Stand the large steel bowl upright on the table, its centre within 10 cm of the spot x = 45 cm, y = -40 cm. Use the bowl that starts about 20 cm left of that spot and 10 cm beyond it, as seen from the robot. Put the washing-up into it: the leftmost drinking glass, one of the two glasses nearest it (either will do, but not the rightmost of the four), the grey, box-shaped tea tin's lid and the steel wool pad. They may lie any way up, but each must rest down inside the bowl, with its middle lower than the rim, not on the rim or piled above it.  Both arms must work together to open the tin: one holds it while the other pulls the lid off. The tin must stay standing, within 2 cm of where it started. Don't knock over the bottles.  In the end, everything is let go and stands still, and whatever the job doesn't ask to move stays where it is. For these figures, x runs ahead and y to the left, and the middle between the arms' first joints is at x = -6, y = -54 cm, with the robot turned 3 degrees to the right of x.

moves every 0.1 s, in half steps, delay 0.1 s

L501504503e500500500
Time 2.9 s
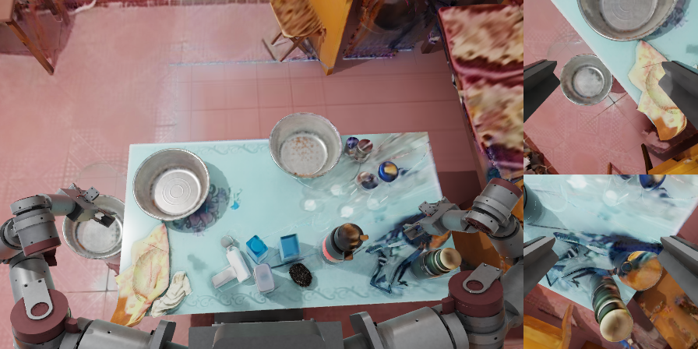C568 R621785331503596529577479561082e666741294 L387773337502596529577517439082e346736298

L508516509499502502500e501504498
L513530519501504504500e503504497
L517546526501504509500e504508495
L519560531503508511500e506510496
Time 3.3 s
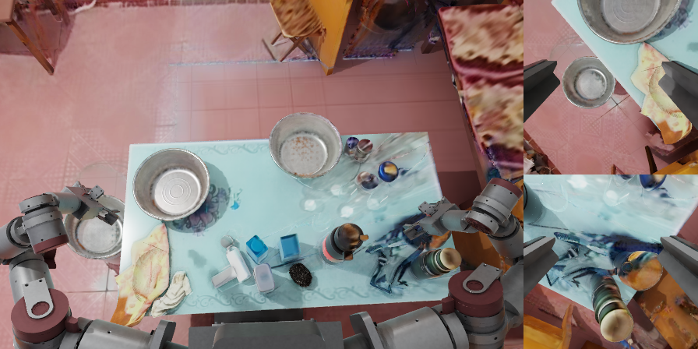C568 R621786331503596529576479561082e666741294 L388777340500595530576520438082e346737298

L522574536504512514500e504514493
L523586539505516516500e507516492
L526594538507524517500e507520490
L530602531508530520500e508522488
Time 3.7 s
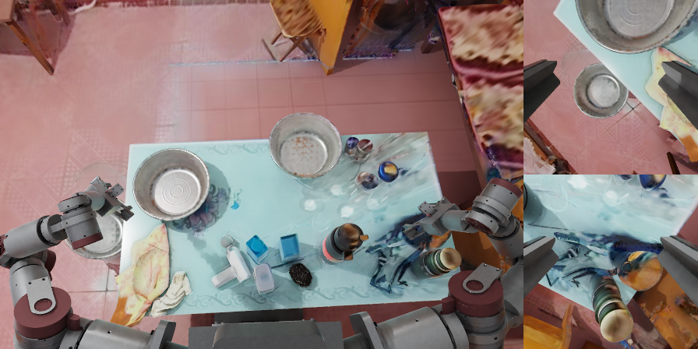C568 R621785331503596529576479561082e666741294 L393792349493593535566531431082e348739297

L534610517508536521500e510524489
L540610507507542519500e509526486
L547608490505546516500e509526484
L552604475503546516500e509526484
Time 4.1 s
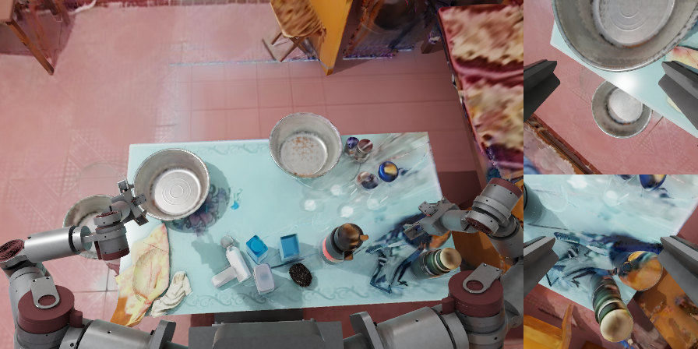C568 R621785331503596529576479561082e666741294 L401814354492589544538544418082e349744294

L555598461502546513500e509524484
L553588452501544509500e506522483
L544574449499538508500e505518485
L533554456498528506500e506514489
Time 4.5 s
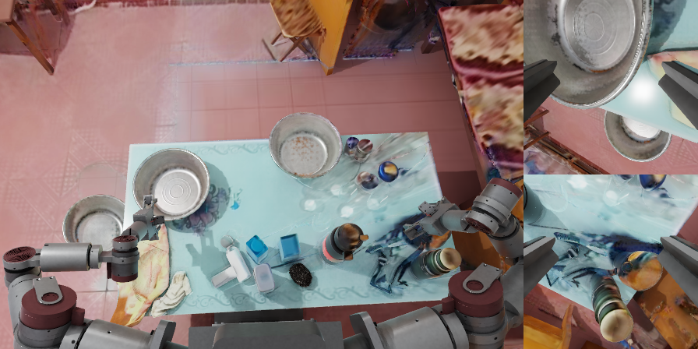C568 R621785331503596529576479561082e666741294 L412833347499588548506548412082e351748291

L522532469499516502500e502508492
L509514486500506500500e499504496
L500506494
L500504494
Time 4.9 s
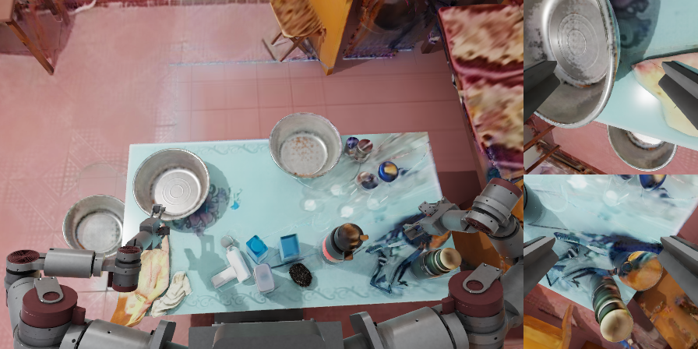C568 R621785331503596529576479561082e666741294 L416838342502588548495548412082e352750290

L501504496
L501504496
L499504496
L499504496
L501504496
L501504496
L501504496
L501504496
L501504496
L499502496
L499500497
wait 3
L504518508e507504504
L507556530e520512509
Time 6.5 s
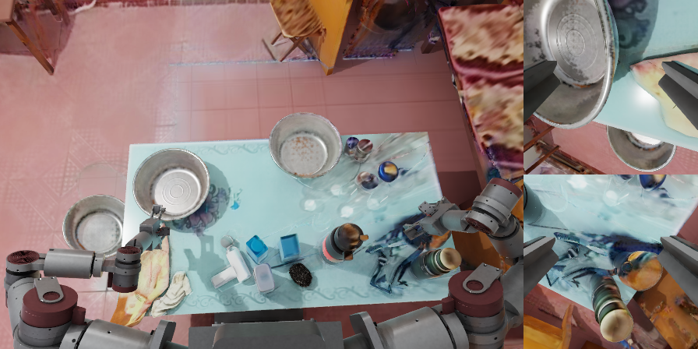C568 R621785331503596529576479561082e666741294 L416839342502588547495548412082e352751290

L505582544e529518509
L505564535e525516506
L503526516e512508502
L504504501
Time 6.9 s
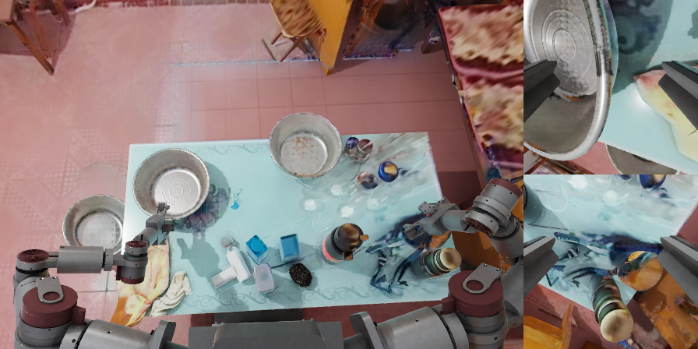C568 R621785331503596529576479561082e666741294 L416852349502588547496547412082e356753291

hold
hold
hold
L500500500499500502460
L500500500499500502460
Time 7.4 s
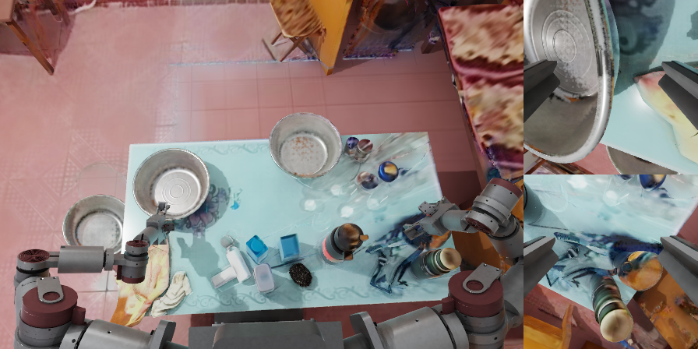C568 R621785331503596529576479561082e666741294 L417852349502588547495547412077e356753291

L502500501498500499460
L502500501499500497460
L499500502500500500461
L498502499500500500475
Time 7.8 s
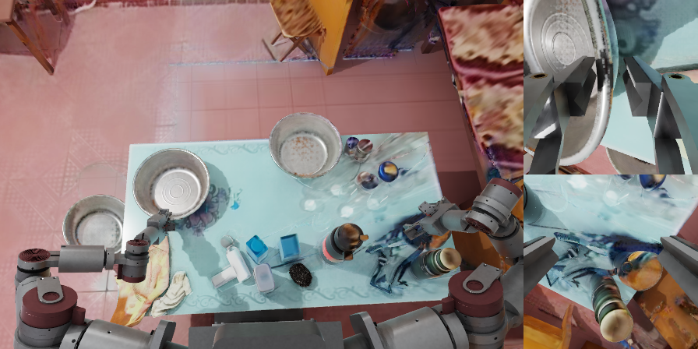C568 R621785331503596529576479561082e666741294 L417852349503588547495547412017e356753291

L501502498500500500492
L498500499500500500492
L500500500500500500492
hold
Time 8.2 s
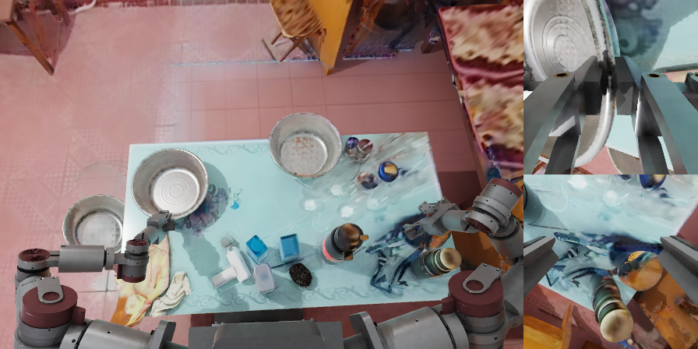C568 R621785331503596529576479561082e666741294 L417852349503588547495547412009e356753291

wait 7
L500486500
L500470500
L499452502
L501440504
L501462504
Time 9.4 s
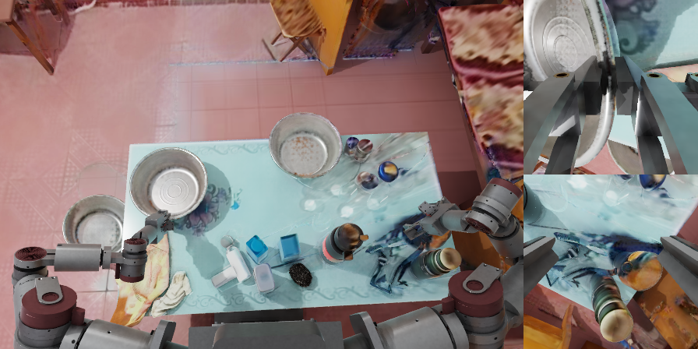C568 R621785331503596529576479561082e666741294 L417846348502589546495546411009e355751292

L499488504
hold
hold
hold
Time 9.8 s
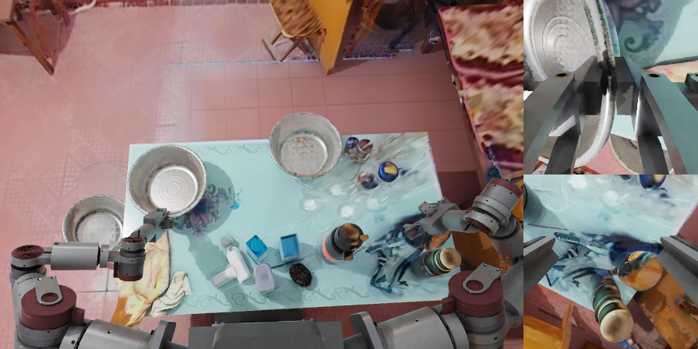C568 R621785331503596529576479561082e666741294 L417843348502589546495546411009e354750293

L512502502500506500492e503498505
L542508501498524499492e509490518
L576514499496544499492e517480533
L597516500496558499492e525472546
L603512500496566499492e529464553
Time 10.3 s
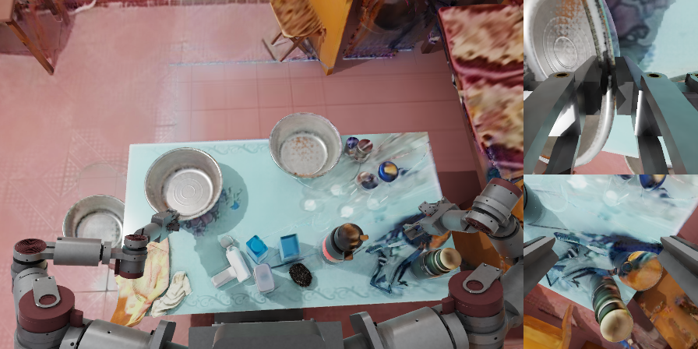C568 R621785331503596529576479561082e666741294 L428845347513590542473544414009e357747298

L597504506501564498492e531456554
L584496508503560497492e530454550
L566490511505552497492e524456541
L546486515505538497492e519462531
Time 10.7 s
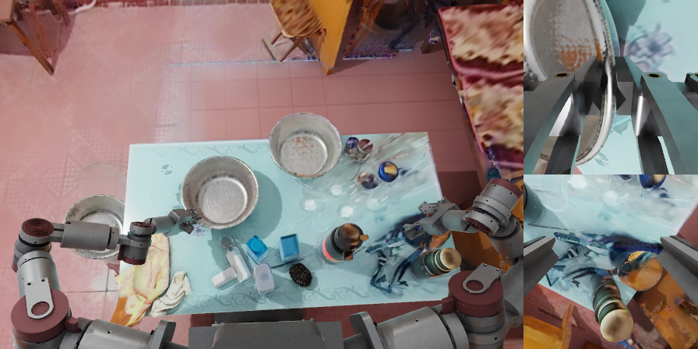C568 R621785331503596529576479561082e666741294 L447847347532590531437544436009e362739307

L525490512505522497492e511476518
L508494507501506498492e504490508
L501498503
hold
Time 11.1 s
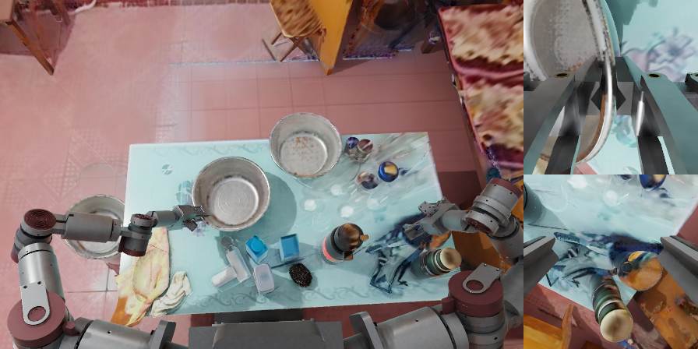C568 R621785331503596529576479561082e666741294 L452845349537589528429546447009e365734311

hold
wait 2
L503514499e503512497
L504540495e511530491
L503548490e514532490
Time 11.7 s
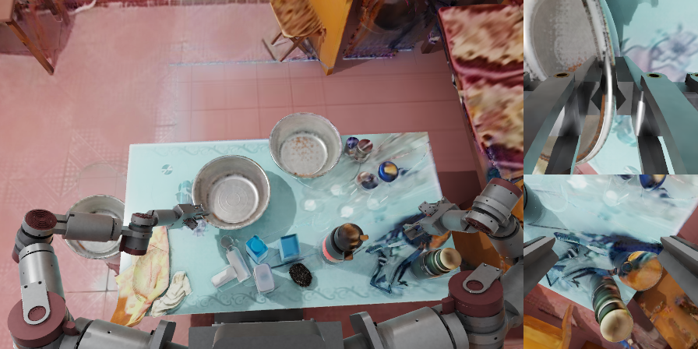C568 R621785331503596529577479561082e666741294 L452847350537588528429547447009e365735311

L501528490e506518494
L502508494
hold
hold
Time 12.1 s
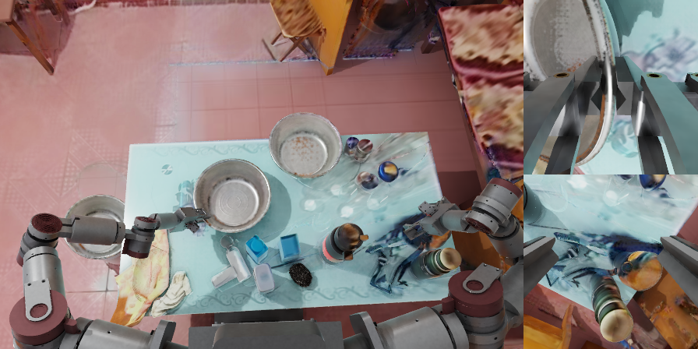C568 R621785331503596529577479561082e666741294 L452852349537588528429547447009e366739310

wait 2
L500500500502500501540
L500500500500500500540
L499500497500500500540
L500498500500500500540
L500502500500500500534
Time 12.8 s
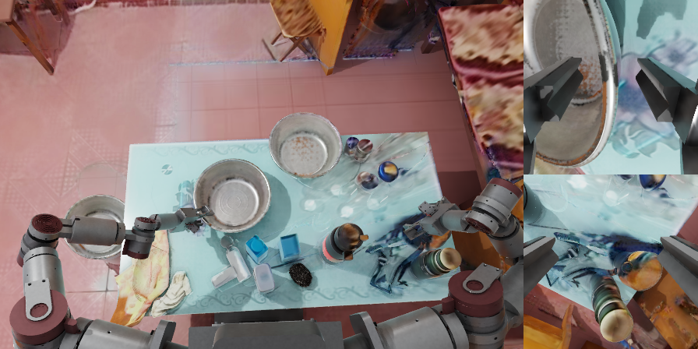C568 R621785331503596529577479561082e666741294 L453852349537588528429547447055e366739310

L500500500500500500521
L499502497500500500508
hold
hold
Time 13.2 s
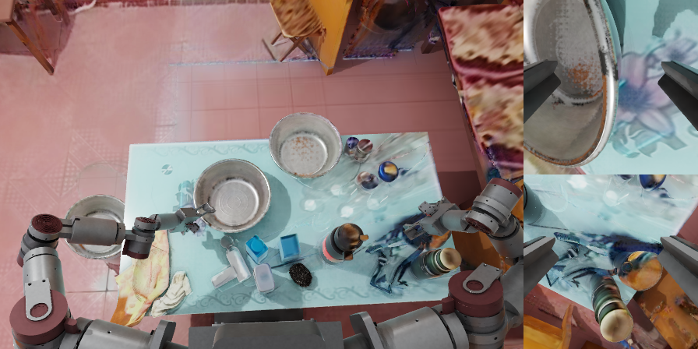C568 R621785331503596529577479561082e666741294 L453852349537588529429547447081e366739310

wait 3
L500480500
L500460500
L506434483492496491500
L512418464487490481500
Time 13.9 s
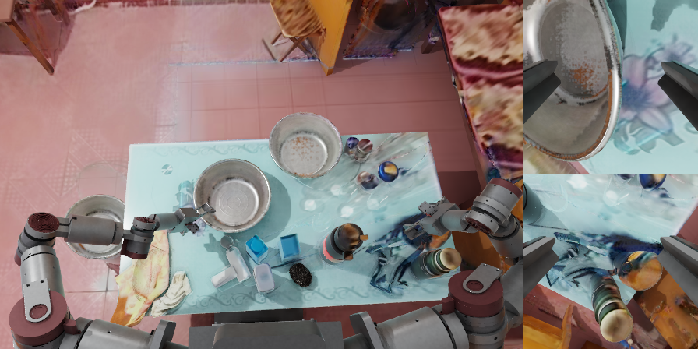C568 R621785331503596529577479561082e666741294 L453847346539588527430547446081e364737310

L504450482494492487500
L496490499
hold
hold
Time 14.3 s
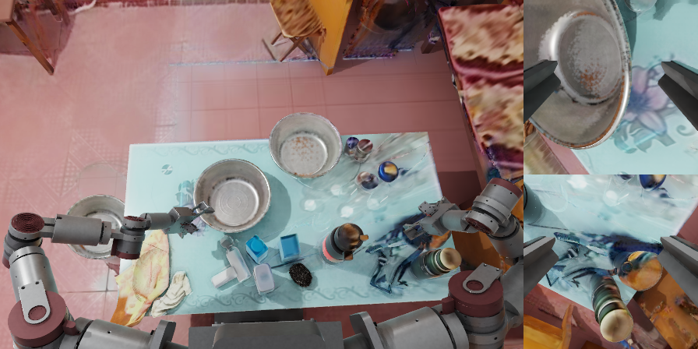C568 R621785331503596529577479561082e666741294 L454838343544586525436550442081e359733309

hold
L506502494496500499500e502502501
L523512476490498491500e502514494
L546524454481492479500e502532486
L561532434474488471500e502546475
L571532422469486465500e501556465
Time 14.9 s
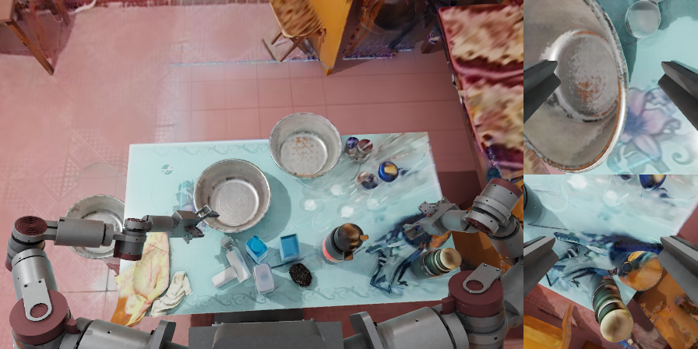C568 R621785331503596529577479561082e666741294 L461841337552583519444550434081e359737306

L572528414464484461500e501564456
L568520413461478458500e500564448
L559512420461476458500e499562443
L546506429466478462500e500556441
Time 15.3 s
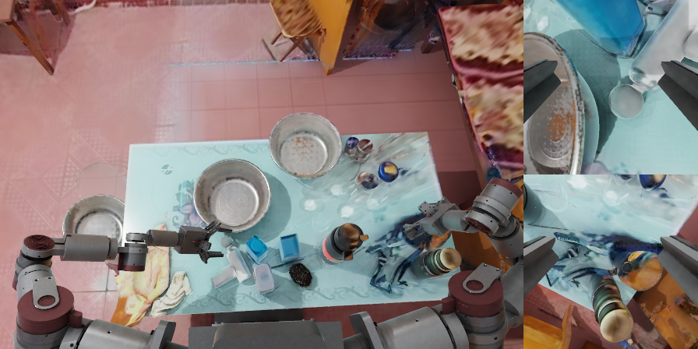C568 R621785331503596529577479561082e666741294 L476845322573568508469544416081e359750297

L532500441465474466500e498550441
L519498454471478472500e499540445
L509500465481486479500e499528458
L504500480487492487500e500516475
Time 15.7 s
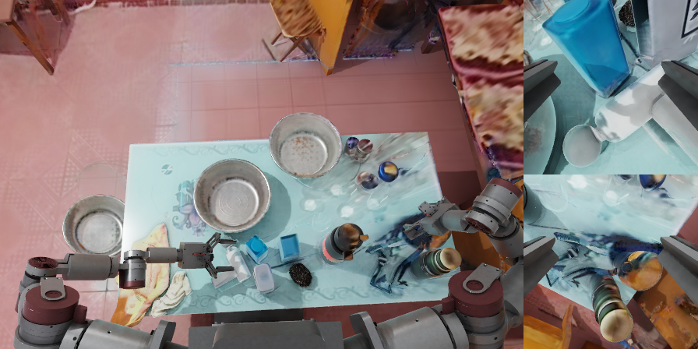C568 R621785331503596529577479561082e666741294 L483844312586550509493529404081e359759287

L501502492495498496500e501506490
hold
hold
hold
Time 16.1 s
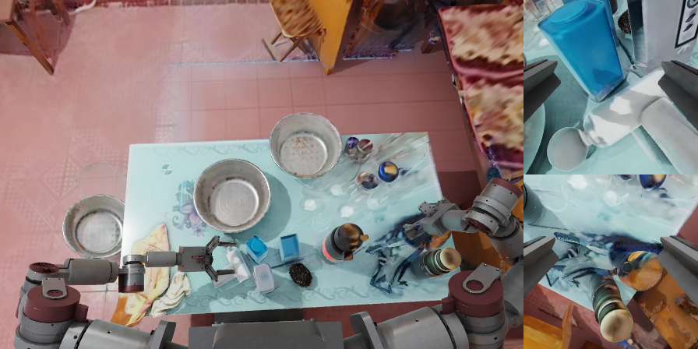C568 R621785331503596529577479561082e666741294 L483844310588547509496525403081e360761284

hold
L506502494499498497500e503508490
L519510481494494492500e517522478
L533518462487490483500e534538467
L542522448483486476500e547548452
L547520439481484473500e558554437
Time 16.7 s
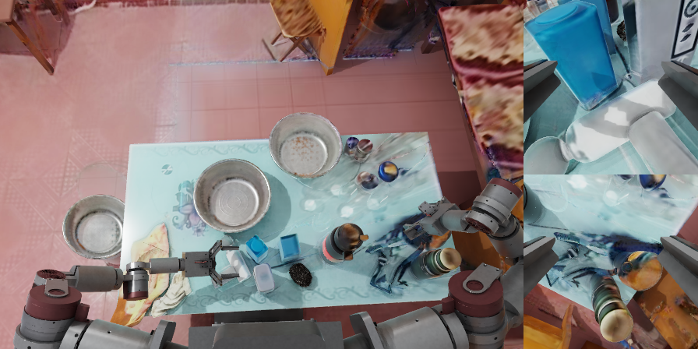C568 R621785331503596529577479561082e666741294 L488847306591540512504520402081e364766278

L544514434480482470500e563550428
L535508436483480474500e562542425
L527500443486482477500e554532429
L519496456489484482500e546522441
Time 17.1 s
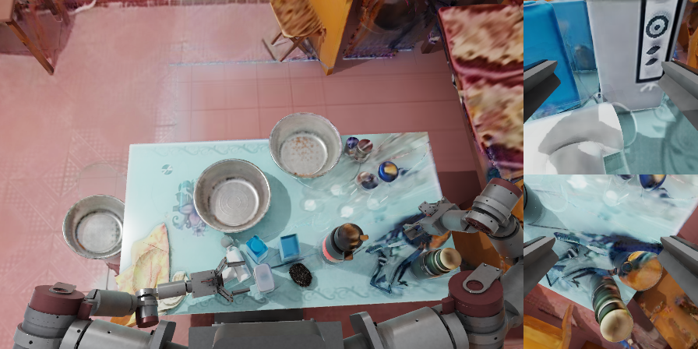C568 R621785331503596529577479561082e666741294 L495850294595523521520506402081e375775265

L514496471495490490500e529512463
L506498487e511504485
hold
hold
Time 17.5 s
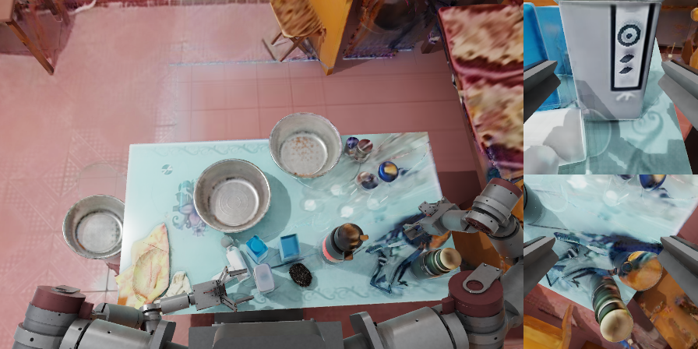C568 R621785331503596529577479561082e665741295 L497849289595518526526500403081e381778258

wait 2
R489502501499502502500e494504504
R462510507497504510500e477516520
R424516513493506517500e452530537
R388522514487508521500e425538556
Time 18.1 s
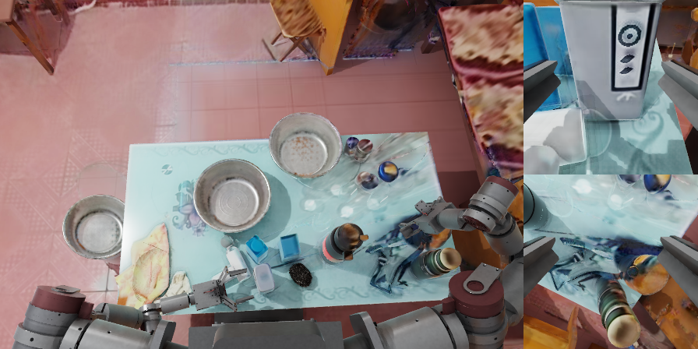C568 R616787332499596528579484559082e661743297 L497849289595518526526500403081e381778258

R361518514486506523500e403538567
R346512509485506520500e385530570
R337506502485504514500e370518570
R339498497489502509500e364506563
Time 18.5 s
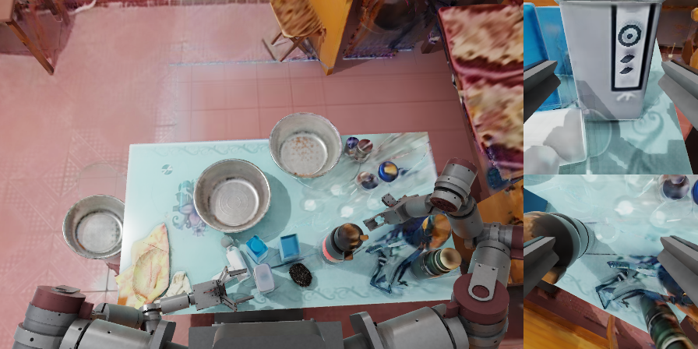C568 R588791334487598517585502553082e642749310 L497849289595518526526500403081e381778258

R352494490492500504500e368494552
R371492484494500498500e376484540
R396488483e394480529
R425488486501498496500e419482518
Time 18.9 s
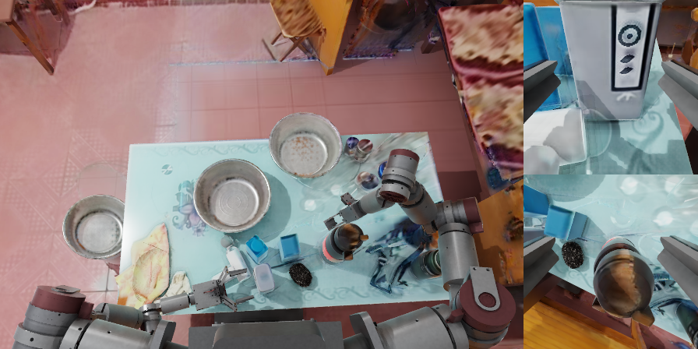C568 R560790332485598511586507550082e616748320 L497849289595518526526500403081e381778258

R454492492e448486511
R482496498e480494504
R496500499
hold
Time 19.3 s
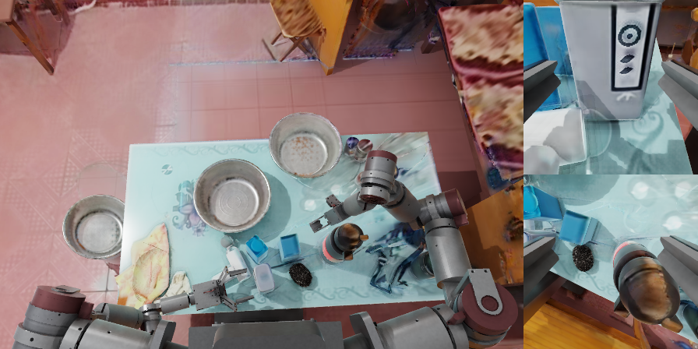C568 R552789330487599511586505551082e606746322 L497849289595518526526500403081e381778258

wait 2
R483508493498502499500e486502498
R446532472490506499500e459512491
R403562443482510498500e430524477
R374588415478514495500e405532461
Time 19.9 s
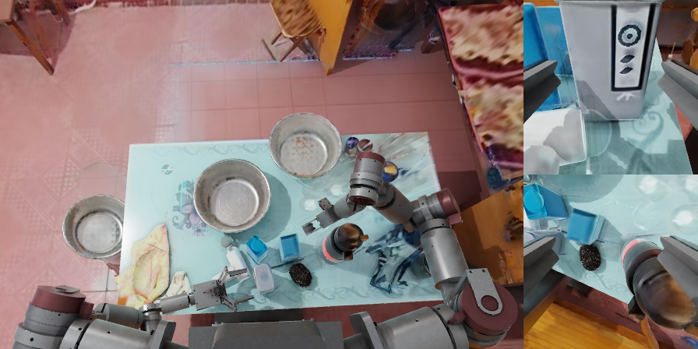C568 R544794326488599507588507547082e600748320 L497849289595518526526500403081e381778258

R362606393482514492500e389534445
R367614379489514490500e386532430
R386610379495514488500e395526422
R407594390501510490500e409518424
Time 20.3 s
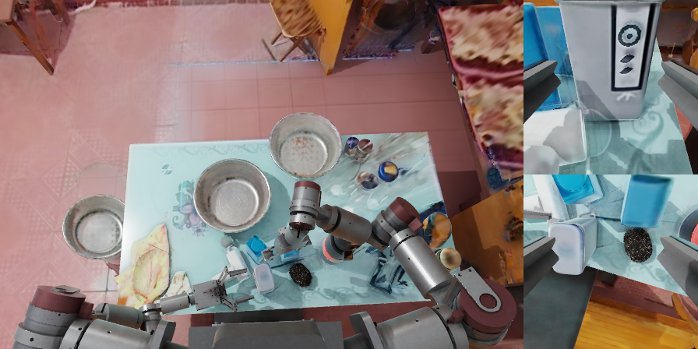C568 R518816305495600497594506533082e580754309 L497849289595518526526500403081e381778258

R431572415504506493500e430510436
R460540447e459506457
R486516479e485502482
R497504495
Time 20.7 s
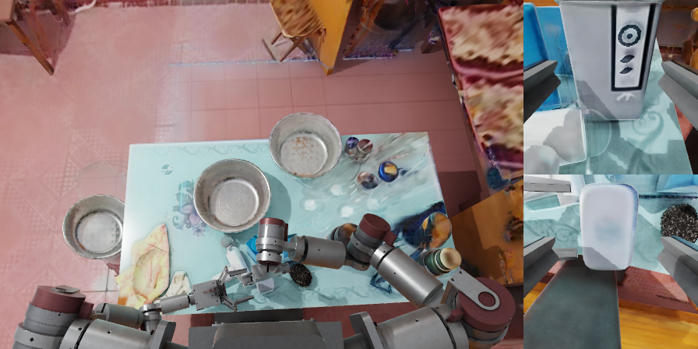C568 R506829291499600499596501529082e567757298 L497849289595518526526500403081e381778258

hold
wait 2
R500506500 L504502499
R501512503502502501500 L508502501
R501512503 L508502502500498500500
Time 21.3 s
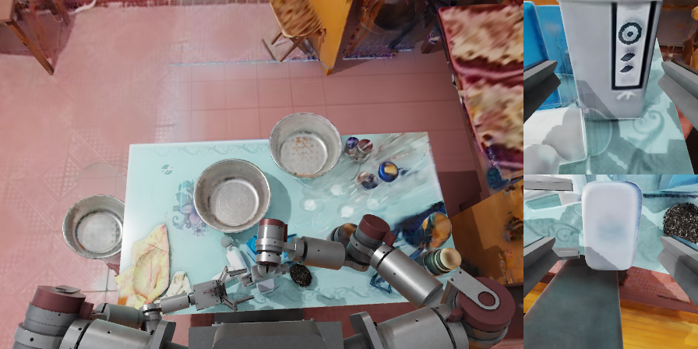C568 R506830291499600499596501528082e567757297 L497849289595518526526501403081e381778258

R501512503501502498500e500516479 L508502502
R501512503e499516477 L508502501
R503510497 L506502500500498500500
R502508501 L506500502
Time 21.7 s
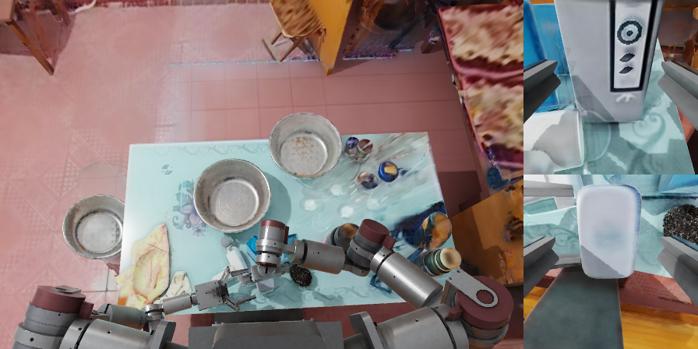C568 R506833291500600500596500527082e567759295 L499850290595518527527501404081e383778257

R501508503500502500500 L504500501
R499508502 L504500501
R500506500 L504502501
R502506501e502510486 L504502501501498498500
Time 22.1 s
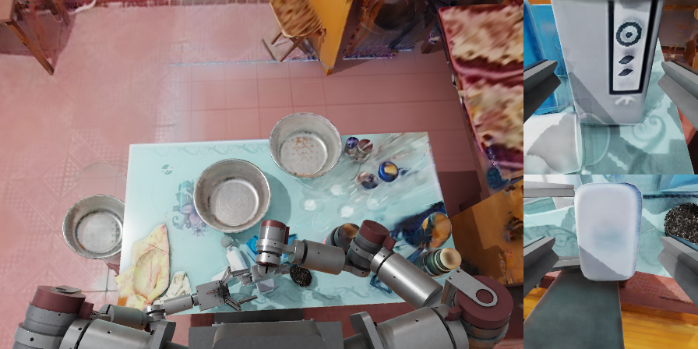C568 R506834291500600499596500526082e568760294 L500850290595518527527501404081e384779257

R502506501e502510486
R501506498500504500500 L504500499
R500504500
R500504500 L504500501
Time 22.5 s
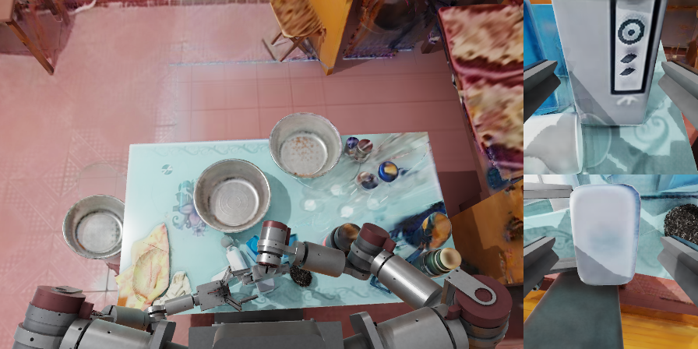C568 R506835292500600500597500525082e568761292 L500850290594517528528501404081e386779257

R500504500
R499504502 L504500501
R501504503
R502506501 L504500501500498500500
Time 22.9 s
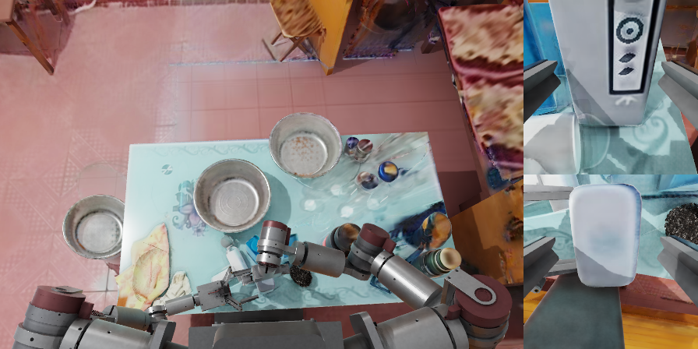C568 R506836292500600500597500525082e568761292 L501851290594517528528501404081e387779256

R500506500
R501504503 L503500499
R502502501
Re501506490
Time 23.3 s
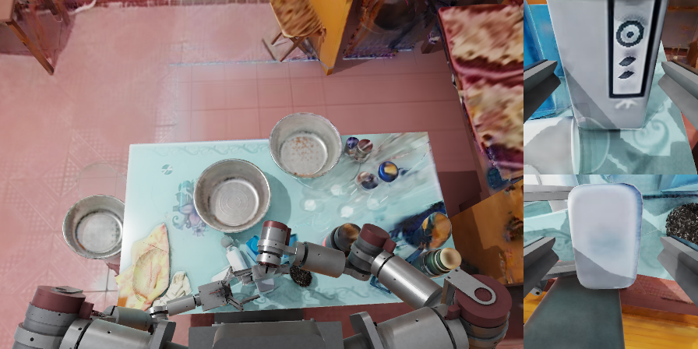C568 R506837292500600500597500525082e568762292 L502850290594517529529501404081e387779256

Re499506489
hold
hold
hold
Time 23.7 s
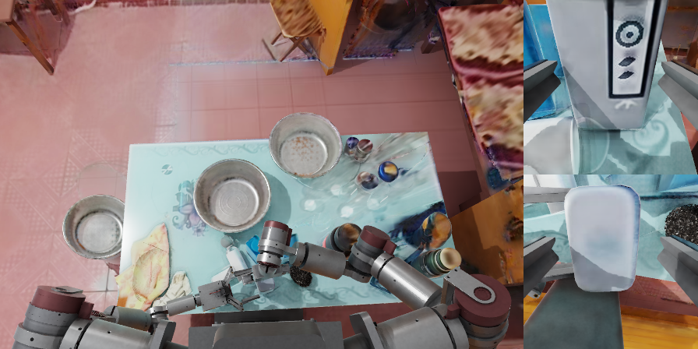C568 R506837292500600500597500524082e568762291 L502850290594517529529501404081e387779256

L504502501
L505502504
L506498502
L504498501
L504500501
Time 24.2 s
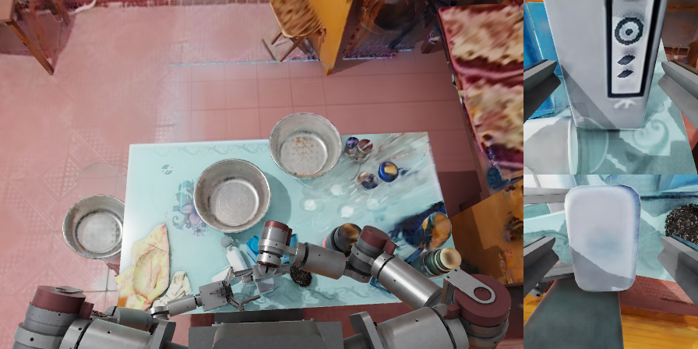C568 R506837292500600500597500525082e568762291 L502851290594517529529501404081e388779256

L506500502
L506500502
L505498504
L505498504498500499500
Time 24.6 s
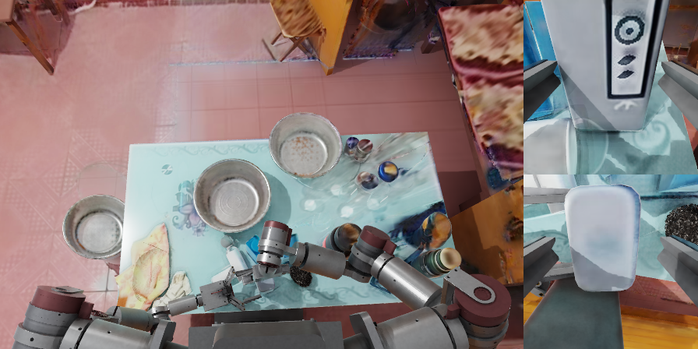C568 R506837292500600500597500525082e568762291 L503851290594517529529501404081e389779256

L506500502
L506500502
L504498501
hold
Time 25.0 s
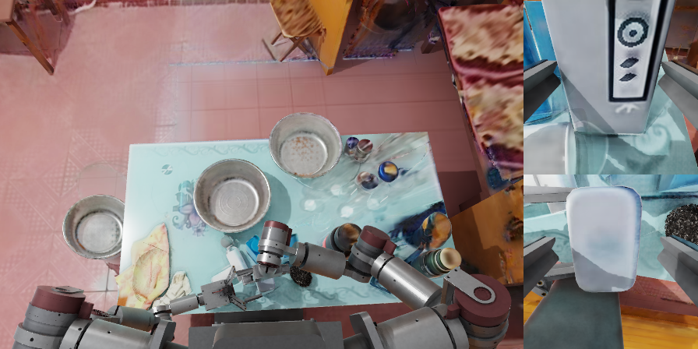C568 R506837292500600500597500525082e568762291 L504851291594517529529500404081e390779256

hold
hold
hold
R498502499500500500460 L500500500499500502488
R497502497499500502460 L500500500499500502488
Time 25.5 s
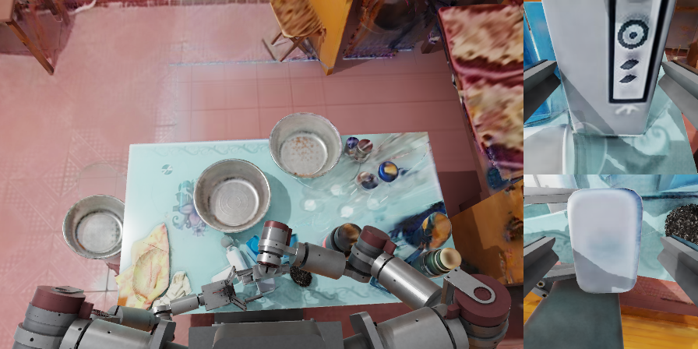C568 R506837292500600500597500525077e568762291 L504851291594518529529500404081e390779256

R497500495497498501470 L499502502500500500489
R499500497498498499485 L500500500500500500489
R498500499500500500485 L500500500500500500489
R500500500500500500485
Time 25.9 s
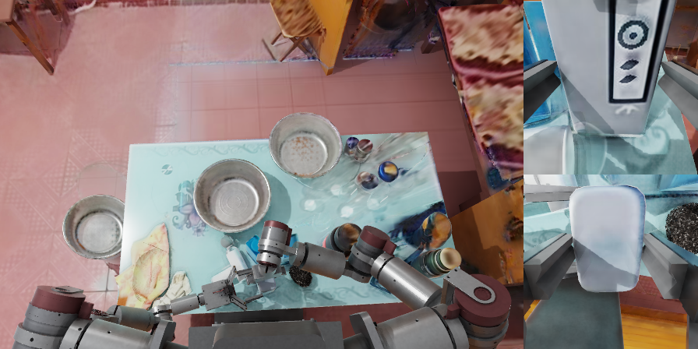C568 R506837292500600499597500525056e568762291 L504851291594518529529499404081e389779256

hold
hold
hold
R502492501
R506484502
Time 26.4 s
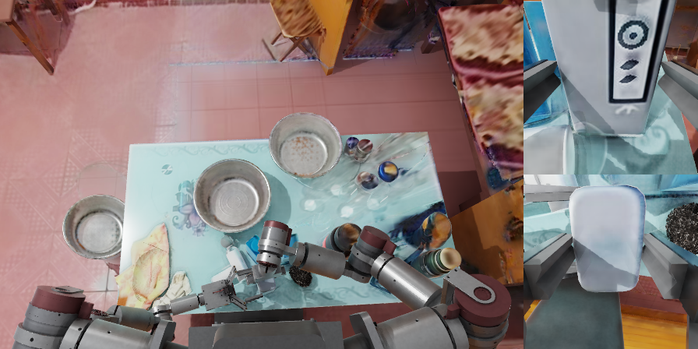C568 R506837292500600499597500525056e568762291 L504851291594518529529499404081e389779256

R504472499
R502462501
R499440502 L497506501
R499424502
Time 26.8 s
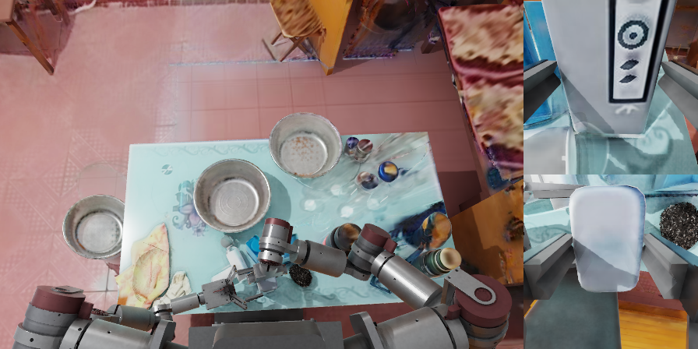C568 R507830292500600499597500525056e568761292 L505851291594518528529499404081e390779257

R497454501
R497488501
hold
hold
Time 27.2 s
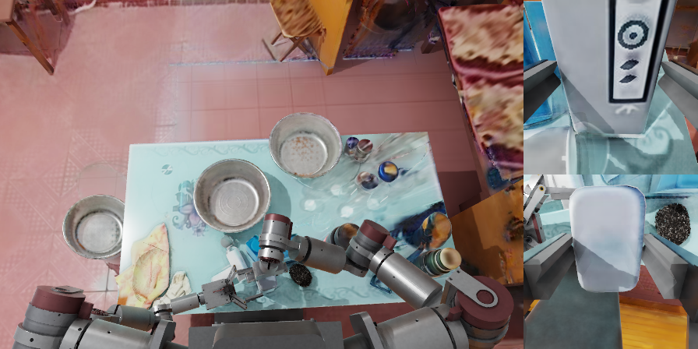C568 R507822292499600499597501526056e566758295 L505851291594518528529500404081e390779257

R494504511501498503490e504500506
R483514539504492508490e512498516
R470524574507486511490e521494532
R463530608512482516490e528488543
R461528634517480520490e537486550
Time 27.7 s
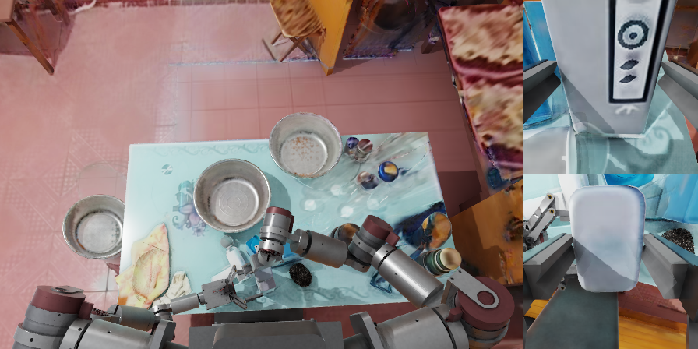C568 R502826302492600502594506534056e569757299 L505851291594518528529500404081e390779257

R467522653519482519490e538482552
R474510660522484517490e537478550
R483500652522488516490e535480543
R491494625519492512490e529482533
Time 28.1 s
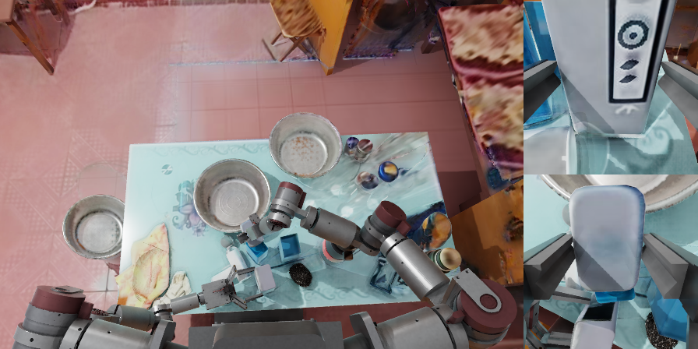C568 R494830333477596515586513549057e576754308 L505851291594518528529500404081e390779257

R498494579512496508490e519490521
R502496532e508496509
R502498507
hold
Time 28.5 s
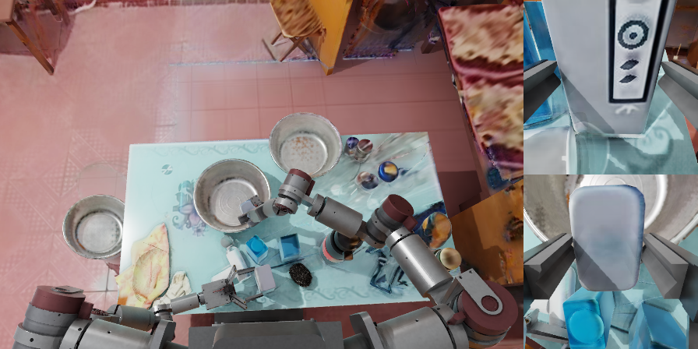C568 R493829347472594521584513553057e580752312 L505851291594518528529500404081e390779257

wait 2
R496504501e496500499
R486514504501496503490e496504494
R474528508504492506490e494510487
R465542512506492508490e492516480
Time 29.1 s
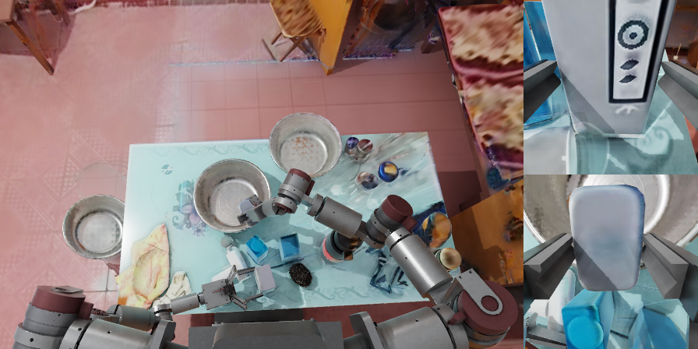C568 R491831348470593521582514555057e579752311 L505851291594518528529500404081e390779257

R461550517507490511490e489520475
R462556519511488510490e488522473
R465562522514490509490e487522469
R472564527518488510490e486522466
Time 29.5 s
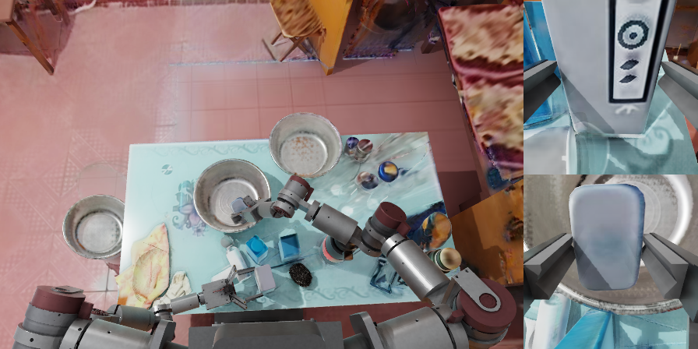C568 R484842353462589526577515563057e577756306 L505851291594518528529500404081e390779257

R481560527520488509490e488524465
R493558527522492505490e486520466
R498550525521492500490e485516468
R505540523521492500490e486514470
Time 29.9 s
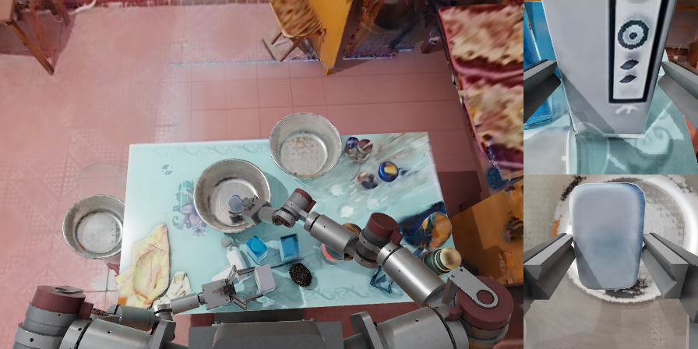C568 R480854360455582536571507571057e574761300 L505851291594518528529500404081e390779257

R505530518518494502490e492514474
R509526511513494498490e492508480
R505514504507496498490e495504488
R500504500e499502496
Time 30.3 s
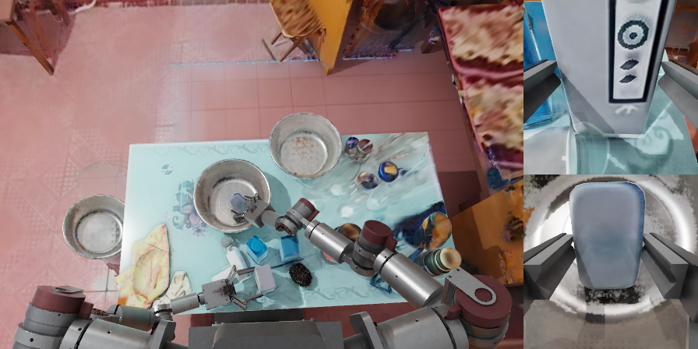C568 R482860364454577544567498574057e572763295 L505851291594518528529500404081e390779257

hold
hold
hold
hold
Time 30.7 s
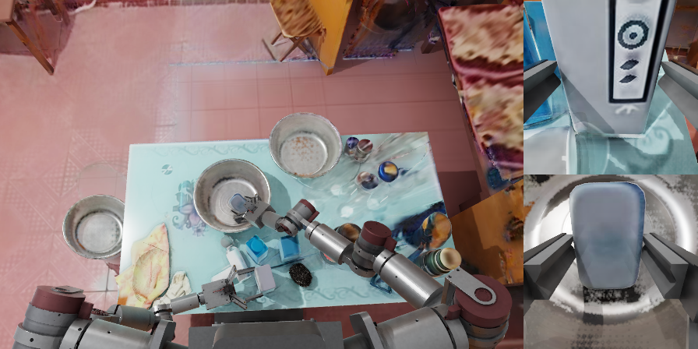C568 R482860364454577544567497575057e572763295 L505851291594518528529500404081e390779257

R500500500500500500527 L500500500500500500514
R500500500500500500527
R500500500500500500520
hold
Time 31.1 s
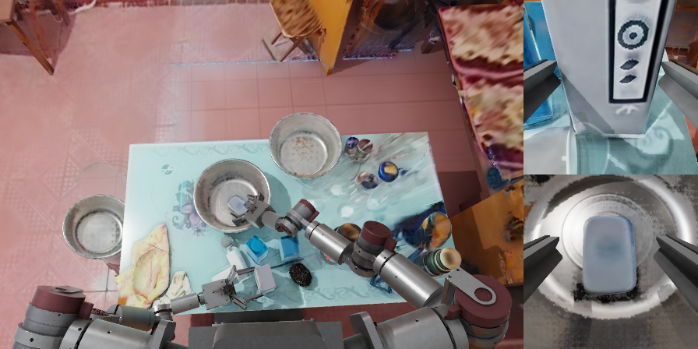C568 R482860364454577544567497575080e572763295 L505851291594518529529500404081e389779257

hold
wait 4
R500478500 L492488498
R500456500 L485476495
R514432494 L467448491
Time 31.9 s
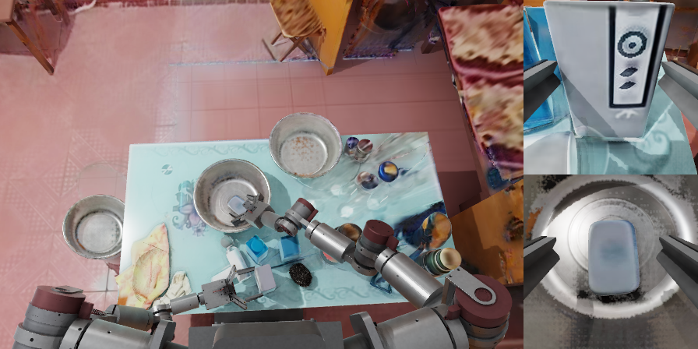C568 R481857363453577544567498574081e575764296 L504848291594517529529500404081e385778256

R521412480e564524510 L454422487
R531410483e554522501 L445420489
R528414478 L445422487
R516450488 L465458491
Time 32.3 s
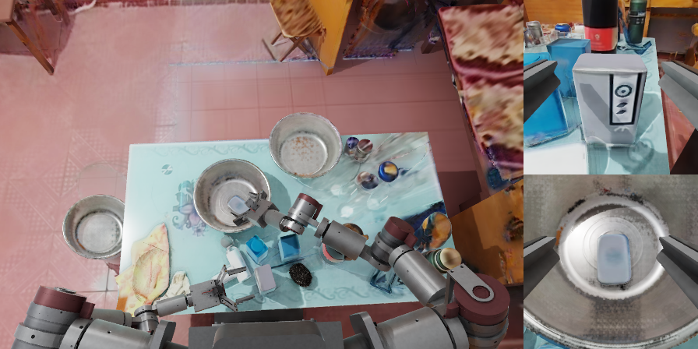C568 R484838359453577544566497575081e586767299 L496832289594517529529500404081e367774254

R508490501 L487494496
R504502501
hold
hold
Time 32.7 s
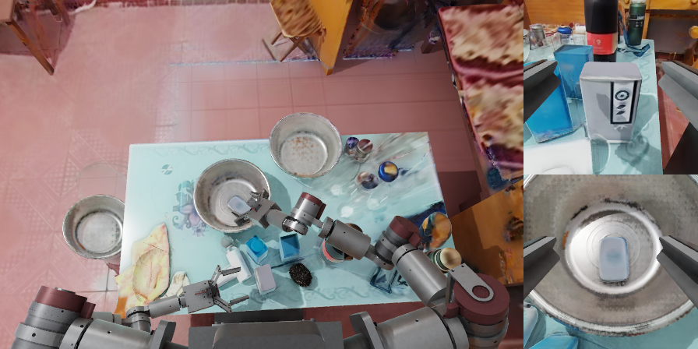C568 R485834358453577544566497575081e588767300 L493829288594518529529500404081e361771251

hold
R504502493498502499500e499502497
R510504474494502498500e503506490
R519506447489500496500e509514484
R532508426485500493500e516520476
R547508412483502493500e523526468
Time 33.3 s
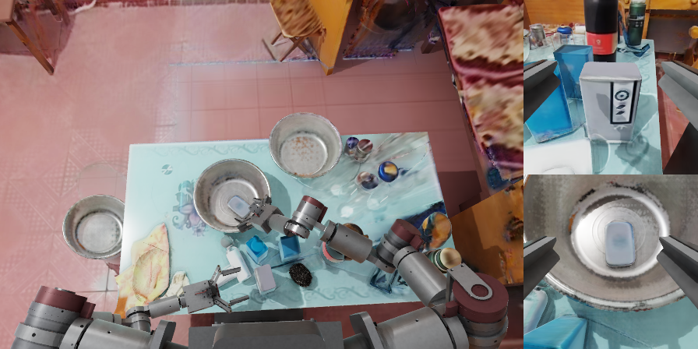C568 R489835350456580540567500574081e590769297 L493829288594518529529500404081e361771251

R561504402482504492500e527528461
R574502400480506489500e529530457
R584496401481506488500e530528453
R593492406483508488500e532526452
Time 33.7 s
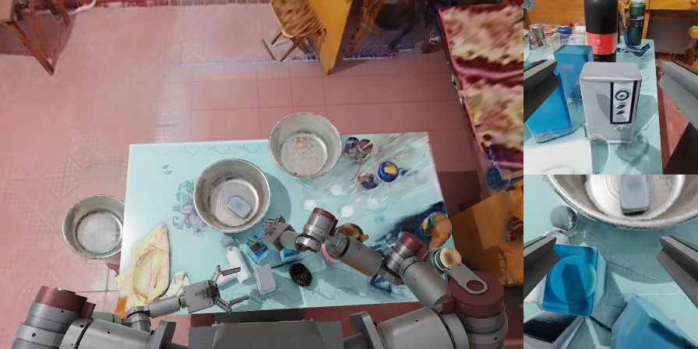C568 R502835330463588530569505572081e595775289 L493829288594518529529500404081e361771251

R598490412485508489500e534524452
R599490422485508489500e532520454
R591490433487510489500e526516458
R579490444490510491500e522512465
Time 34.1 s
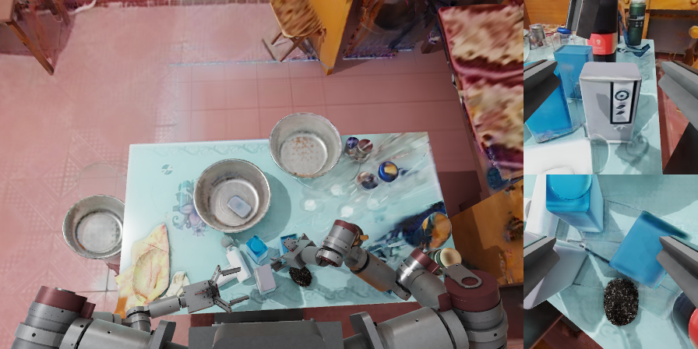C568 R522832313472593522574507567081e601779280 L493829288594518529529500404081e361771251

R560492456494506492500e517508474
R535496476497504495500e509504484
R513500492e504502493
hold
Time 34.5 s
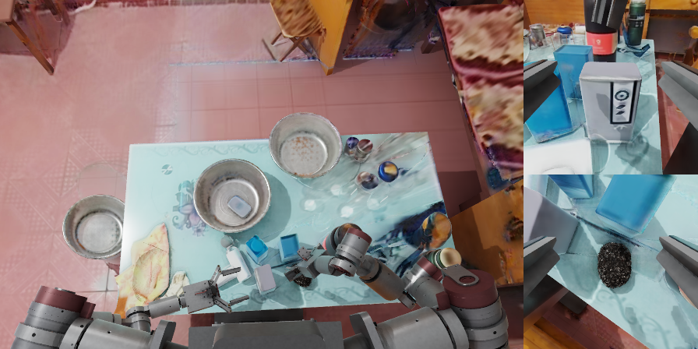C568 R533831305477595519577505564081e605781275 L493829288594518529529500404081e361771251

hold
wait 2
R504528493497500497500e501504484
R523596476492498487500e507512446
R545648451486496477500e512514418
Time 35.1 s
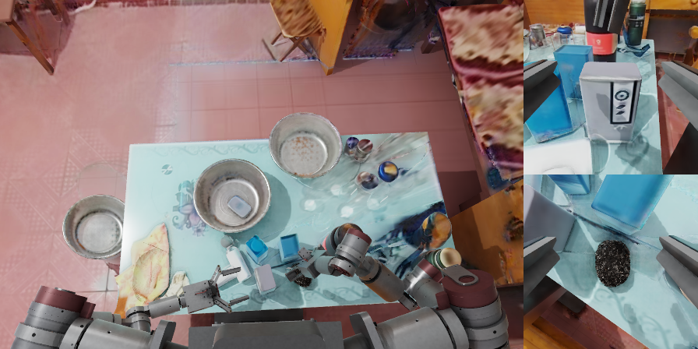C568 R534836305480596518577504564081e605781272 L493829288594518529529500404081e361771251

R545626445487496481500e509508427
R523556468494498492500e507504465
R506512489
hold
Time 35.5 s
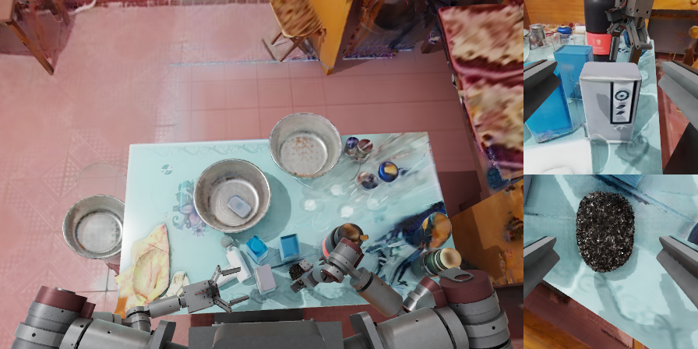C568 R542856297490599512576500565081e607783261 L493829288594518529529500404081e361771251

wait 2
R493522502500496500500e502500501
R486564506500490500500e504500501
R490572505500490500500e504500501
R497536501e504500501
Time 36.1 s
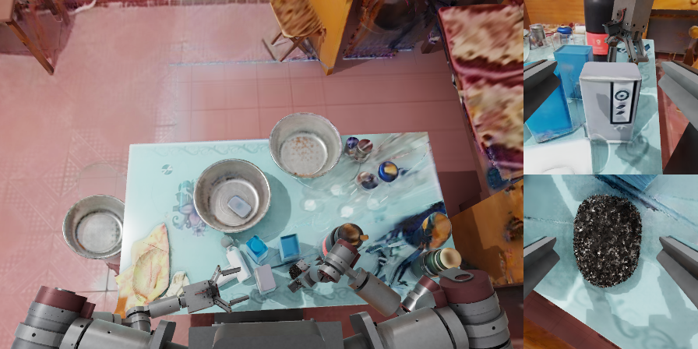C568 R539864298489599512573500568081e607783261 L493829288594518529529500404081e361771251

R500508500
hold
hold
hold
R500500500500500500460
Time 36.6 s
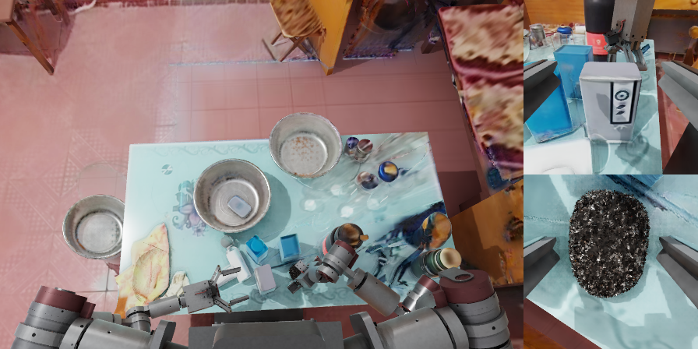C568 R539866298489599511572500569081e607783262 L493829288594518529529500404081e361771251

R500500500500500500460
R500500500500500500462
R500500500500500500480
R500500500500500500479
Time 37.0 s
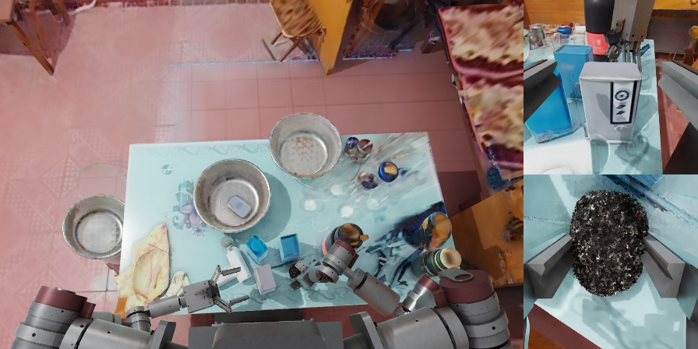C568 R539866298489599512572500569054e607783262 L493829288594518529529500404081e361771251

R500500500500500500479
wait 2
R500478500
R500456500
R492432487
R482414471503500503490
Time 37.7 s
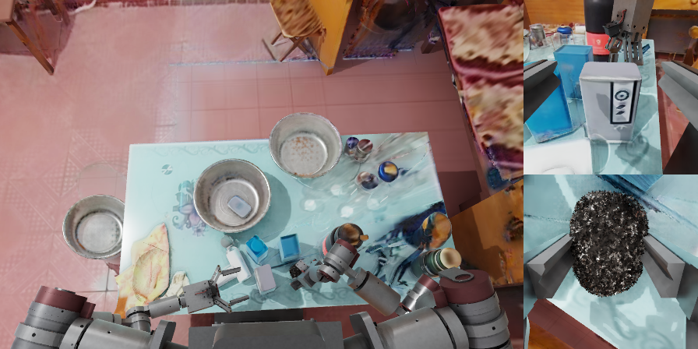C568 R539860297489599511572500570054e606783262 L493829288594518529529500404081e361771251

R476408465504500506490
R476408463
R476408465503498503490
R473406466
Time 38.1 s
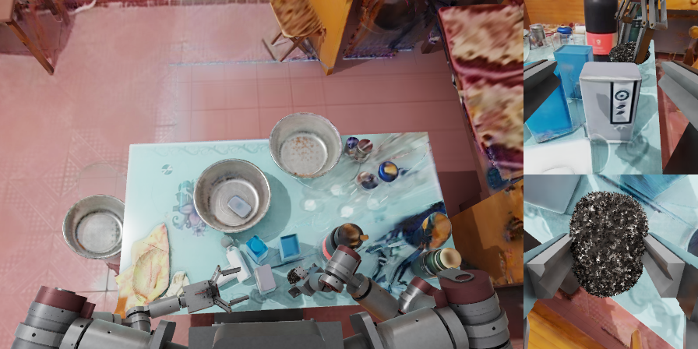C568 R535841290487598514572500570054e600782261 L493829288594518529529500404081e361771251

R483446482
R490484497
hold
hold
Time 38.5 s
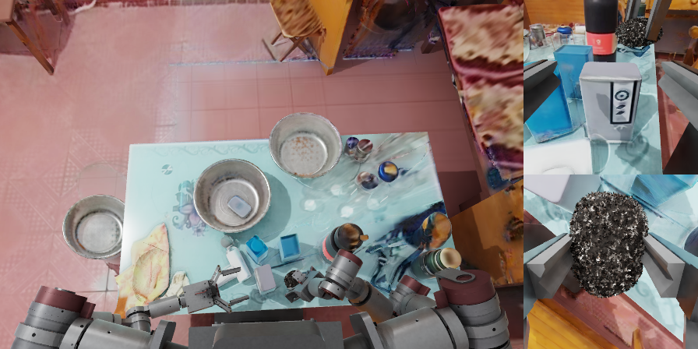C568 R532831287485598515571500570054e594781262 L493829288594518529529500404081e361771251

hold
R490500511503500503490e502500507
R464498545508496507490e499496535
R434494586515490511490e492490571
R411484620522488516490e488480601
R400470642524490516490e485466617
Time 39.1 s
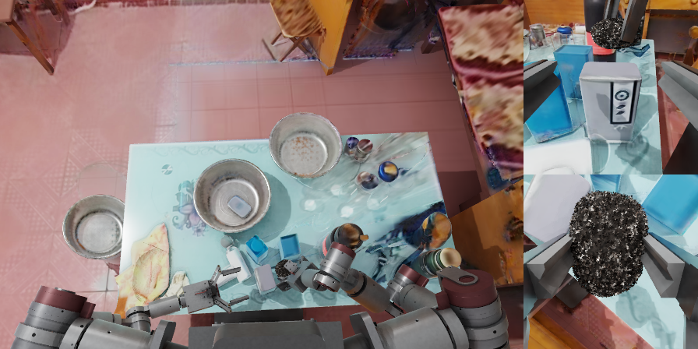C568 R522830299478595521568499573054e593780271 L493829288594518529529500404081e361771251

R399456657524492518490e484454623
R405444657521494519490e486444615
R422438643520498517490e489442599
R442442616517502514490e492448577
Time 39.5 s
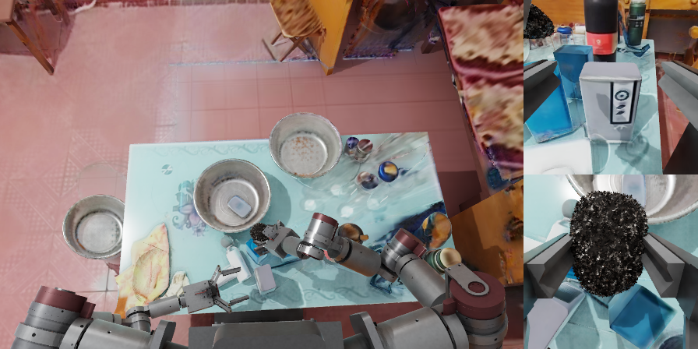C568 R501822329465587534565497576054e591771294 L493829288594518529529500404081e361771251

R466458573510502509490e495466547
R488482530e498486518
R498496506
hold
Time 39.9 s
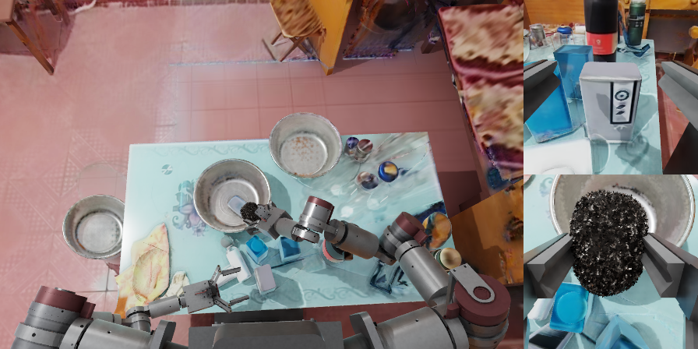C568 R495815342460583539566496575054e590765303 L493829288594518529529500404081e361771251

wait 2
R496502501e500500500
R485512501497498501490e496500499
R472526502497494503490e493500496
R461538502496494505490e489502494
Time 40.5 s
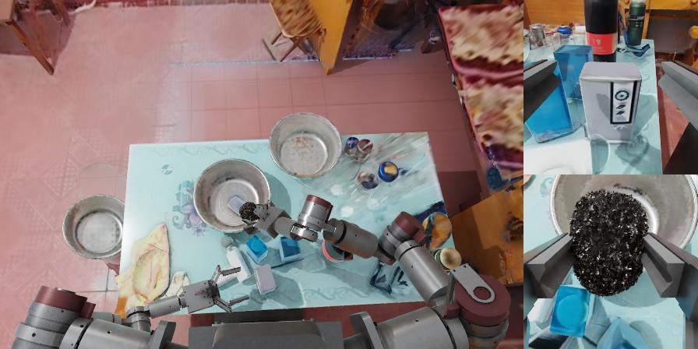C568 R493817343459583538565497576054e589765303 L493829288594518529529500404081e361771251

R452548506494496506490e483500493
R449556509494496506490e478500489
R450562513498496508490e478502489
R454566519499498508490e477502486
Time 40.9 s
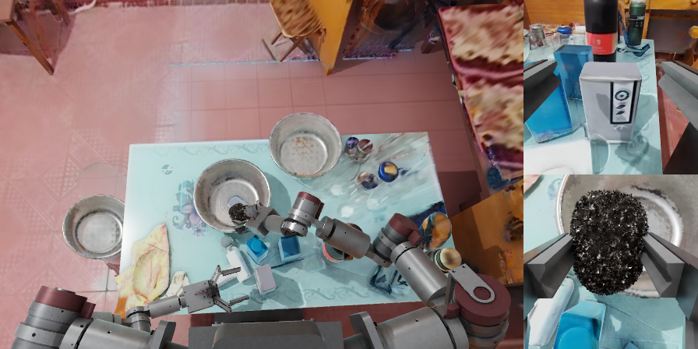C568 R483828345454582534562503578054e586765301 L493829288594518529529500404081e361771251

R462568526499500508490e475500486
R471568533502502507490e475500486
R483564539506504506490e475500486
R492558544508506507490e477500486
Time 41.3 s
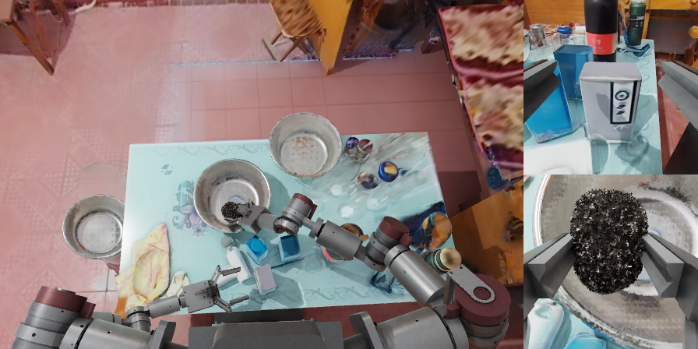C568 R476842352450579535562505578054e581765298 L493829288594518529529500404081e361771251

R504552547509506505490e479498487
R512544546511506504490e479498487
R516534543512506502490e483498488
R517526537511506499490e484498491
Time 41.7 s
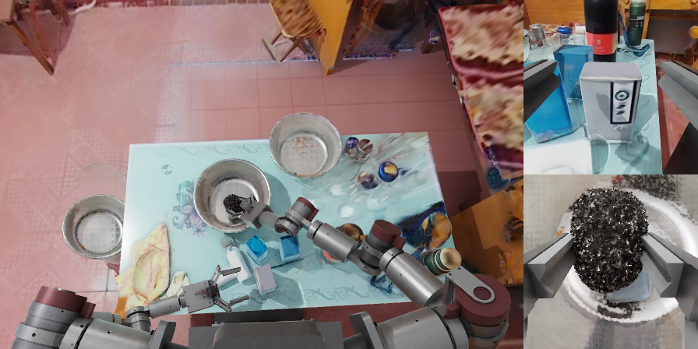C568 R478853362449574544566501575053e577765296 L493829288594518529529500404081e361771251

R516518528508504501490e490498493
R508508515e495500496
R503504505e497500497
hold
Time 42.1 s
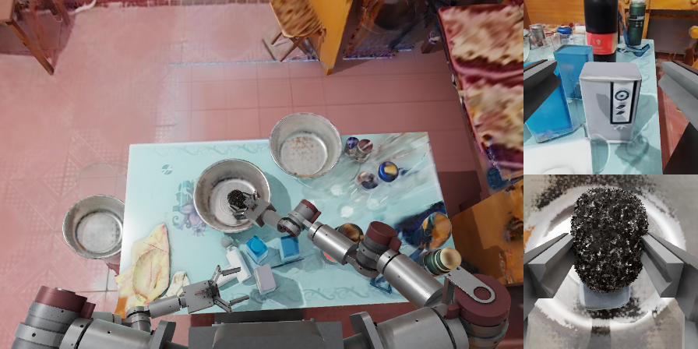C568 R481856367450572548567497574053e575765295 L493829288594518529529500404081e361771251

hold
hold
hold
R500500500500500500515
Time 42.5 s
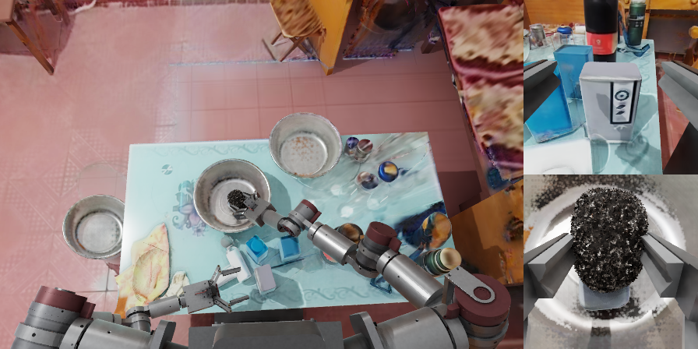C568 R481856367450572548567497574053e575765294 L493829288594518529529500404081e361771251

R500500500500500500515
R500500500500500500512
hold
hold
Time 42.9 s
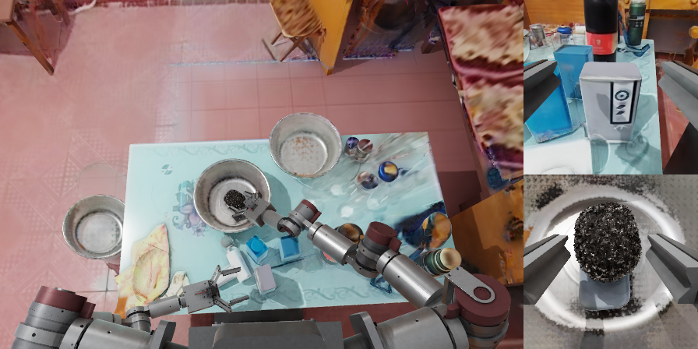C568 R481856367450572548567497574067e575765294 L493829288594518529529500404081e361771251

hold
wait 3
R500478500
R500456500
R519442519499488496500
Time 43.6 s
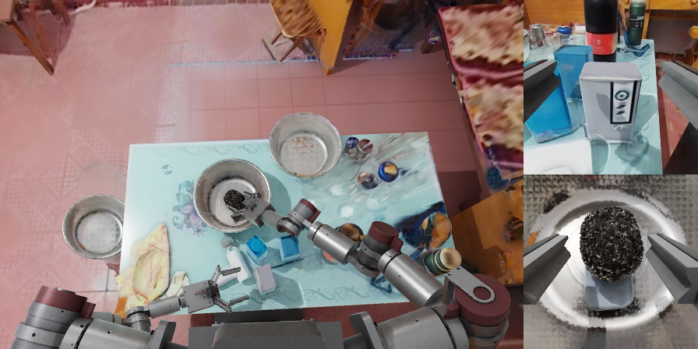C568 R480853367450572548567498574067e578765296 L493829288594518529529500404081e361771251

R532434531496476494500
R537430541493476496500
R536428543493476496500e535472547
R533426542492476498500e522468543
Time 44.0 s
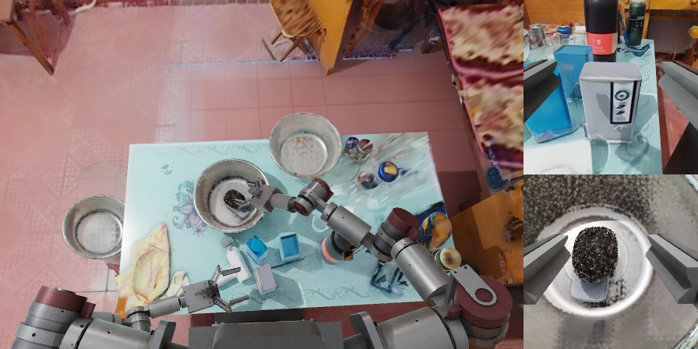C568 R485840371445575536552497585067e587762306 L493829288594518529529500404081e361771251

R530428537492476499500
R517454524496488499500
R505482510
hold
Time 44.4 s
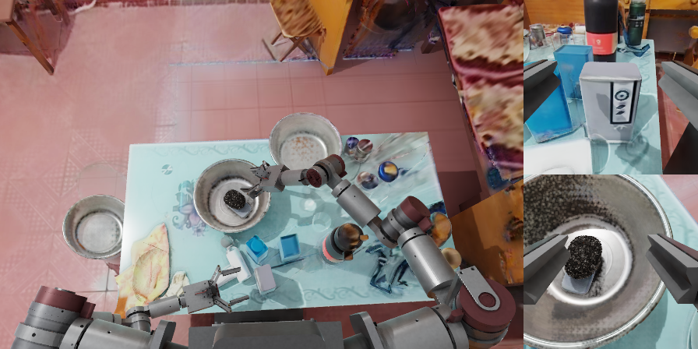C568 R489828377442577526541500591067e590756313 L493829288594518529529500404081e361771251

hold
hold
R508506501498498499500e504500501
R534516498497494497500e520502504
R568530497496492494500e542508505
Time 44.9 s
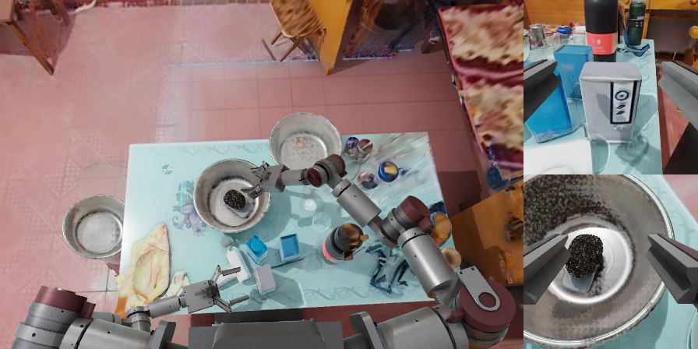C568 R491829377442578525539500592067e592756313 L493829288594518529529500404081e361771251

R601542493494488492500e563510508
R628548487490484491500e580508507
R646548478490480491500e589506504
R656540466489478494500e602506497
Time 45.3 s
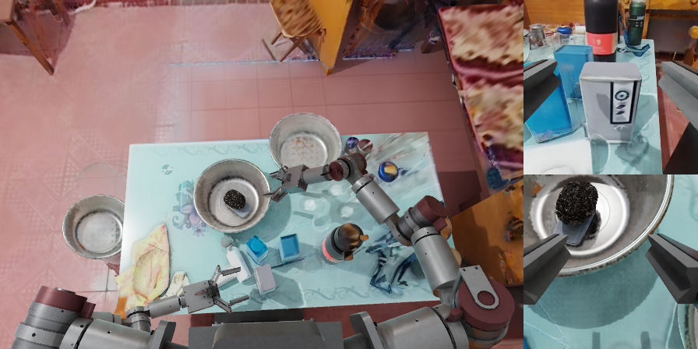C568 R513837374444582514527502596067e605757314 L493829288594518529529500404081e361771251

R661532455488478498500e606502490
R658522448489478501500e608498484
R648510445491478503500e604492479
R635498445494480506500e595490474
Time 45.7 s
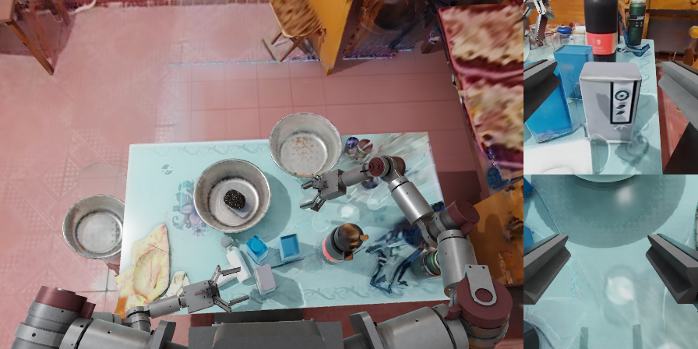C568 R544843364444583498508508599067e626758312 L493829288594518529529500404081e361771251

R618488448495482509500e584488473
R597486453495486509500e569486474
R570486466498492508500e551488479
R540492479e531492487
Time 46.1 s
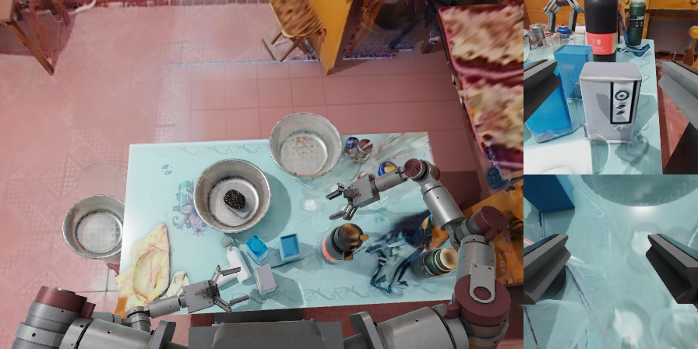C568 R566840353439579488493511599067e642755307 L493829288594518529529500404081e361771251

R518498491e512496495
R506500500
hold
hold
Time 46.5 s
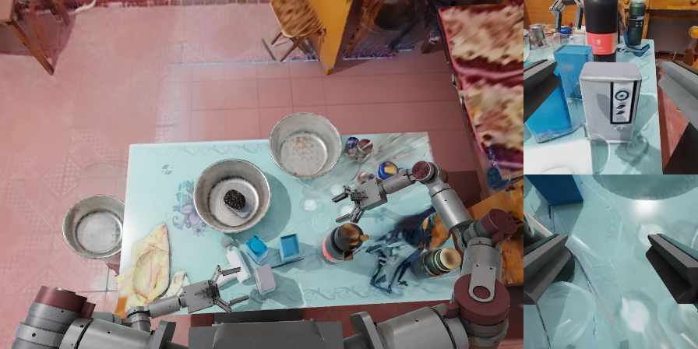C568 R570840351439578487492511599067e645755306 L493829288594518529529500404081e361771251

hold
R491508501500498500500e485504508
R475528507499496502500e460514514
R453548508e431522520
R442558504498496499500e418526520
R446556497498494499500e419520516
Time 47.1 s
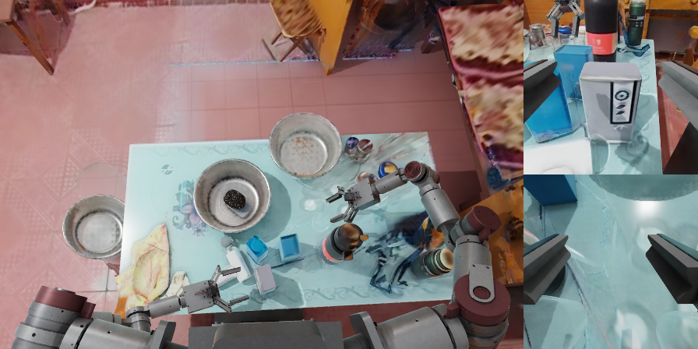C568 R564847352439578485490511599067e637758308 L493829288594518529529500404081e361771251

R461534496e445514508
R480512498e479506501
R492502498
hold
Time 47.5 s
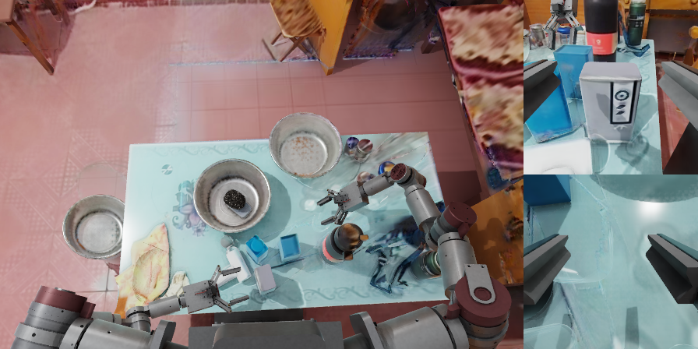C568 R558853352439578483488512599067e627760310 L493829288594518529529500404081e361771251

hold
hold
R500500500501500498460
R500500500501500498460
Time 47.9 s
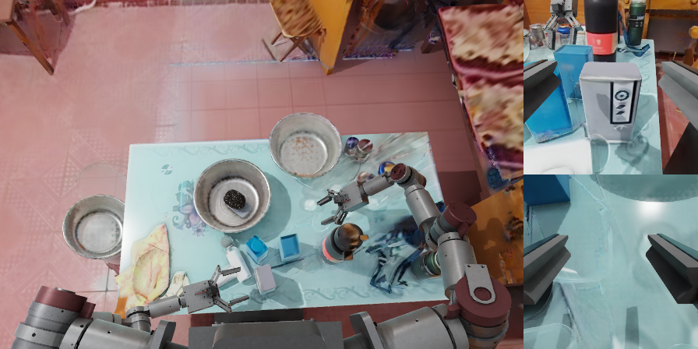C568 R558853352439578484488512599061e627760310 L493829288594518529529500404081e361771251

R500500500502498501460
R502500501500500500464
R502500501500500500478
R500500500500500500494
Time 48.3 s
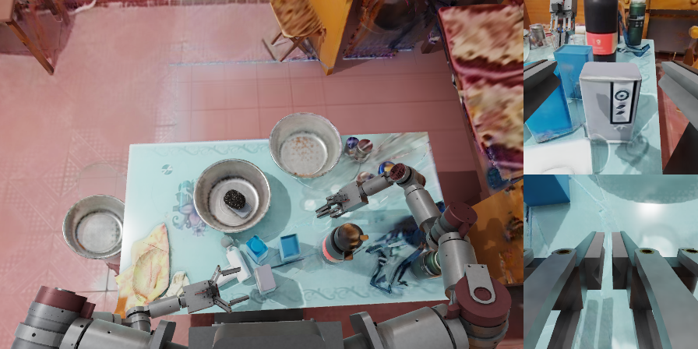C568 R558853352439578484488511599006e627760310 L493829288594518529529500404081e361771251

R500500500500500500494
R500500500500500500494
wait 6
R500478500
R500456500
R489432513502502501494
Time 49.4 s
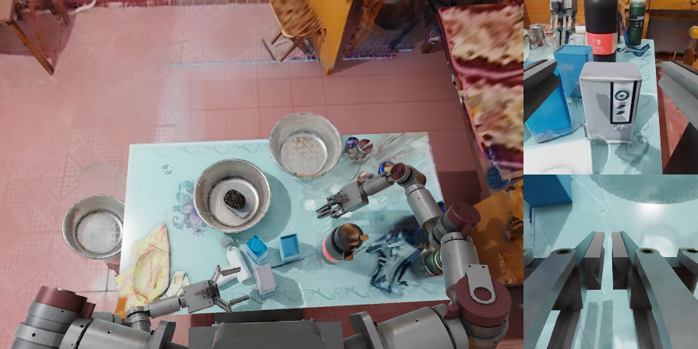C568 R558851352440578484488512599006e629759310 L493829288594518529529500404081e361771251

R477414526502506501494
R473408533502506501494e506482513
R470406534502506501494e494486513
R467410531502506501494
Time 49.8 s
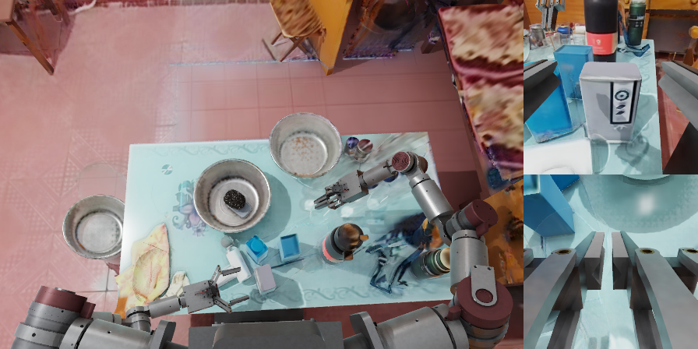C568 R553833357439578486493512599006e634754313 L493829288594518529529500404081e361771251

R467408531502506501494
R481446519
R496484507
hold
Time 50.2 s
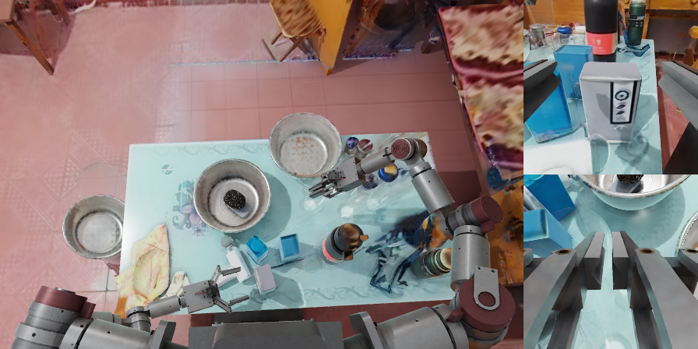C568 R547818361438578489496511599006e633750316 L493829288594518529529500404081e361771251

hold
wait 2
R479506501500504500494e485506500
R417518503497514501494e451526497
R346524497496524507494e409546488
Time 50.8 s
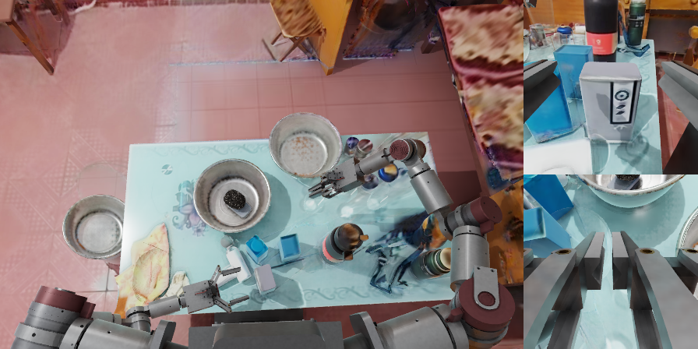C568 R544820362438578491500512599006e630752315 L493829288594518529529500404081e361771251

R299518484492530512494e383558473
R293508471488534517494e376556460
R322496466488530519494e393546453
R386494470489518513494e429528465
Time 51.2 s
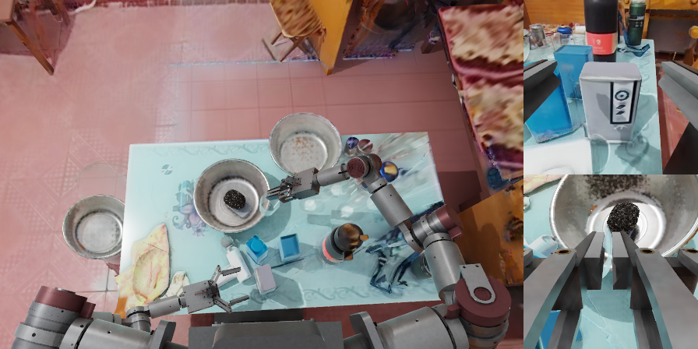C568 R506822360430572502523520595007e610761310 L493829288594518529529500404081e361771251

R452498480496506505494e471510484
R488500492
hold
hold
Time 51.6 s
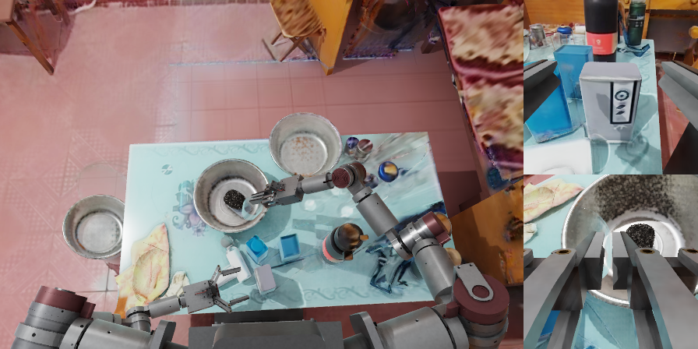C568 R496822357428569504527524593007e602765306 L493829288594518529529500404081e361771251

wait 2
R491510503499504497494e489498501
R470540507496514494494e465498497
R444572509493522489494e435496492
R429592506496528486494e414492485
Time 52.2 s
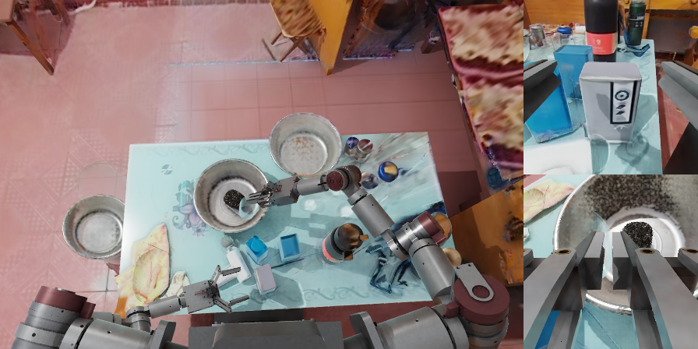C568 R492828359430571508536525590006e598764305 L493829288594518529529500404081e361771251

R426592501503528484494e404490478
R433582499509526486494e404486471
R443560501514520488494e414484468
R454534498515512492494e431484472
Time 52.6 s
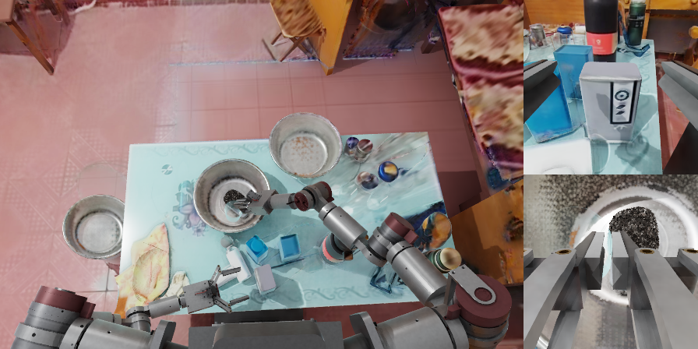C568 R480848361442578524558518580006e580762301 L493829288594518529529500404081e361771251

R470514497509506497494e457488482
R484504497e481494494
R494500498
hold
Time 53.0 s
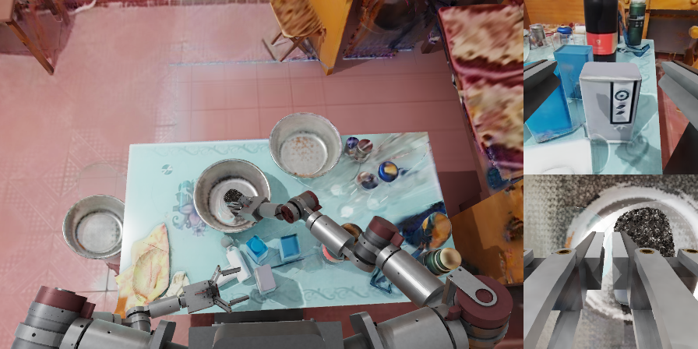C568 R475851361446578531562512578006e572760298 L493829288594518529529500404081e361771251

hold
hold
R500500500500500500540
R500500500501500498540
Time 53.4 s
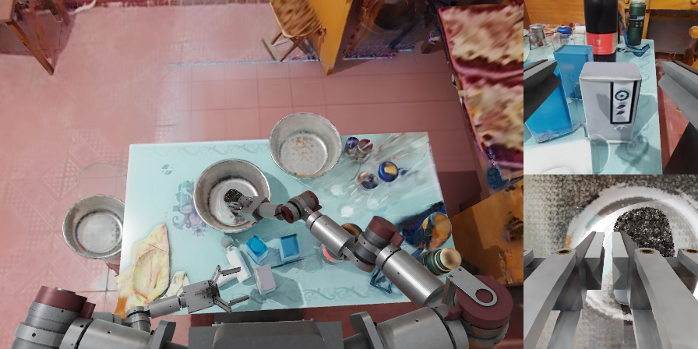C568 R475851361446578531562512578010e572760298 L493829288594518529529500404081e361771251

R500500500500500500533
R498498499500500500514
hold
hold
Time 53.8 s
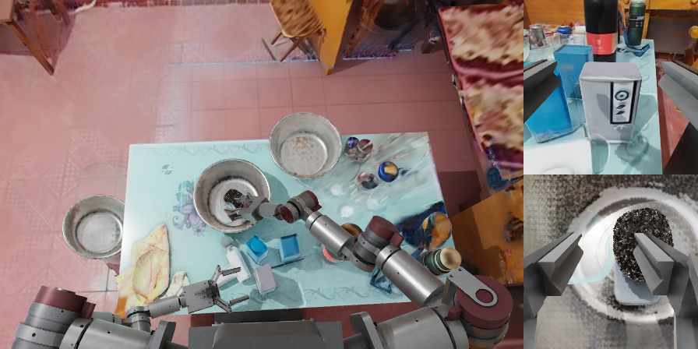C568 R475851361446578531562512577047e572760298 L493829288594518529529500404081e361771251

hold
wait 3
R500476500
R500452500
R520428515507494498500
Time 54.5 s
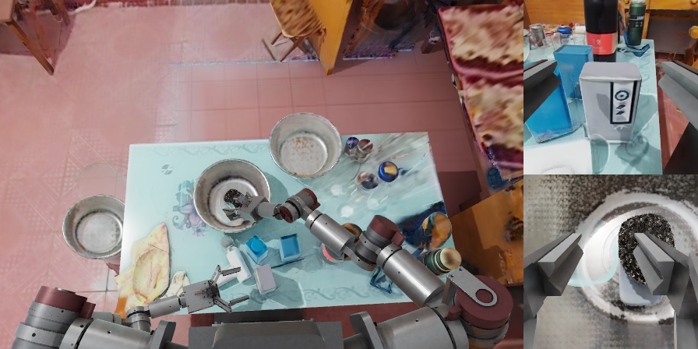C568 R474847360446578531562513577047e574760299 L493829288594518529529500404081e361771251

R542412526510490495500
R553408532509490492500
R550406533508492494500
R530444524505496497500e523496514
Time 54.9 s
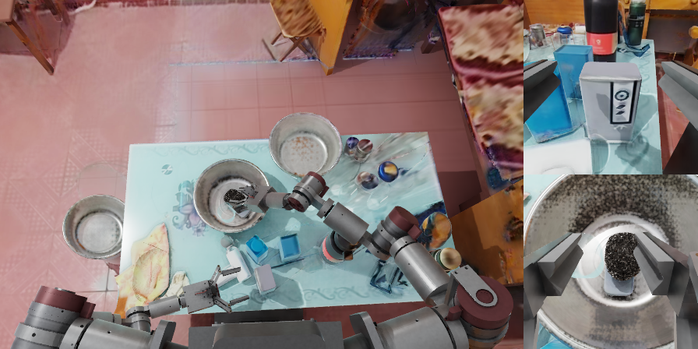C568 R481829364446578531557507582047e585761306 L493829288594518529529500404081e361771251

R513486513e503504497
R503504499
hold
hold
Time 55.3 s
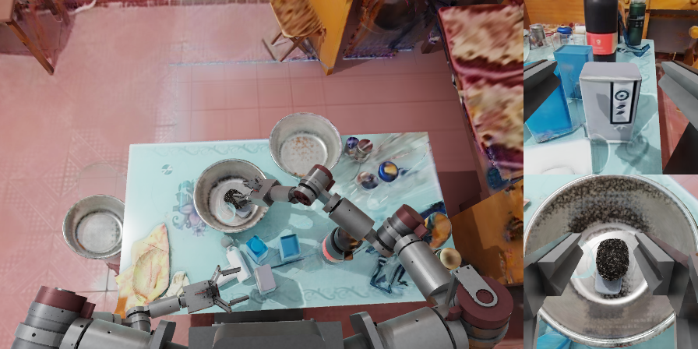C568 R483824366446578532556505582047e588760308 L493829288594518529529500404081e361771251

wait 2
R514506502e514508496
R557520512497508503500e547528486
R619540523496516507500e591548471
R677558532497522503500e629556451
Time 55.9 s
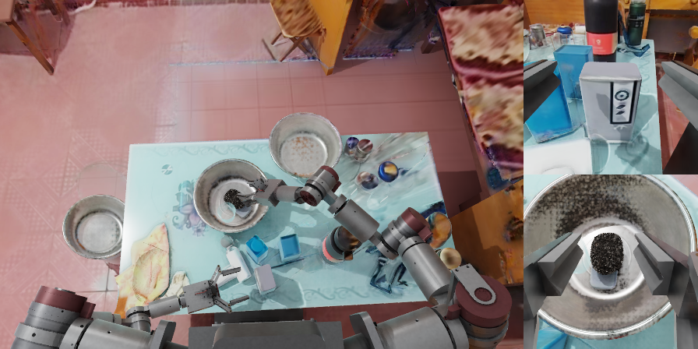C568 R491826368446577533559507580047e595764305 L493829288594518529529500404081e361771251

R722562534499526497500e647550434
R744552526504524493500e654536421
R739538514508520488500e644518418
R699526501509514486500e615502430
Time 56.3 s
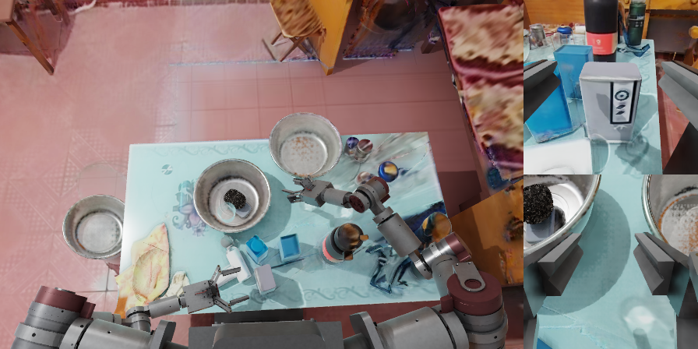C568 R535835374453577543571504570047e621772293 L493829288594518529529500404081e361771251

R627514497506508489500e571496456
R552506496502504494500e529496482
R511502499
hold
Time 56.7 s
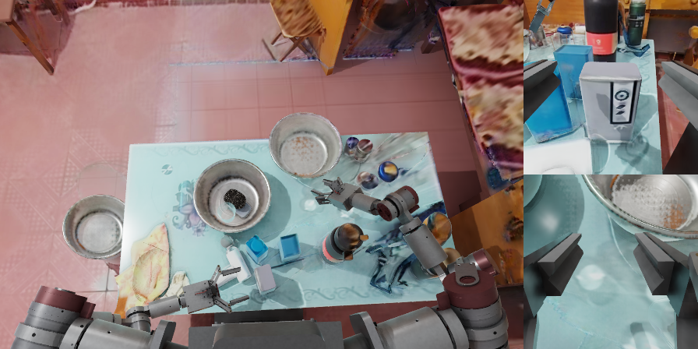C568 R556837374460578548575497566047e636772284 L493829288594518529529500404081e361771251

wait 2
R524506497502502501500e519498487
R581518490506510500500e558490456
R637526473511518497500e599474422
R658522452513516494500e616456407
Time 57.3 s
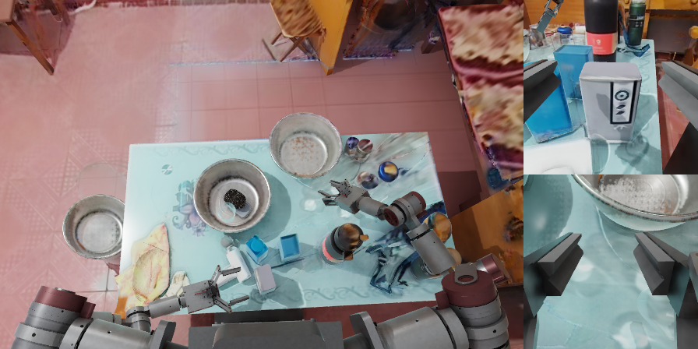C568 R567839373462576553578495562047e643771279 L493829288594518529529500404081e361771251

R639512442511508493500e605444416
R589506453506504496500e568454444
R539504477e529478476
R513502494
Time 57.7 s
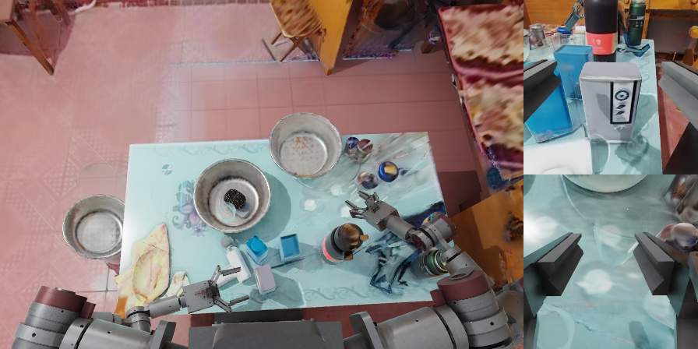C568 R589841364468573560582489557047e661763265 L493829288594518529529500404081e361771251

hold
hold
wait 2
R490516511e485512508
R466552535e452538526
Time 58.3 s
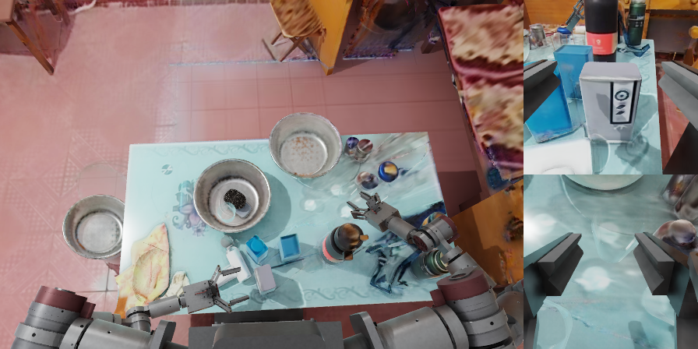C568 R590841365468573561582489557047e660763265 L493829288594518529529500404081e361771251

R438574549e426552541
R435556538e433540537
R463520517e469518517
R490502505
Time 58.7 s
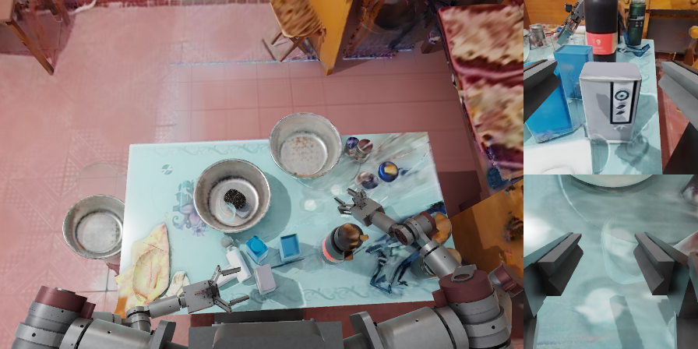C568 R581853372468573561582489556047e650770271 L493829288594518529529500404081e361771251

hold
hold
hold
R500500500500500500460
R500500500500500500460
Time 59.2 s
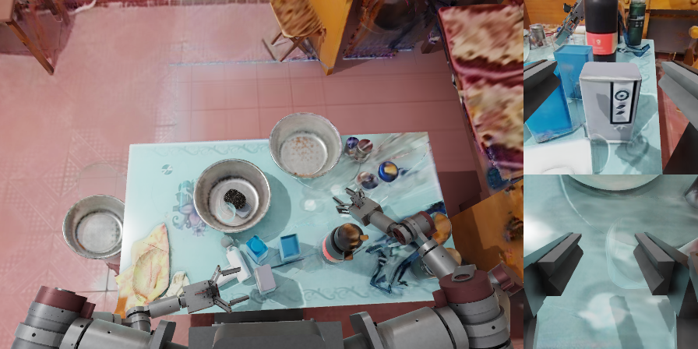C568 R580853372468573561582489556041e649770271 L493829288594518529529500404081e361771251

R500500500500500500466
R500500500500500500485
R500500500500500500494
R500500500500500500494
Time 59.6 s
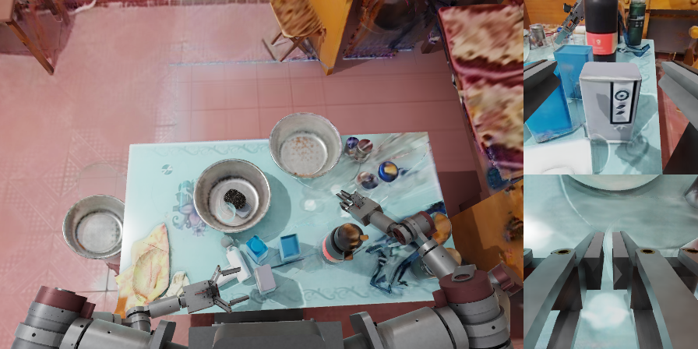C568 R580853372468573561582489556007e649770271 L493829288594518529529500404081e361771251

R500500500500500500494
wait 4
R500478500
R500456500
R489432509500492500494
R476416517500486500494
R472406527502484501494
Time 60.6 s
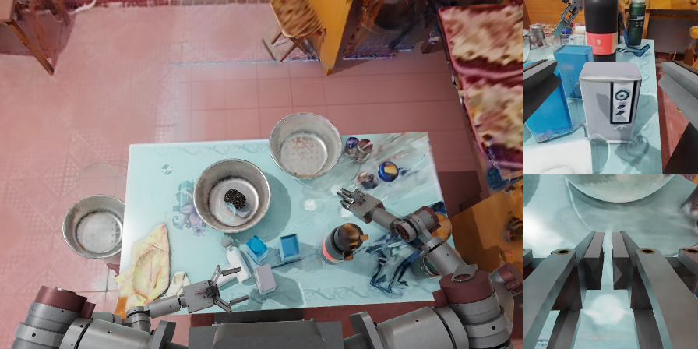C568 R578843372465573558579490560007e651768273 L493829288594518529529500404081e361771251

R472406527503484499493
R472404527502484501493
R471404526502484501493
R484442518502492501493
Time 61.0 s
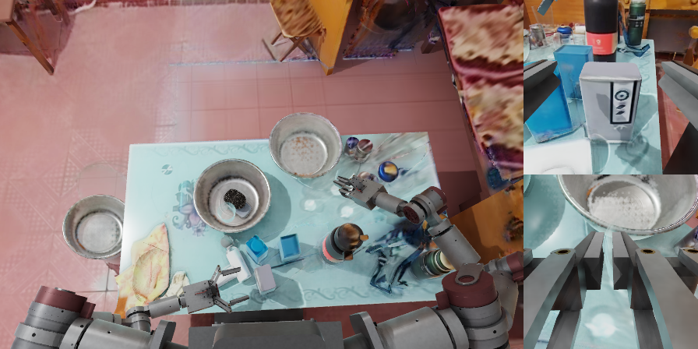C568 R572824377458573554571489569007e654763282 L493829288594518529529500404081e361771251

R495480509
hold
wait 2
R482502505497500501493e488504511
R432508516495498509493e456516532
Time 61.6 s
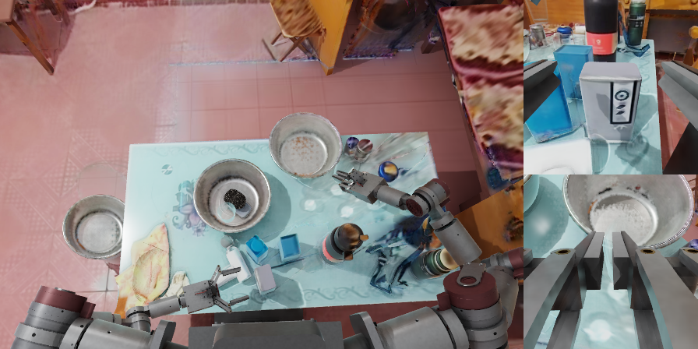C568 R570819379457573553570489571007e652762287 L493829288594518529529500404081e361771251

R367510529493494515493e415524557
R311504532493488517493e377520580
R273486528495482515493e354504589
R268472516497480510493e346486587
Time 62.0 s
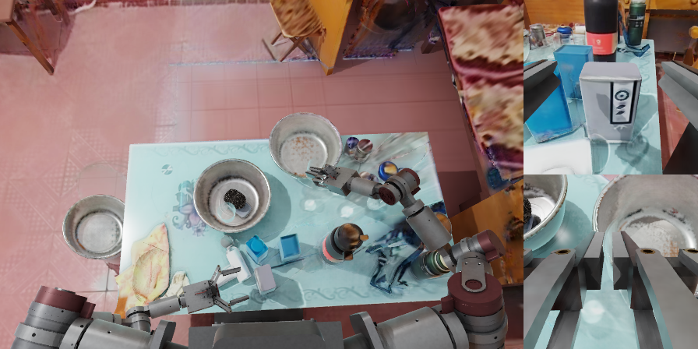C568 R541822384448571547566499575007e634765298 L493829288594518529529500404081e361771251

R288462505501480503493e355470573
R334460499506482500494e382464552
R398468497506488500494e428474529
R457484497e469488511
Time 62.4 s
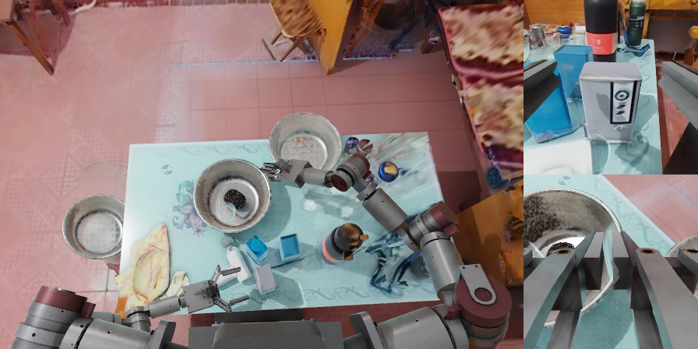C568 R503816385441570540556500583007e609761312 L493829288594518529529500404081e361771251

R488494498
hold
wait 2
R494508498e494500500
R480526491498498499494e480502498
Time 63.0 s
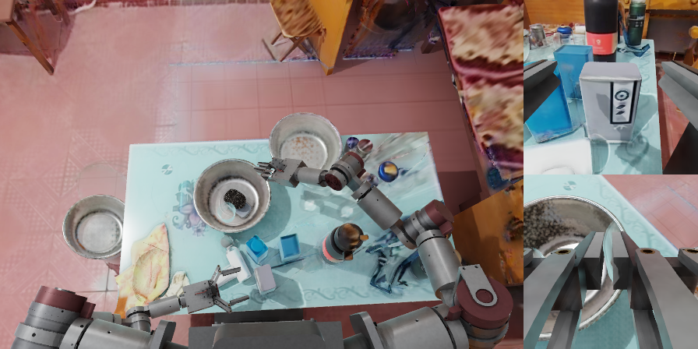C568 R500815385441570540555499584007e605759313 L493829288594518529529500404081e361771251

R460550481496496501494e463504492
R446568472494496500494e449506488
R443580467e438506482
R443586467499498496494e434508477
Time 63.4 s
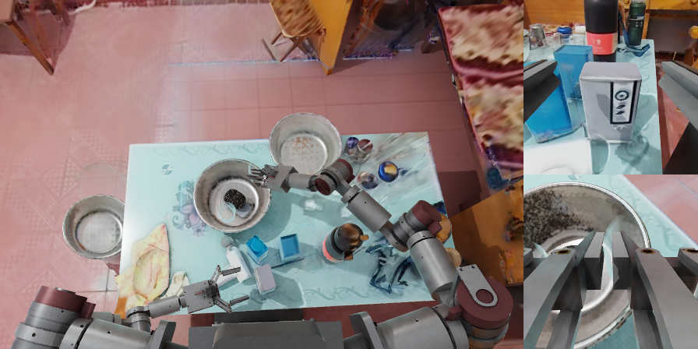C568 R493827381440571537554501584007e598760311 L493829288594518529529500404081e361771251

R455588469502498492494e431506472
R461576473506500494494e435504468
R472564483508500494494e440502470
R482550490509500492494e448500473
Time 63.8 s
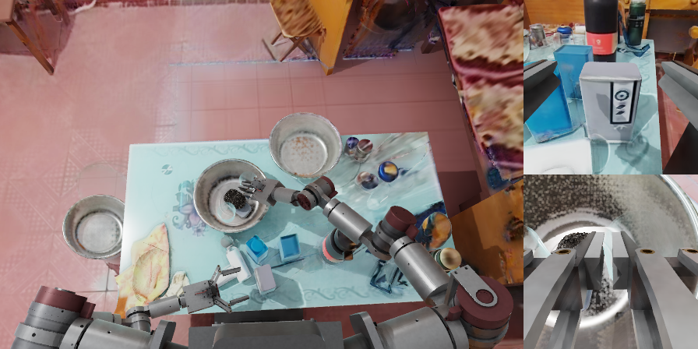C568 R485845377444573540553495584007e585761305 L493829288594518529529500404081e361771251

R489532494506502494494e461498479
R493516496505500497494e477500486
R495506496e492502493
hold
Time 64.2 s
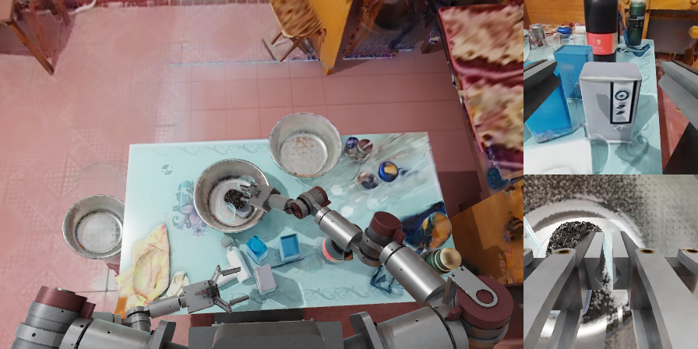C568 R483851376447573543553489584007e578761301 L493829288594518529529500404081e361771251

hold
hold
hold
R499498502500500500540
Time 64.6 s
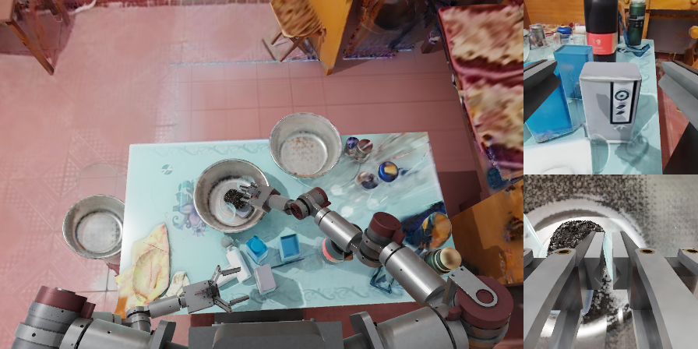C568 R483851376446573543554490584007e578762301 L493829288594518529529500404081e361771251

R500500500500500500540
R500500500500500500533
R500500500500500500513
hold
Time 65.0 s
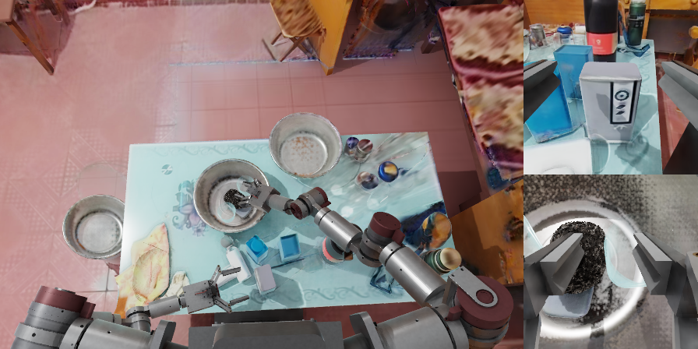C568 R483851376446573543554490584046e578761301 L493829288594518529529500404081e361771251

hold
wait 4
R500478500
R500456500
R513438498
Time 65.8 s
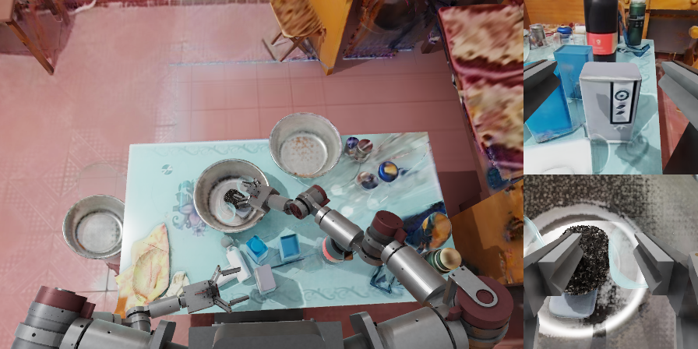C568 R482848375446573543554491583046e580762303 L493829288594518529529500404081e361771251

R523430493
R529428495e547514503
R526428492e535516495
R525432487
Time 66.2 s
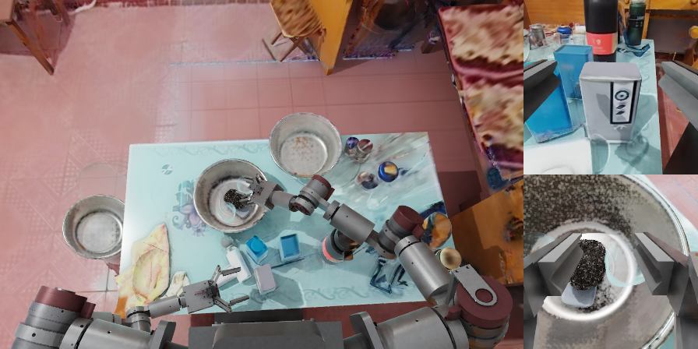C568 R485832373446572543553489584046e591762307 L493829288594518529529500404081e361771251

R525430487
R516458497
R507490504
hold
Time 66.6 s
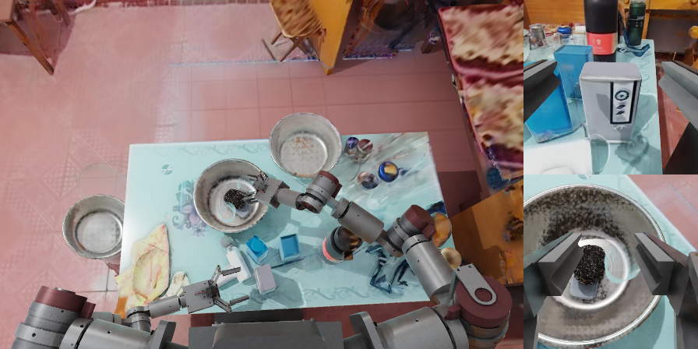C568 R488820371446572543553489584046e596762308 L493829288594518529529500404081e361771251

hold
hold
hold
hold
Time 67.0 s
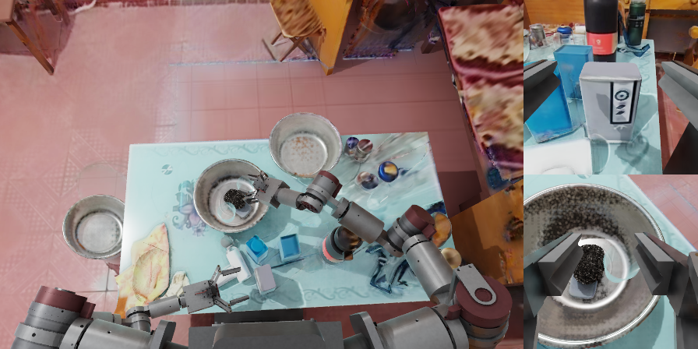C568 R488821371446572543553489584046e596762308 L493829288594518529529500404081e361771251

hold
hold
hold
hold
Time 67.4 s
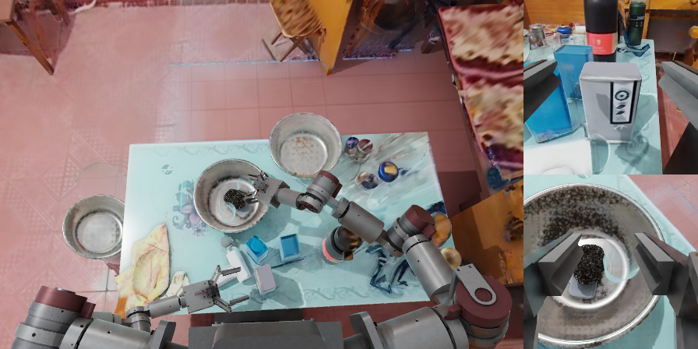C568 R488821371446572543553489584046e596762308 L493829288594518529529500404081e361771251

hold
hold
hold
hold
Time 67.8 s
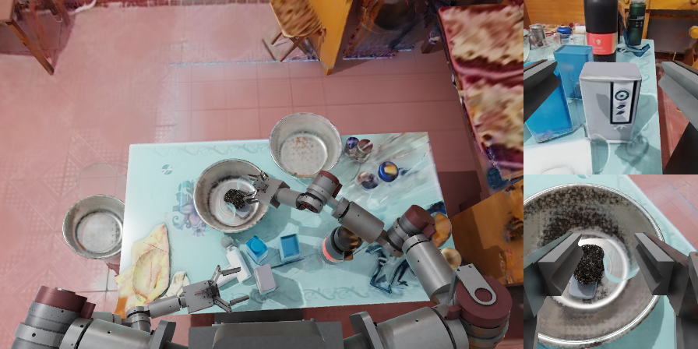C568 R488821371446572543553489584046e596762308 L493829288594518529529500404081e361771251

done
